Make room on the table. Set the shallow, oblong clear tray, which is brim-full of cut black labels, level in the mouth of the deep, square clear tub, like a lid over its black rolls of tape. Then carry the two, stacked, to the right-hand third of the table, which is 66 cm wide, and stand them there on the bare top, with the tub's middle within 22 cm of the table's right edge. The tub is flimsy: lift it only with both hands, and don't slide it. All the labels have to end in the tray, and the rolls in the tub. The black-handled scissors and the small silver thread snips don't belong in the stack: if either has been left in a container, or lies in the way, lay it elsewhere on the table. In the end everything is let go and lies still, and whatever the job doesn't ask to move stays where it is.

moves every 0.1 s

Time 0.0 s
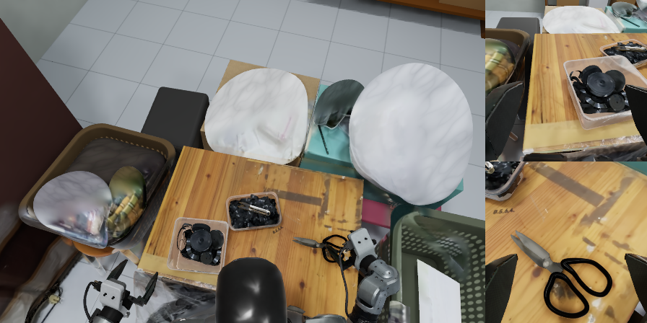C561 R569733315461559571589505544082e566720248 L437713292537526589593497463082e453722229

R501500506497496497460
R501500511494491494460
R502502518489483488468
R502505521486479484487e537467529
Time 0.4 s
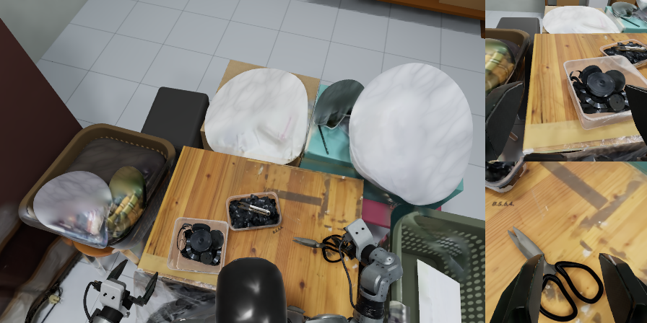C561 R569733319459568561583500556039e571716254 L437713292537526589593497463082e453722229

R503509517483475481500e535460530
R501513511481474482500
R501519497481473482500
R503523484481473481500
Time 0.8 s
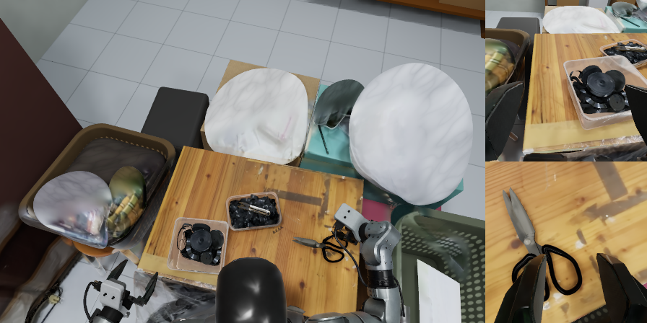C561 R570737322463587531559497580037e580704263 L437713292537526589593497463082e453722229

R505530474482474481500e510480502
R505533472485476482500e509483499
R503531481491484489500
R499528491496492495500
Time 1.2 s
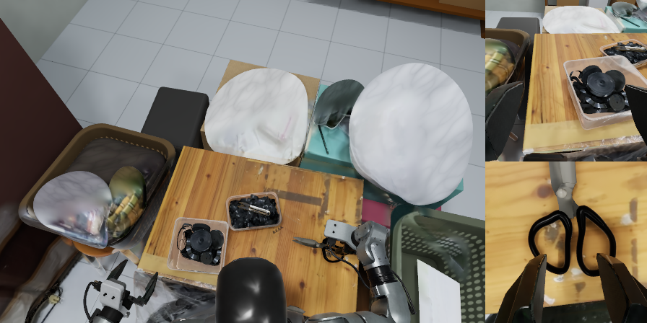C561 R571749312475597507537503593037e583700263 L437713292537526589593497463082e453722229

R501514501
R503504503e501497502
R505498504e502494502
R503496504
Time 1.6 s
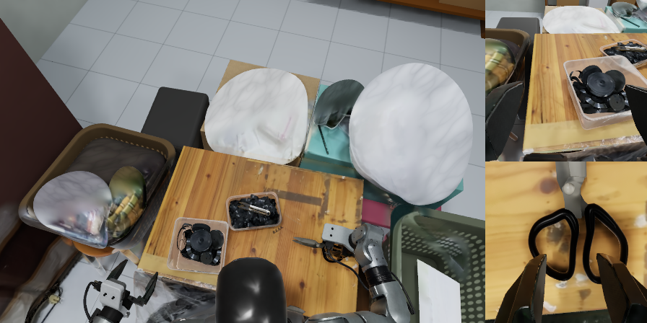C561 R571752311477597505535503594037e583700263 L437713292537526589593497463082e453722229

R501496505
R503495505
R502496505
R502497504
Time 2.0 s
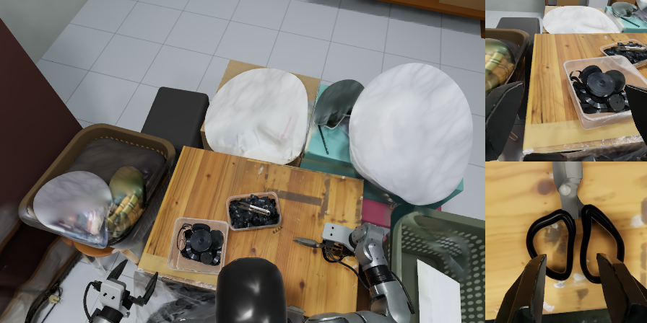C561 R572751312477597506535502594037e583700264 L437713292537526589593497463082e453722229

R501498502
hold
hold
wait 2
R501505501
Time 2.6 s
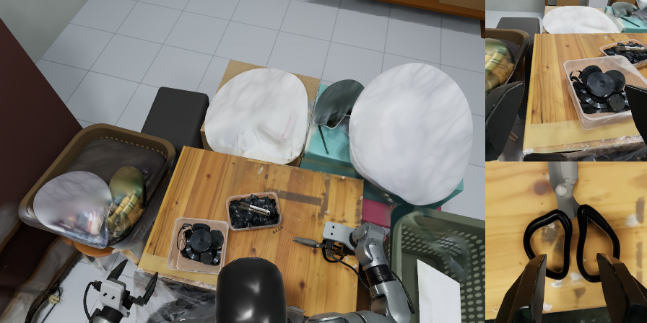C561 R572751313477597508536501593037e583700264 L437713292537526589593497463082e453722229

R501510503
R502515502
R501517500
R501516499
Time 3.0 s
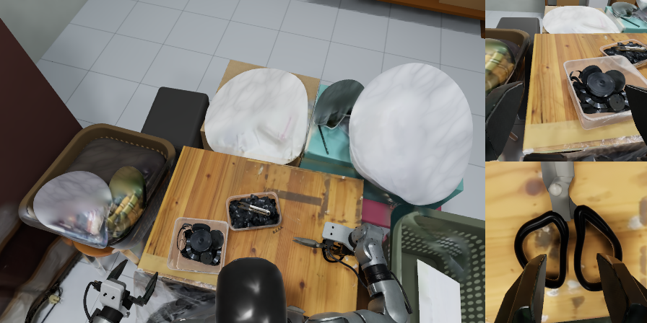C561 R572755313476597508536502593037e582701264 L437713292537526589593497463082e453722229

R500514500e499499503
R500511499e500497503
R499508498
R498506498
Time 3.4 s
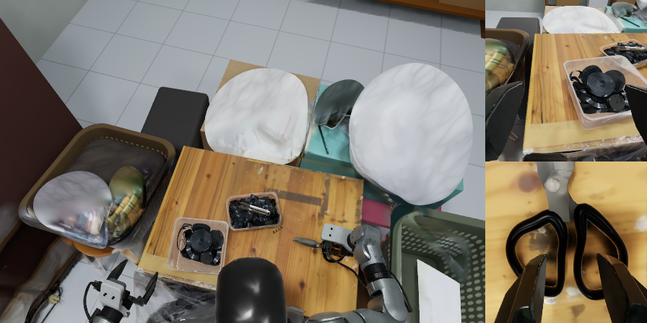C561 R572758314477597508536501593037e582701265 L437713292537526589593497463082e453722229

R499503499
R499503499499500501462
R498503499499500501462
R498503499499500500477
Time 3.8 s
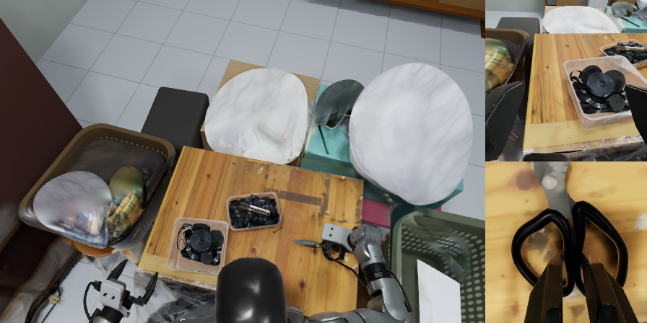C561 R573758314477597508536501593013e581701265 L437713292537526589593497463082e453722229

R498503499500500500488
R499502499500500500488
R499502499500499500488
R499494498
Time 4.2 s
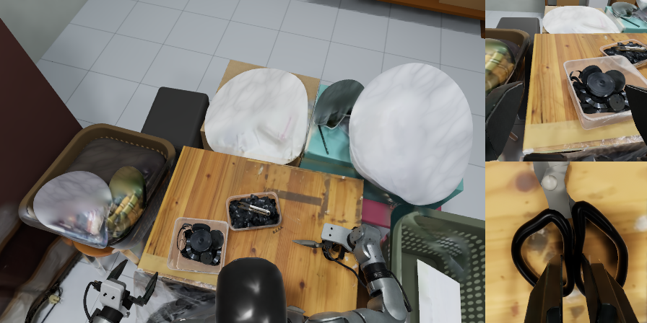C561 R572758314477597508536501593013e582701265 L437713292537526589593497463082e453722229

R499486498
R499480499
R500476503
R501483503
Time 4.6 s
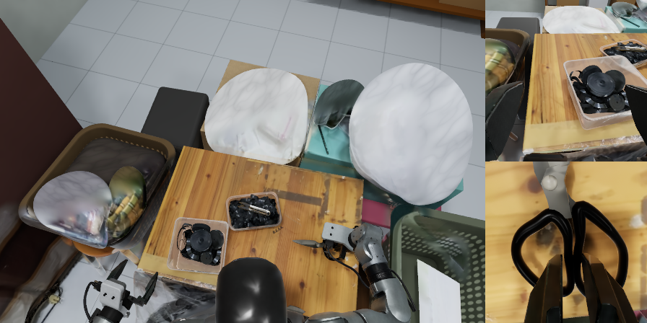C561 R572753313477597507536502593013e583699265 L437713292537526589593497463082e453722229

R501490502
R500495502
R501495502
R502496502e502494502
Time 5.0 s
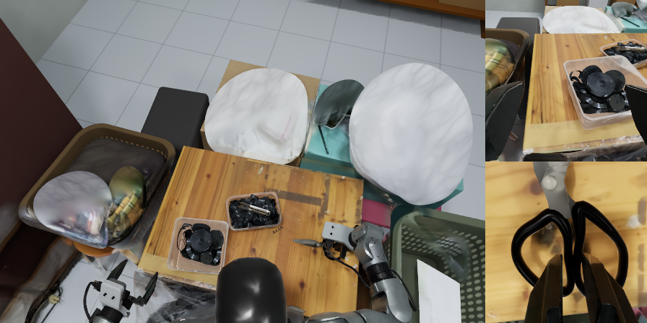C561 R572752313477597507536502593013e583698265 L437713292537526589593497463082e453722229

R502496502
R501498501
hold
hold
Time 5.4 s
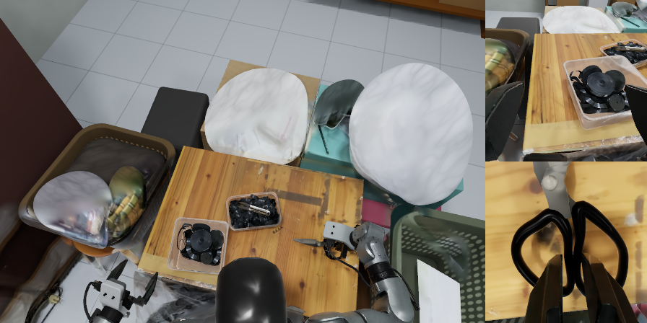C561 R572752313477597507536502593013e584697264 L437713292537526589593497463082e453722229

hold
R498499491500497500490
R496499481500494500490
R493498465500488500490
R489496457501483501490
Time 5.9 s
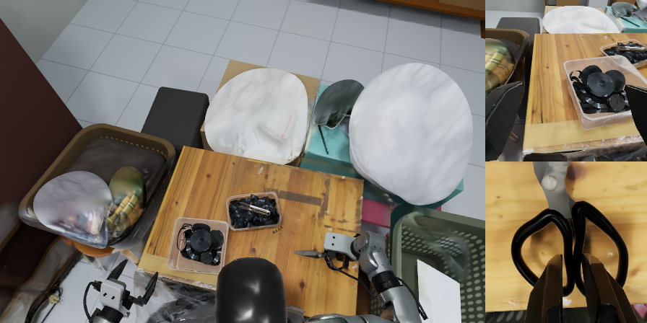C561 R572753303477597503528504596013e586694258 L437713292537526589593497463082e453722229

R486495451502479501490
R483494451504478502490
R485499465504482502490
R488505479505487502490
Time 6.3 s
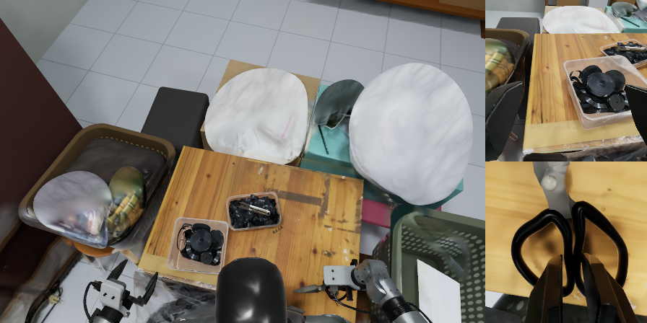C561 R569753285475597498507504600013e588686246 L437713292537526589593497463082e453722229

R494510495504493501490
R499514494
R500511496
R502508493
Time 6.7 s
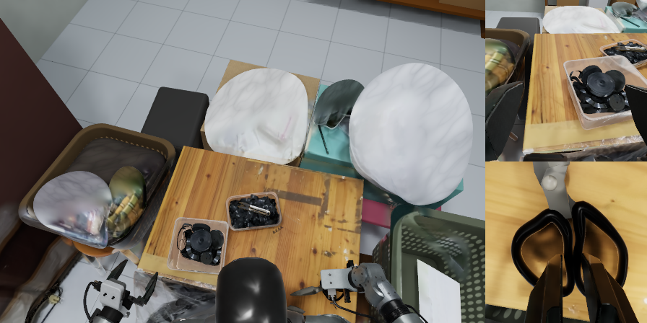C561 R568755285474597500502501600013e588687245 L437713292537526589593497463082e453722229

R501504494498501500517
R501503495499501500517
R501503495499501500514
R501503496
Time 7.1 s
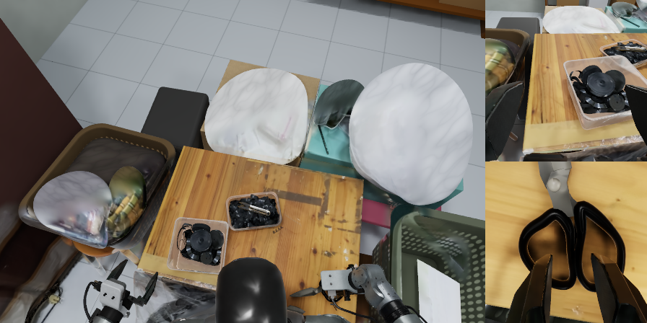C561 R568756285474597499502501600028e588687245 L437713292537526589593497463082e453722229

R501502498
R501502498
R500501498
R500501498
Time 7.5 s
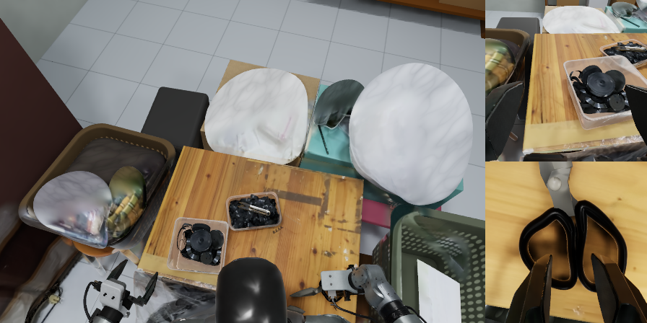C561 R568756284475597499502502600029e588687245 L437713292537526589593497463082e453722229

hold
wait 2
R499489500
R498478501
R488466518500507506500
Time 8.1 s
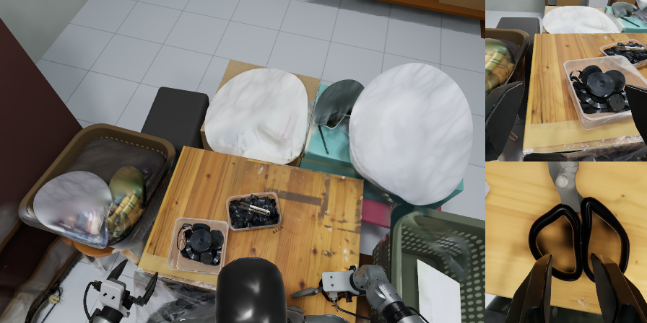C561 R568752284475597498503503600029e588685245 L437713292537526589593497463082e453722229

R477461534501513511500
R466469544499518515500
R461479544496520517500
R456489539492518516500
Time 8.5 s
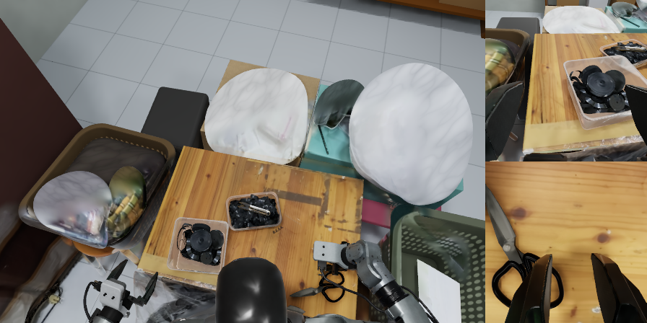C561 R555741301459591508521501598029e587689256 L437713292537526589593497463082e453722229

R455495533488515513500
R454497532488510508500
R454497532488507505500
R455497533489504500500
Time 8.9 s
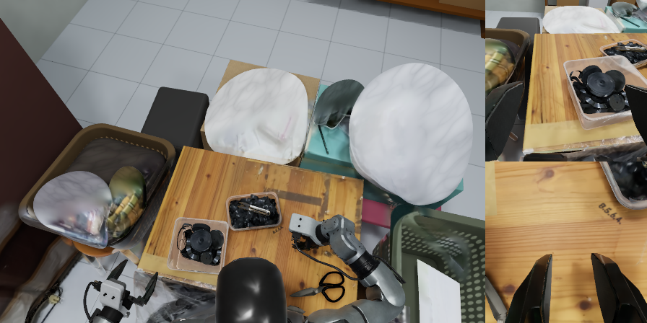C561 R535737315448586503529514595029e578696275 L437713292537526589593497463082e453722229

R457495537490502496500
R462494542495502489500
R466494546498502484500
R474498549503502479500
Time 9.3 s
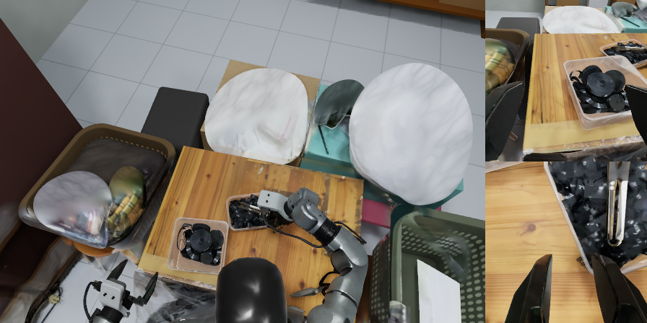C561 R518734329458591499530515594029e561693294 L437713292537526589593497463082e453722229

R481502550507503477500
R494512535507503482500
R502518521505502489500
R506511512503502495500
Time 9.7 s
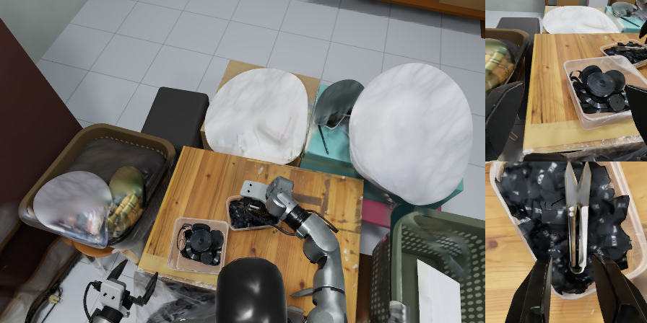C561 R515740339475597504534505594029e546690299 L437713292537526589593497463082e453722229

R500501508503500498500
R500495506503500499500
R498493505503499500500
R498493504
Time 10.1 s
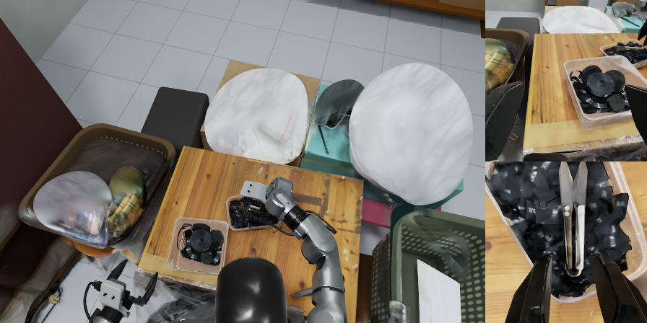C561 R515741339476597505534504594029e545690299 L437713292537526589593497463082e453722229

R498493505
R498493504
R499496503
R499498501
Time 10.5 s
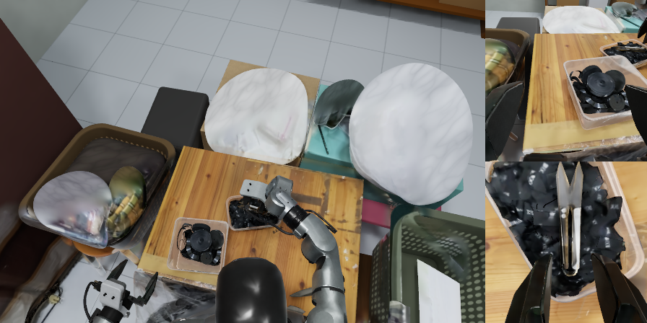C561 R515740340476597506534502594029e545690299 L437713292537526589593497463082e453722229

R500498501
hold
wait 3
R499505500500499500500
R498510499501498500500
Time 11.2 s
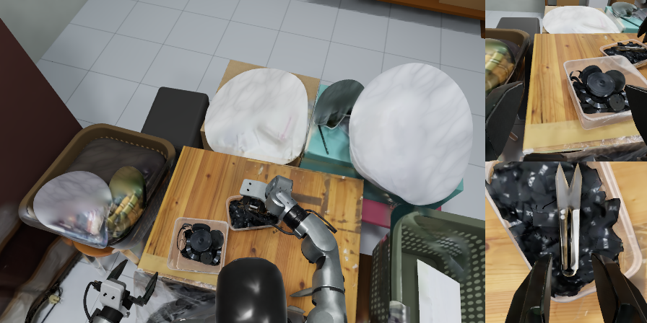C561 R514740340476597507533502594029e545690299 L437713292537526589593497463082e453722229

R499515499
R500517499
R498514499
R500513500
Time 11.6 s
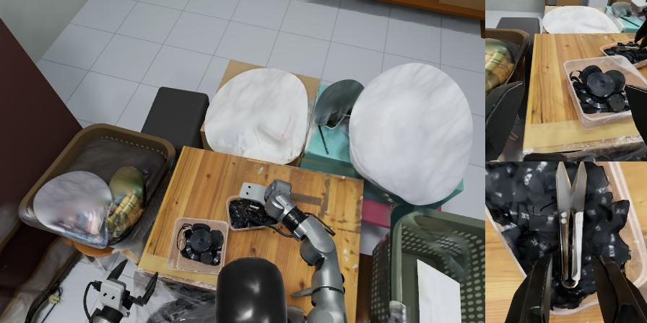C561 R514744340475597507532501595029e544692299 L437713292537526589593497463082e453722229

R500510499
R500509499
R500506499
R500504499
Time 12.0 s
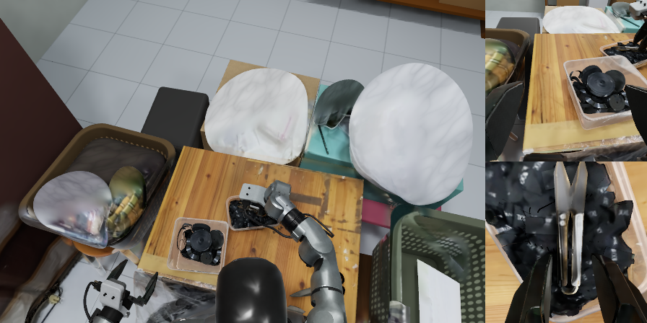C561 R514746340475597508532501595029e543693299 L437713292537526589593497463082e453722229

R501504498499500500471
R500504498499500500471
R500504498499500500483
R500504498499500500483
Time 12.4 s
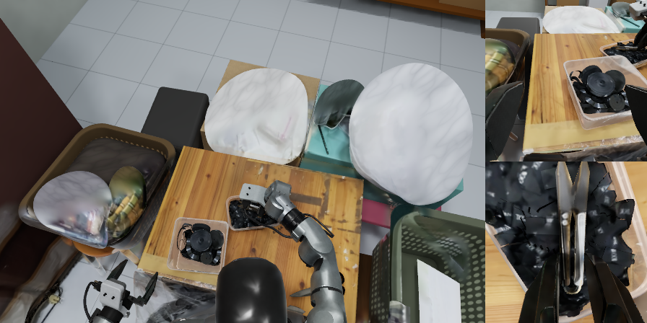C561 R514747341475597508532501595018e544693299 L437713292537526589593497463082e453722229

R500495498499500500483
R500487498
R500481499
R499478500
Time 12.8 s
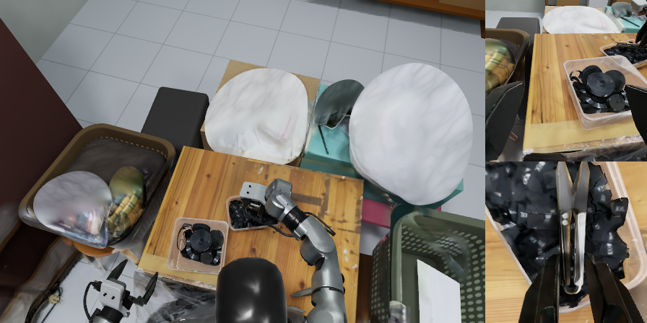C561 R514743340475597507533501595018e544692299 L437713292537526589593497463082e453722229

R499486499
R499493499
R499497499
R500498500
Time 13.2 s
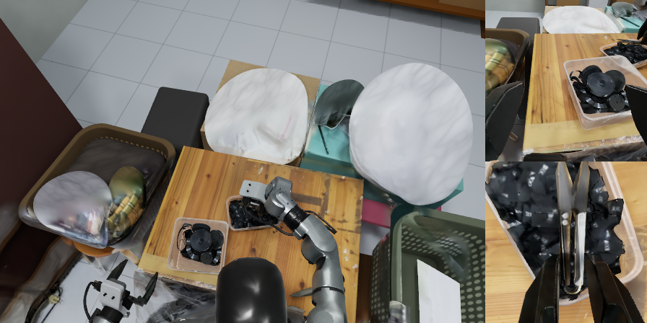C561 R514740340476597507533501595018e545691299 L437713292537526589593497463082e453722229

R500498500
R500498500
hold
hold
hold
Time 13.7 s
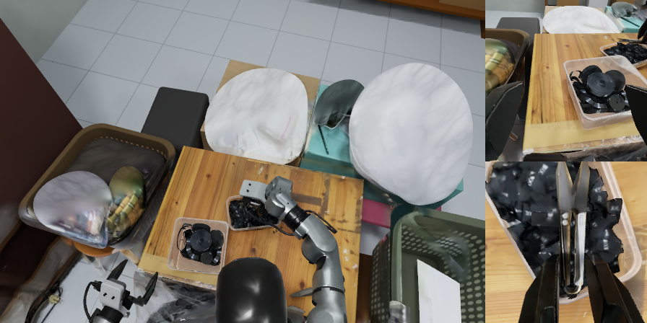C561 R514740340476597507532501595018e546691299 L437713292537526589593497463082e453722229

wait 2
R499500490500495500490
R498500479500490500490
R496501460500481500490
R493503447500475500490
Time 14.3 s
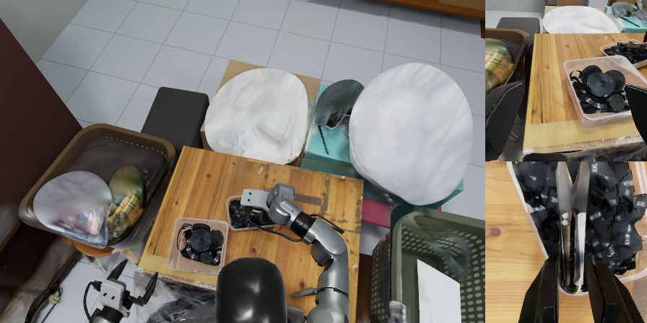C561 R515740332476597504519500598018e552692297 L437713292537526589593497463082e453722229

R491508436500469500490
R488512431499466501490
R489520434499466501490
R490525439500468501490
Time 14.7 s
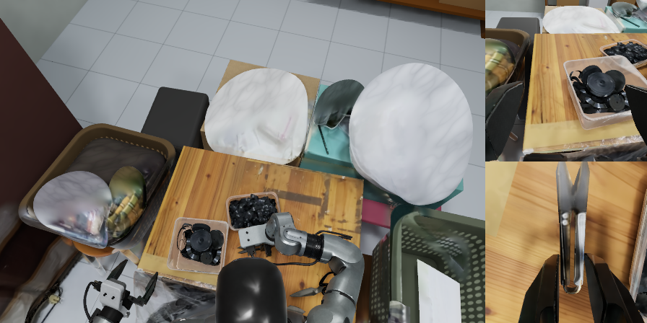C561 R514745309476597492481504598018e561697293 L437713292537526589593497463082e453722229

R493530459502478501490
R495532476502487501490
R497526492501495501490
R498520498
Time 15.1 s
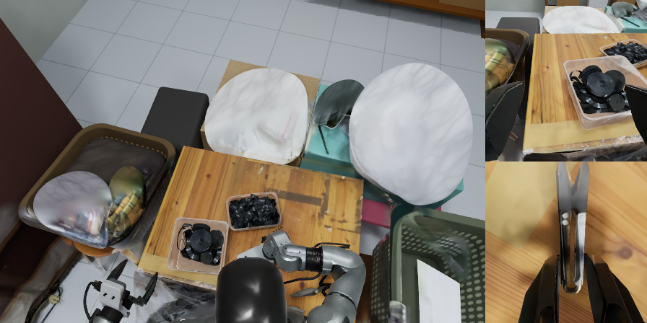C561 R513755300477597489465503594018e562701289 L437713292537526589593497463082e453722229

R499511500
R499506499
R498502499501500501514
R499502499500500501514
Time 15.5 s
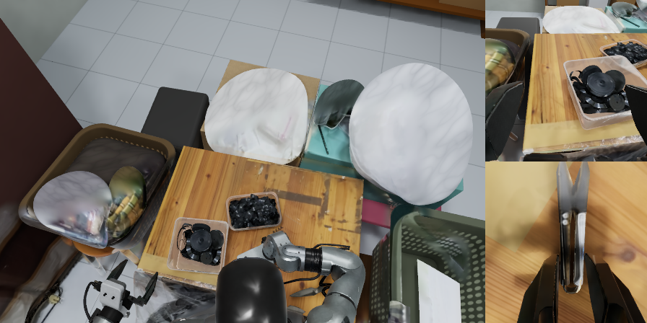C561 R513756301477597489465502594023e562702289 L437713292537526589593497463082e453722229

R499502498500500501511
R499502498
hold
hold
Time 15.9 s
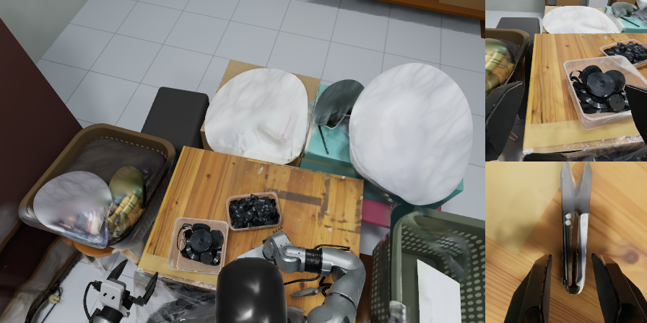C561 R513757300477597489465502594029e562702289 L437713292537526589593497463082e453722229

hold
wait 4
R500489501
R500479501501499500500
R507468512508492500488
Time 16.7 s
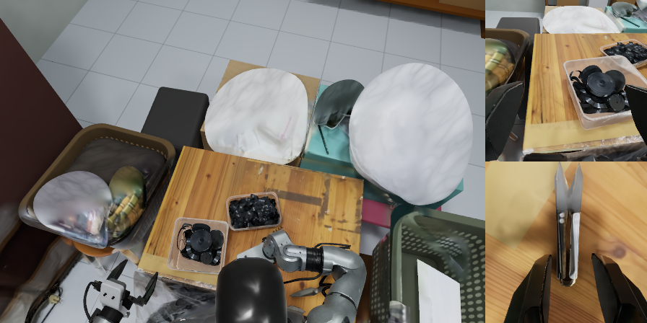C561 R513752302476597492464499593027e564700289 L437713292537526589593497463082e453722229

R513464522515485501488
R518472533522478502493
R517481538526474504500
R518488542528472504500
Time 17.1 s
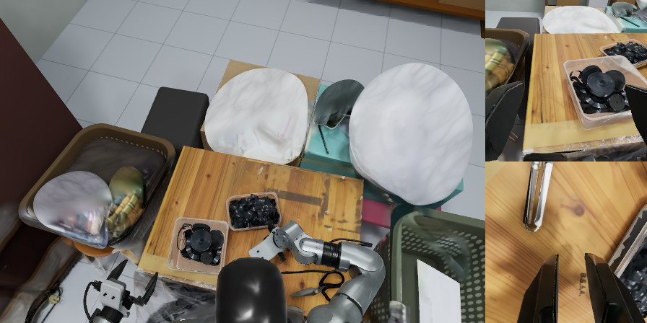C561 R520744313473596510443475578019e571692287 L437713292537526589593497463082e453722229

R519490543529472503500
R519491543529472503500
R520491543529472503500
R522492543528473503500
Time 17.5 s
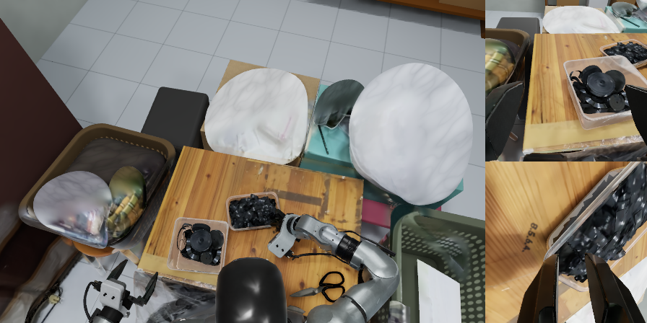C561 R525741329459586532425449542019e576688284 L437713292537526589593497463082e453722229

R524493542528473502500
R524498540527475502500
R523504537525476501500
R516514525516484500500
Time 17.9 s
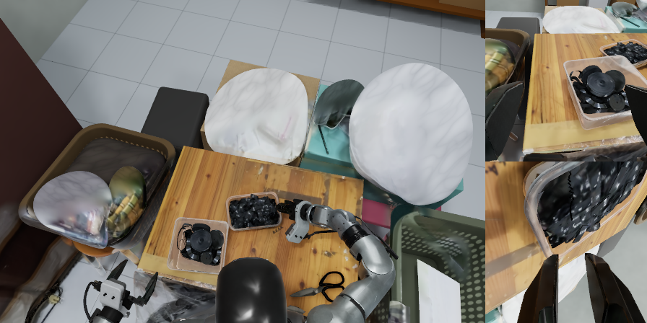C561 R529741343443571542422437499019e574688286 L437713292537526589593497463082e453722229

R513520515509492498500
R509514507504499499500
R508506505
R507500504
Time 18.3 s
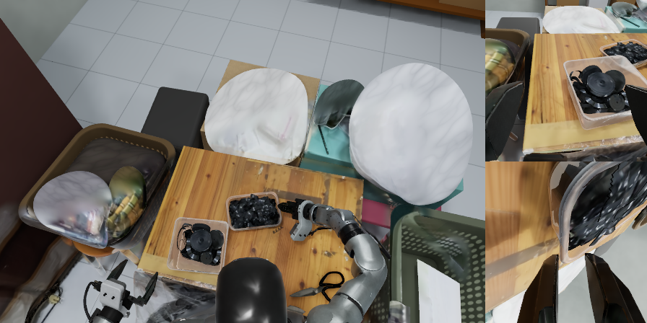C561 R531745345441569542422438491019e571691288 L437713292537526589593497463082e453722229

R505498504
R504498503
R504499503
R503498503
R503499502
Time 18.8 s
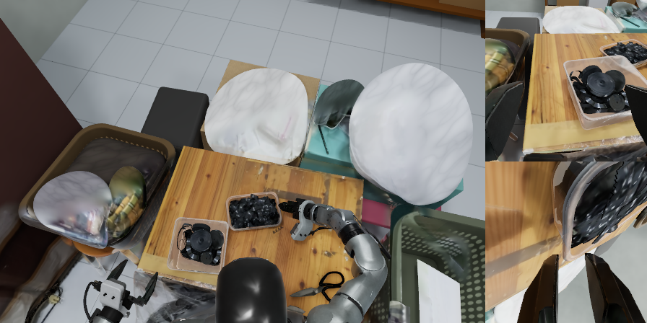C561 R532746345442569543422439492019e571691288 L437713292537526589593497463082e453722229

R501498501
R500498501
hold
hold
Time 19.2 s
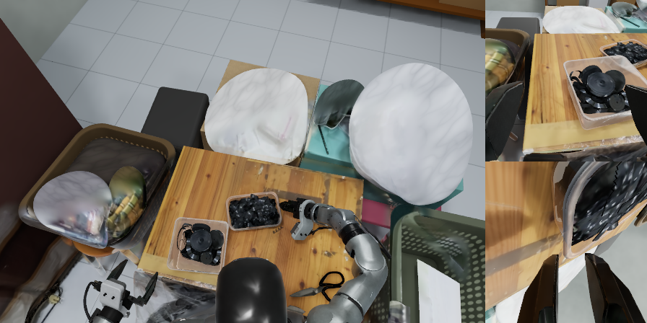C561 R532745346442569543422438492019e571691288 L437713292537526589593497463082e453722229

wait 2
R497506500
R494511500
R494515500
R496517498
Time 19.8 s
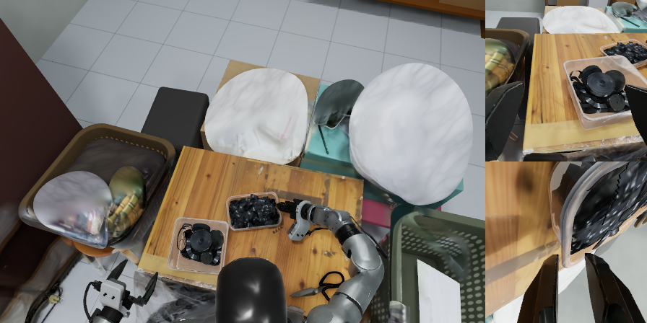C561 R530748346441568544422438492019e570692288 L437713292537526589593497463082e453722229

R497514498
R498511498
R499507498500499500493
R500505498500499500493
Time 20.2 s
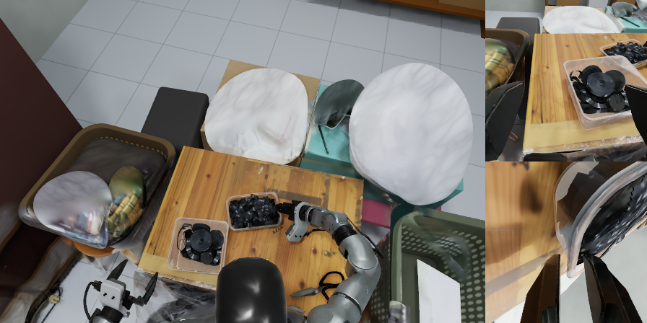C561 R529750346441568544422438492014e569694289 L437713292537526589593497463082e453722229

R500504498
R500504497
R499504497
R500503497
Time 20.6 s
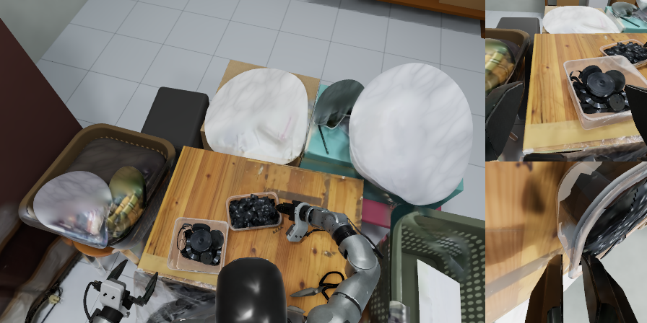C561 R529751346441567544422437492012e568694289 L437713292537526589593497463082e453722229

R500503498
R500502498
R500501498499499499487
R499500499499500499487
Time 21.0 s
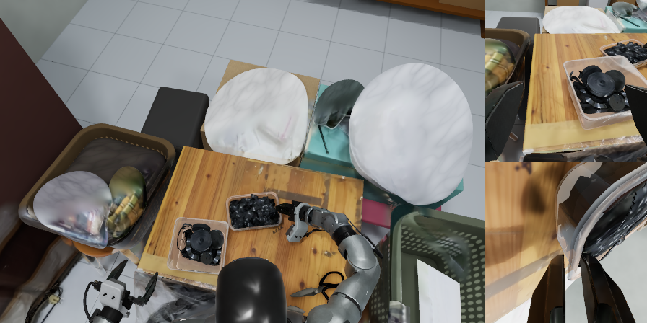C561 R529751346441567544422437492010e568694289 L437713292537526589593497463082e453722229

R500501499499500499490
R500500499500500500490
R500501499500500500490
hold
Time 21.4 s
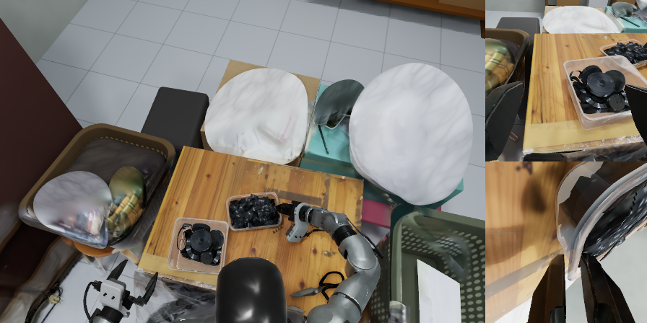C561 R529751346441568544422438491010e569694289 L437713292537526589593497463082e453722229

hold
hold
R503492501
R507483503
R507466503500501500490
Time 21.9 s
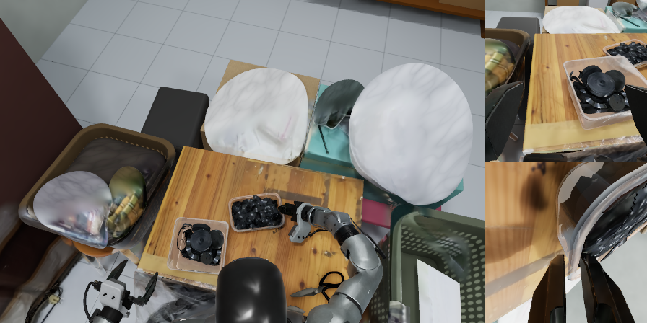C561 R532749345444571543420440493010e570692288 L437713292537526589593497463082e453722229

R503449505501503502491
R494437501502504504491
R486435496502505504491
R469450485502505505491
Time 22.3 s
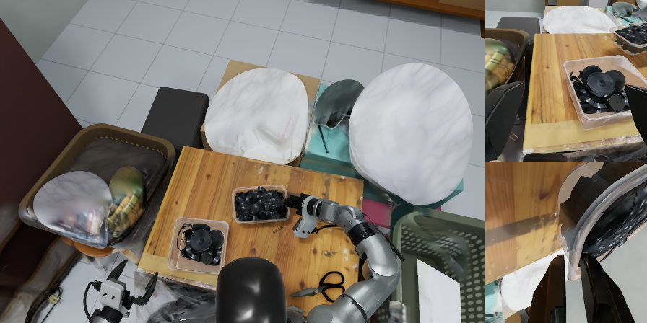C561 R533733344448572546419442498010e576685285 L437713292537526589593497463082e453722229

R454465477502505505491
R445479471503505505491
R445484471503505505491
R447487472503506505491
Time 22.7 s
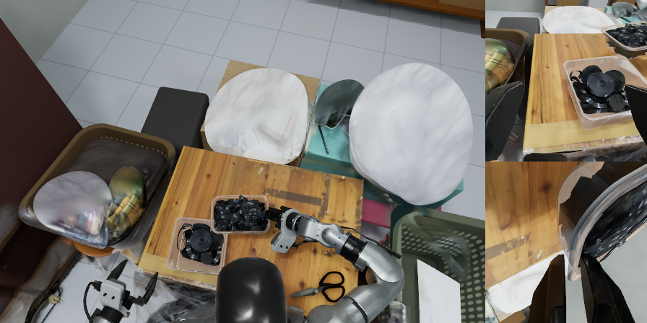C561 R516729332449571548420440503010e577687283 L437713292537526589593497463082e453722229

R448489472503506506491
R450490472504506505491
R452493471504506505491
R455494472504506506491e463540509
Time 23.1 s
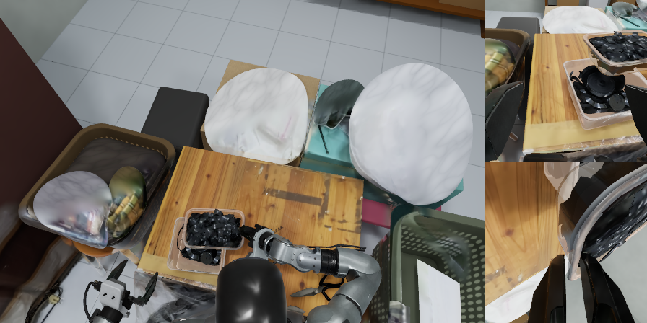C561 R498728319448569550423437507010e568698286 L437713292537526589593497463082e453722229

R459495474504506506491e459539504
R470499484504505504491
R480503493504503503491
R492504500503502501491
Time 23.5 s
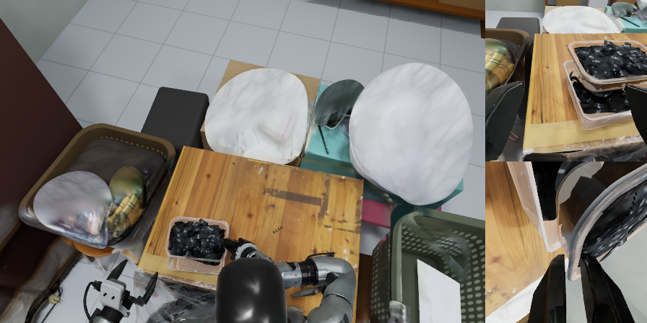C561 R489730313449567554425435510010e558708287 L437713292537526589593497463082e453722229

R495499500503501502491
R497495501502500502491
R496494501502500503491
R496494500502499503491
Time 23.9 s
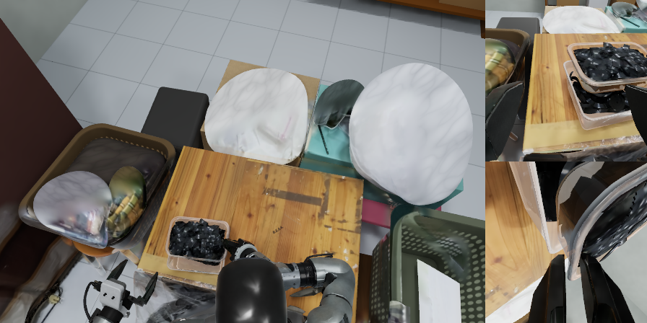C561 R489731313450567555425435510010e557709286 L437713292537526589593497463082e453722229

R496494500502499503491
R496495500
R497496500
R499498500
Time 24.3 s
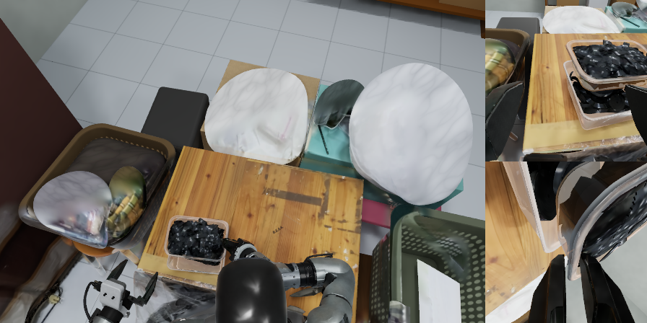C561 R488730313448565556426434509010e557709286 L437713292537526589593497463082e453722229

R499499499
hold
hold
hold
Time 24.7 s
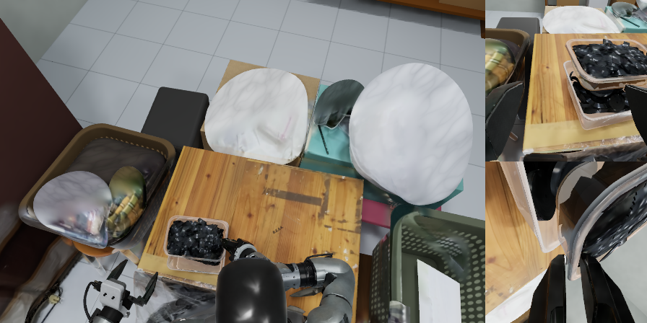C561 R488730313448564556426433508010e557709286 L437713292537526589593497463082e453722229

hold
R500502500499501498491
R500505499499502497491
R502508500499502497491
R504509501
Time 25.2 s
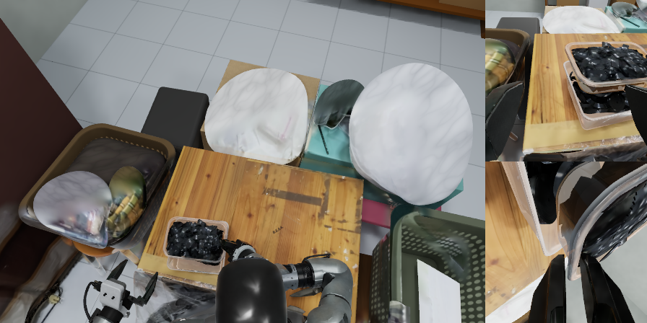C561 R488731313450566556425435510010e556710286 L437713292537526589593497463082e453722229

R505509500
R504508501
R503506501
R502505501
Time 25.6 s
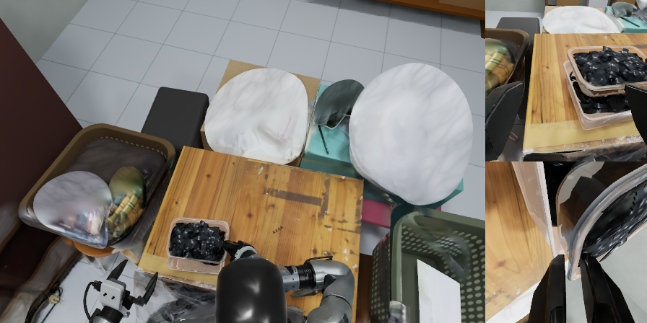C561 R489733313450566556425435510010e557710285 L437713292537526589593497463082e453722229

R501505500500500498491
R500505501500500496491
R499505501500500495491
R498505501499500494491
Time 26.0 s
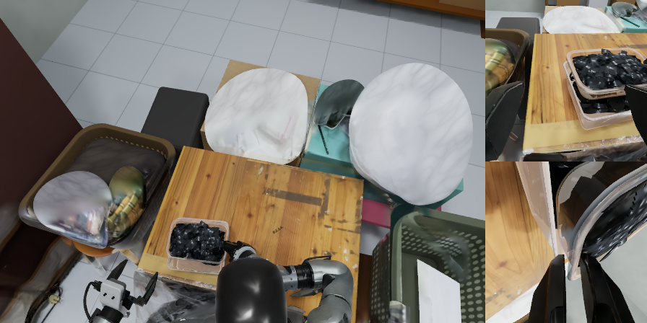C561 R489734313452568556423437510010e556710286 L437713292537526589593497463082e453722229

R499505501499501495491
R499504501499501496491
R501504500
hold
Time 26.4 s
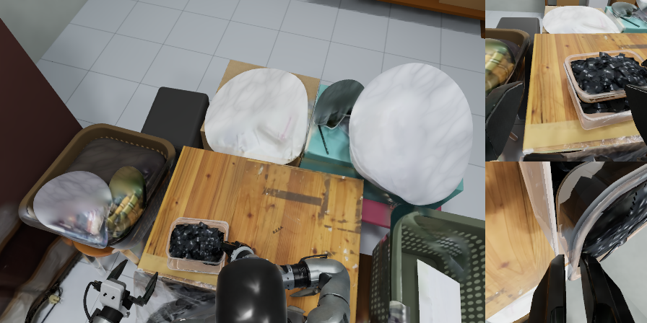C561 R488735313455570555421440511010e554710286 L437713292537526589593497463082e453722229

R501501501500500499514
R501501501500500499510
R501501501500500499507
hold
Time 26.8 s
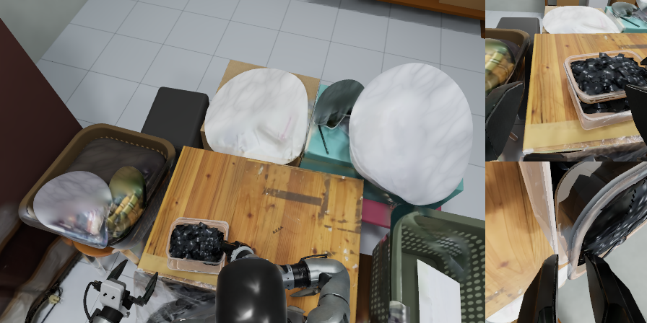C561 R488735313455570556420440511019e554710286 L437713292537526589593497463082e453722229

hold
hold
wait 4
R505490499500498500500 L503499500500504502460
R509479499501496500500 L505498500499508504460
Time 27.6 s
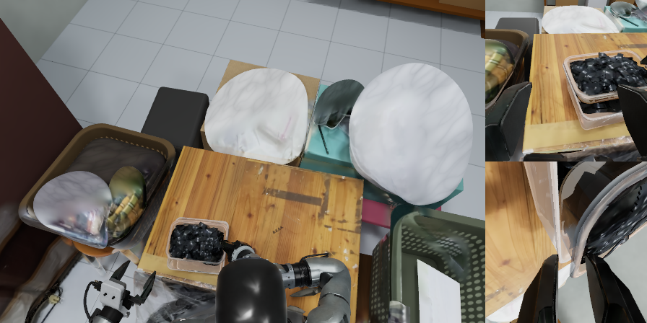C561 R490734313456570555419442510019e556708287 L438713292539526588592498460059e452721229

R512470499503484495495 L510498500498515509460
R512468498505474489495 L512498500497520511464e478481492
R510476498506466483500 L515499500497524514476e474477493
R505484494505464482500 L518498501498528514490
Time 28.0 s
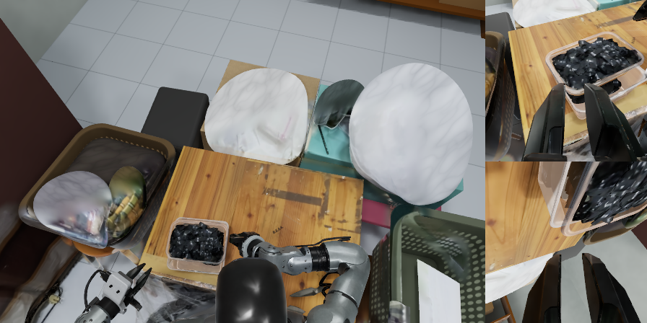C561 R494724315451572548413455479014e563693292 L442712292554537575579509439014e445716227

R502493493504464480500 L519500502499528514500
R502496493505465480500 L518504500497529514500
R497500489505465479500 L516510500496528515500e478477507
R496505485505466478500 L516513500497528516500e478475508
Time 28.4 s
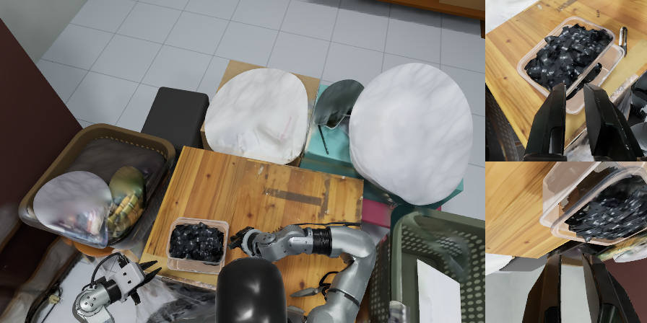C561 R493721312451580534424479439014e561680296 L448714293568552551550517415014e436709231

R487510478505466478500 L517518500497528515500
R483513474506467478500 L517521500498528514500
R477515471507467478500 L515529500497528515500
R476516471508468478500 L514534500497528515500
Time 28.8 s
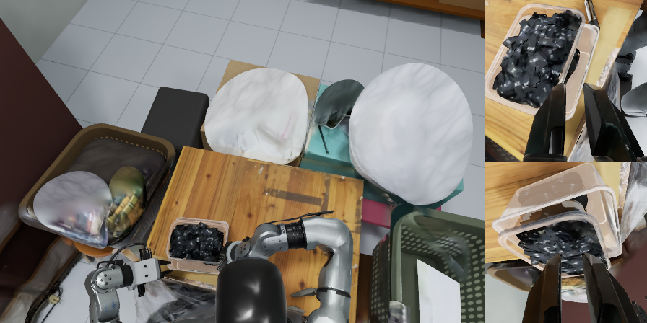C561 R485724301460589522456502410014e546675300 L455722293571566524515519403014e431704236

R476521472508470479500 L512538500497524514500e489485520
R477525475508472480500 L510540500497520512500e491486519
R485527487506482487500e461511495 L506534500498513508500
R493526498504491493500e479518496 L503526502500506503500
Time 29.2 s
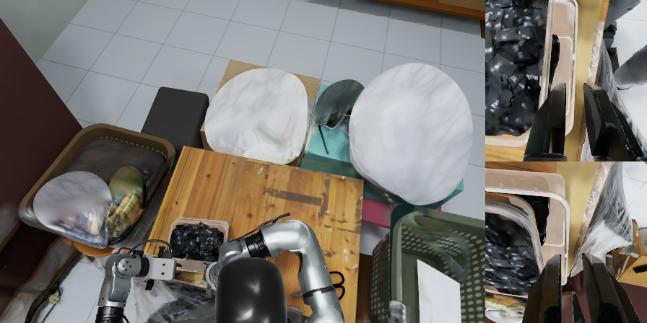C561 R478733291472594518489516402014e528674299 L458734293566575506490516402014e428700242

R499516506502499498500 L500514502
R499506506 L499506502e498494502
R499501505 L498500503e497492501
R499500503 L499498502
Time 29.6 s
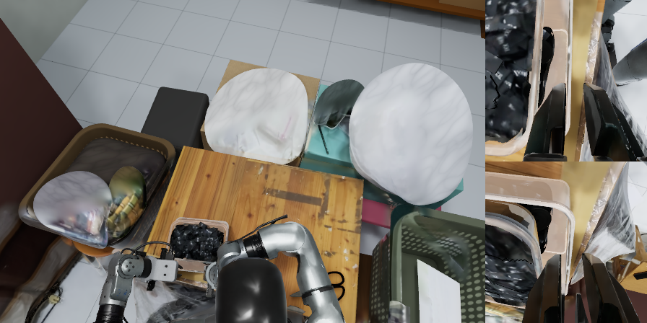C561 R478736292473594519491518402014e527677299 L458737293564576504489515402014e428699243

R499500502 L500497503
L499497503
L499497503
L499498502
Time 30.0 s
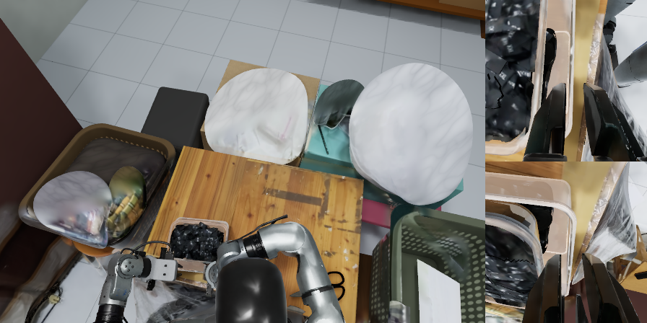C561 R477736292473594520490518402014e527677299 L458737293565576505490516402014e427699243

L500499502
L500499501
hold
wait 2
R500505501 L499505500
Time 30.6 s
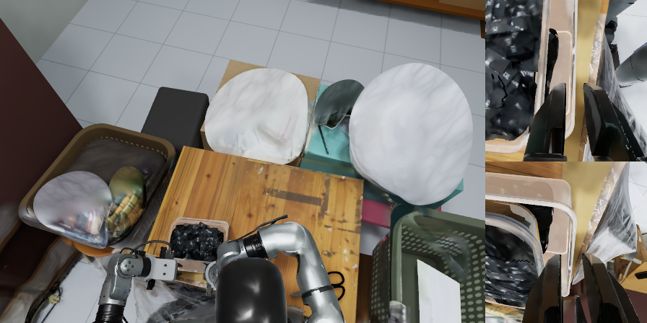C561 R477736292473594519490517402014e527678299 L458737294565576506490516402014e427699243

R500510501500501499500 L499510501
R500514502 L499515502
R501514503 L499517501e498496506
R502513504 L500516501e497493506
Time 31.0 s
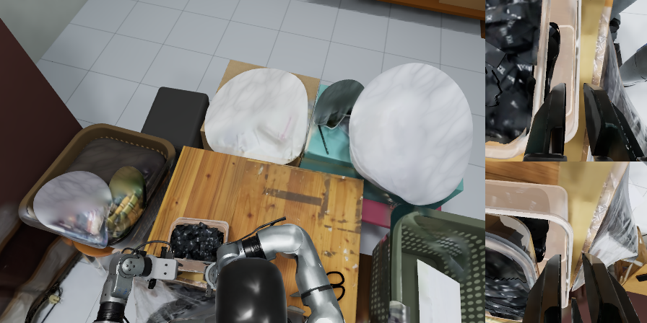C561 R477740292474595519489517402014e526680299 L457741295564576506490517402014e428700244

R501511504 L500513500
R501508503 L502510500
R501506503 L501507500
R501504502 L500505499
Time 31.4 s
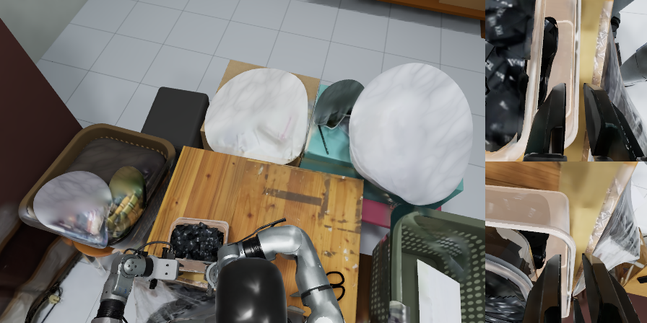C561 R477743293474595519489517402014e526682299 L458743295565576506490516402014e427699245

R501502501 L500503499e499497502
R500502500500500500485 L500503500500500500486e499496502
R500502500500500500485 L500504499500501500486
R501502500500499500495 L501503499
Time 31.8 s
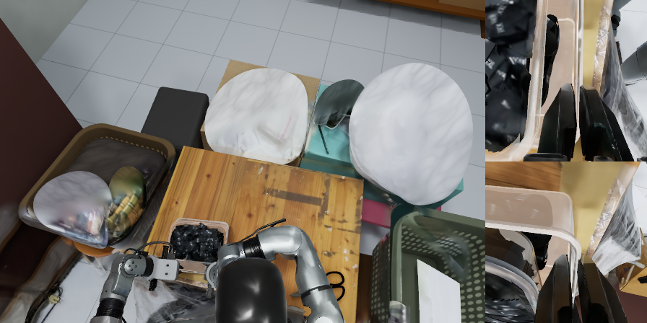C561 R477743293474594519489517402005e526682299 L458744295565576506489517402004e427698246

L501503499
L501502499
L501502499
L501502499
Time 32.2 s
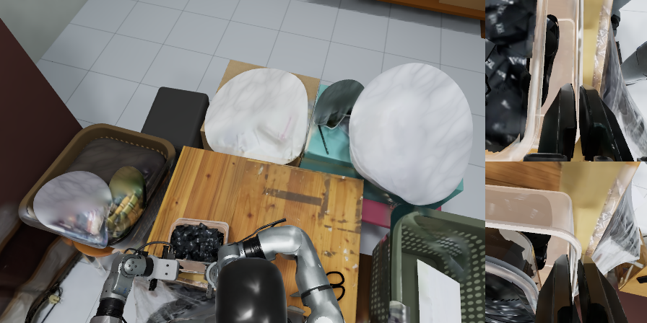C561 R477743293473594519490517402004e526682299 L458744295565576506489517402003e427698246

L500502499
L500502499
L500502499
hold
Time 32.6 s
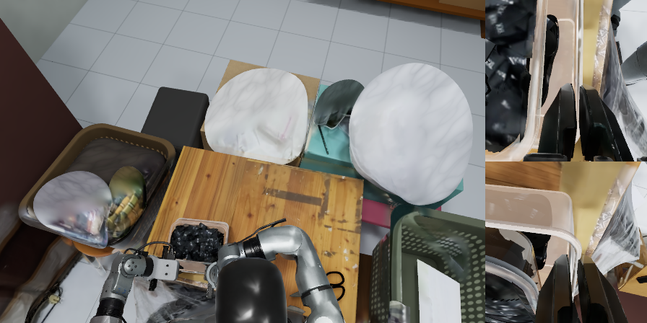C561 R477743293473594519490517402004e527682299 L458744295565576506489517402003e427698246

L501502499
hold
L500502499
hold
R501494501 L500495499
R501487501 L501487499
R507477501500502499496 L507477502
R512469504501504500496 L512470505501502500497
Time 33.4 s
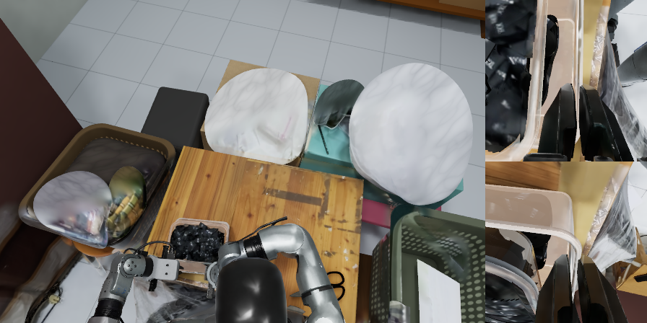C561 R479739293474595518490516402004e528680299 L459740295565576505489516402003e426696246

R527477505501507500496 L528477509501506500497
R538488505501509500496 L539488511500509500497e500495527
R546496505500511500496 L548497511499510500497
R549499503500510499496 L550502508498510499497
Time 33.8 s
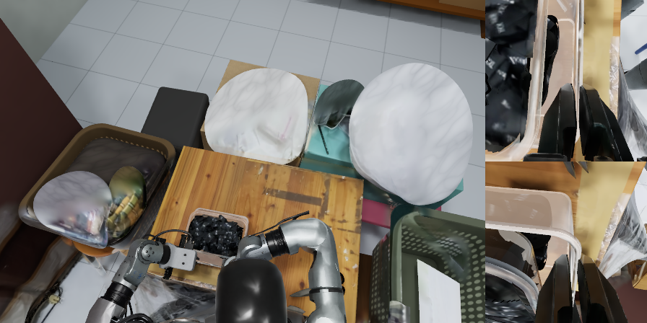C561 R491735296475594522478517404004e541677301 L472735300565576499479517404003e426695255

R549500503500510499496 L551504507498510500497
R548501503500510499496 L550504508498511500497
R547501503500510499496 L549503509498511501497
R546500505500509499496 L549502511499511501497
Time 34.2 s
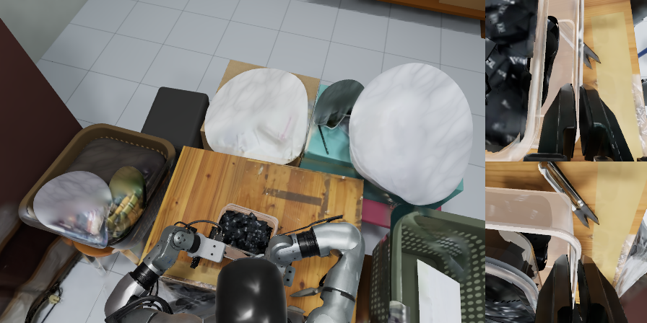C561 R509735298480595524465516408005e558678298 L490736304565575489466516407003e433704270

R546499506501509500496 L548501512500510502497
R546499506501509500496e543501471 L549501513501510502497
R545499507502509500496e540500467 L549501514501511501497
R545498509502509500496 L548501516501511501497
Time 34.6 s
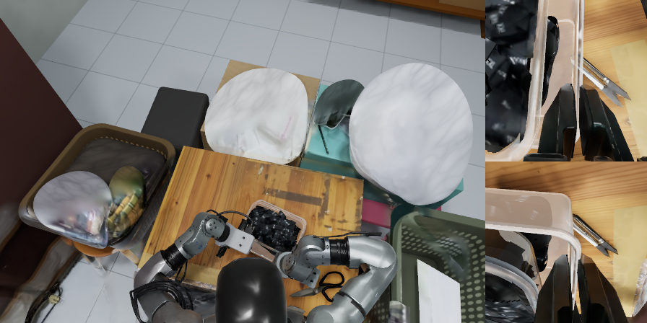C561 R526736299483595525452514413005e573677287 L508737308563575479454515413003e447707284

R544497511503508500496 L548499517502510501497
R544497512503508500496 L548499518502510501497
R536503511503507500496 L540506516502508501497
R529509510503505500496 L531512515503506501497
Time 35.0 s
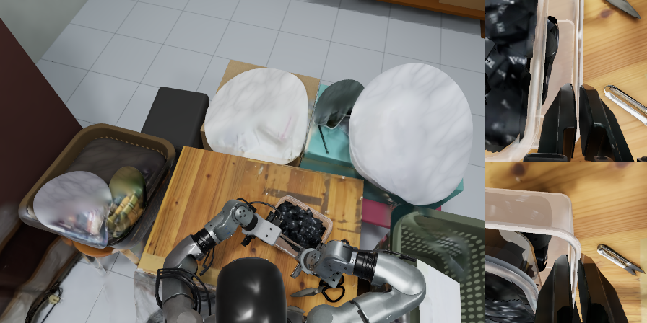C561 R541738302487595527443515419005e582674276 L525738313560575471443514419003e462706292

R514513508503502500496 L516515511503503501497e520493507
R505513508503501500496 L506514510503501500497e509495504
R499510506 L500512507
R499508504 L500510505
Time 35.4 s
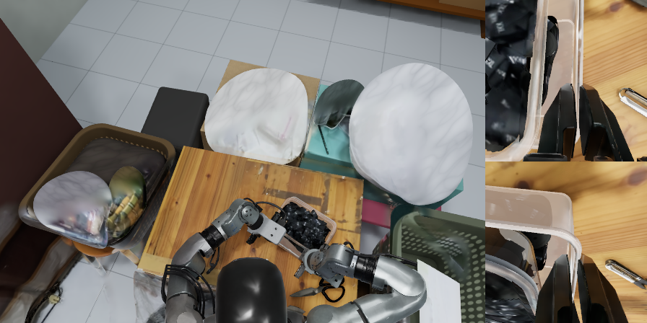C561 R544743303487595528442516420004e583676274 L527743315559575470441515420003e467706293

R500504504 L500505505
R499501503 L499502504
R499500502 L500500503
L500500503
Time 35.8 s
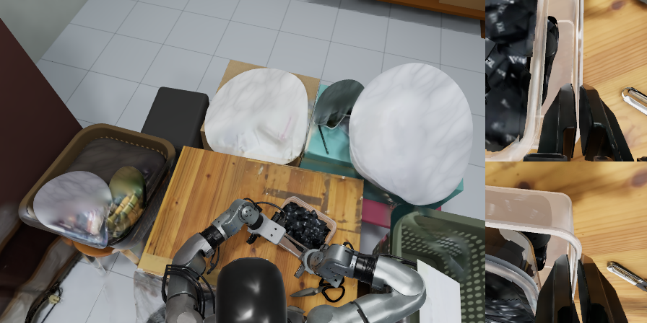C561 R544743303487595528442516420004e583676274 L528744315559575471441515421004e467706293

R499500502 L500501503
L500501503
R499500502 L500501503
L500500502
L500500502
L500500502
L500500503
L500500503
L500500503
R499500501501500501514 L500500502502500501514
R499499501501500501511 L500500502502500501510
R500500500500500500507 L500499501501500501506
R502501498 L502496499
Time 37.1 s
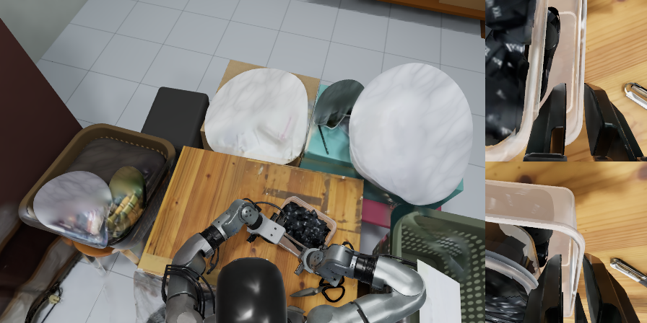C561 R543743304486594530442517421014e583677274 L527745316558576473443515419013e467706293

R502500498 L502496499
L502496500
R499491498 L500489499
R498482497 L499481498
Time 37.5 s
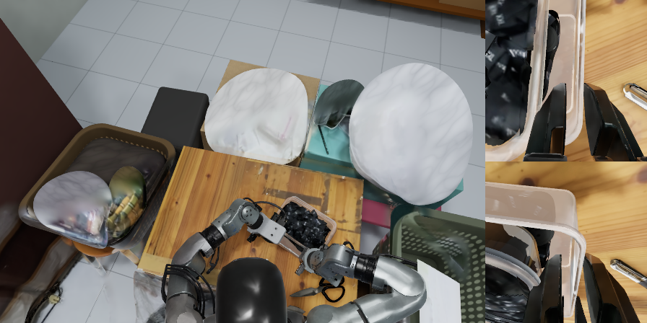C561 R544742304487594530442517421014e583675274 L527743316558577473442516420013e466705294

R495471493 L496470494
R493466490 L495463491
R488463483498499501535 L491460485499500499537
R485464478498500501535 L489460480499500498537
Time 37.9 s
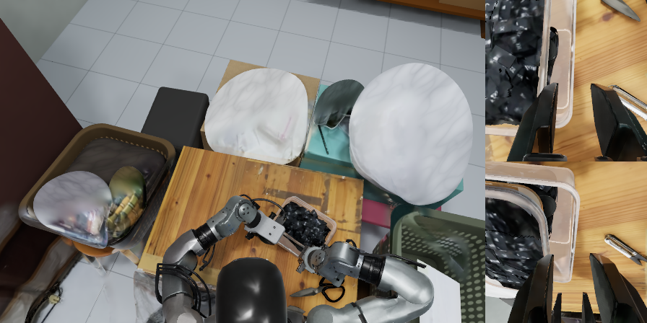C561 R541729302487594532442519421035e583669272 L524731313558577474442516420035e461701295

R486472477497500501523 L489468481499500499524
R488481480496500500506 L492475484499500499505e484485501
R494491487497500500500 L496486491e490488502
R497497493 L497495495
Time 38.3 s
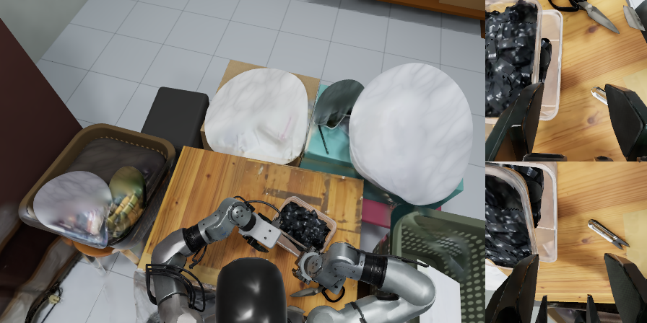C561 R538722297487594531443518420049e582666272 L521723308558577474442517420049e456697295

R501501496 L501500496
hold
hold
hold
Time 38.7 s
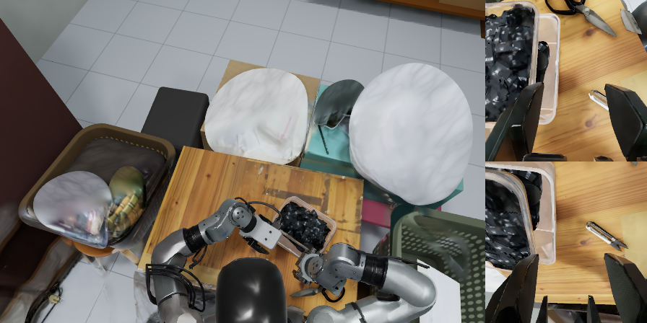C561 R538722296487594530443518420049e582666272 L522723308559576473442516420049e456697295

hold
hold
hold
hold
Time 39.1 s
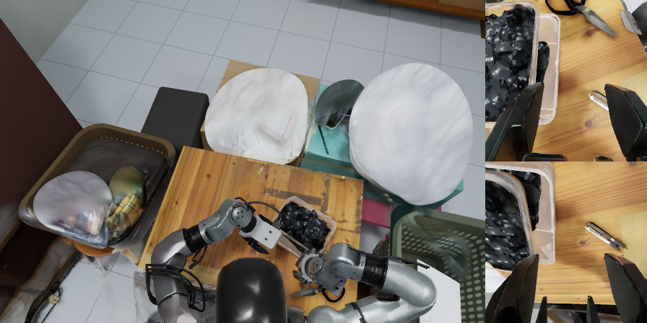C561 R538722296487595530443517420049e582666272 L522723308559576473442516420049e456697295

hold
hold
hold
hold
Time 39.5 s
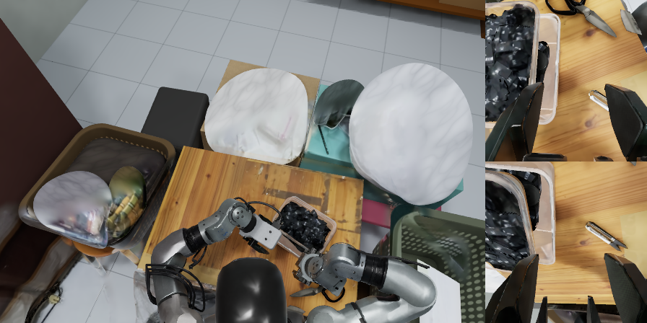C561 R538722296487595530442517420049e582666272 L522723308559576473442516420049e456697295

hold
hold
hold
hold
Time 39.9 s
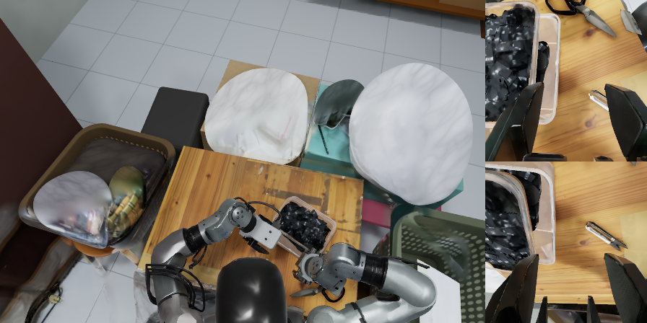C561 R538722296487595530442517420049e582666272 L522723308559576473442516420049e456697295

done
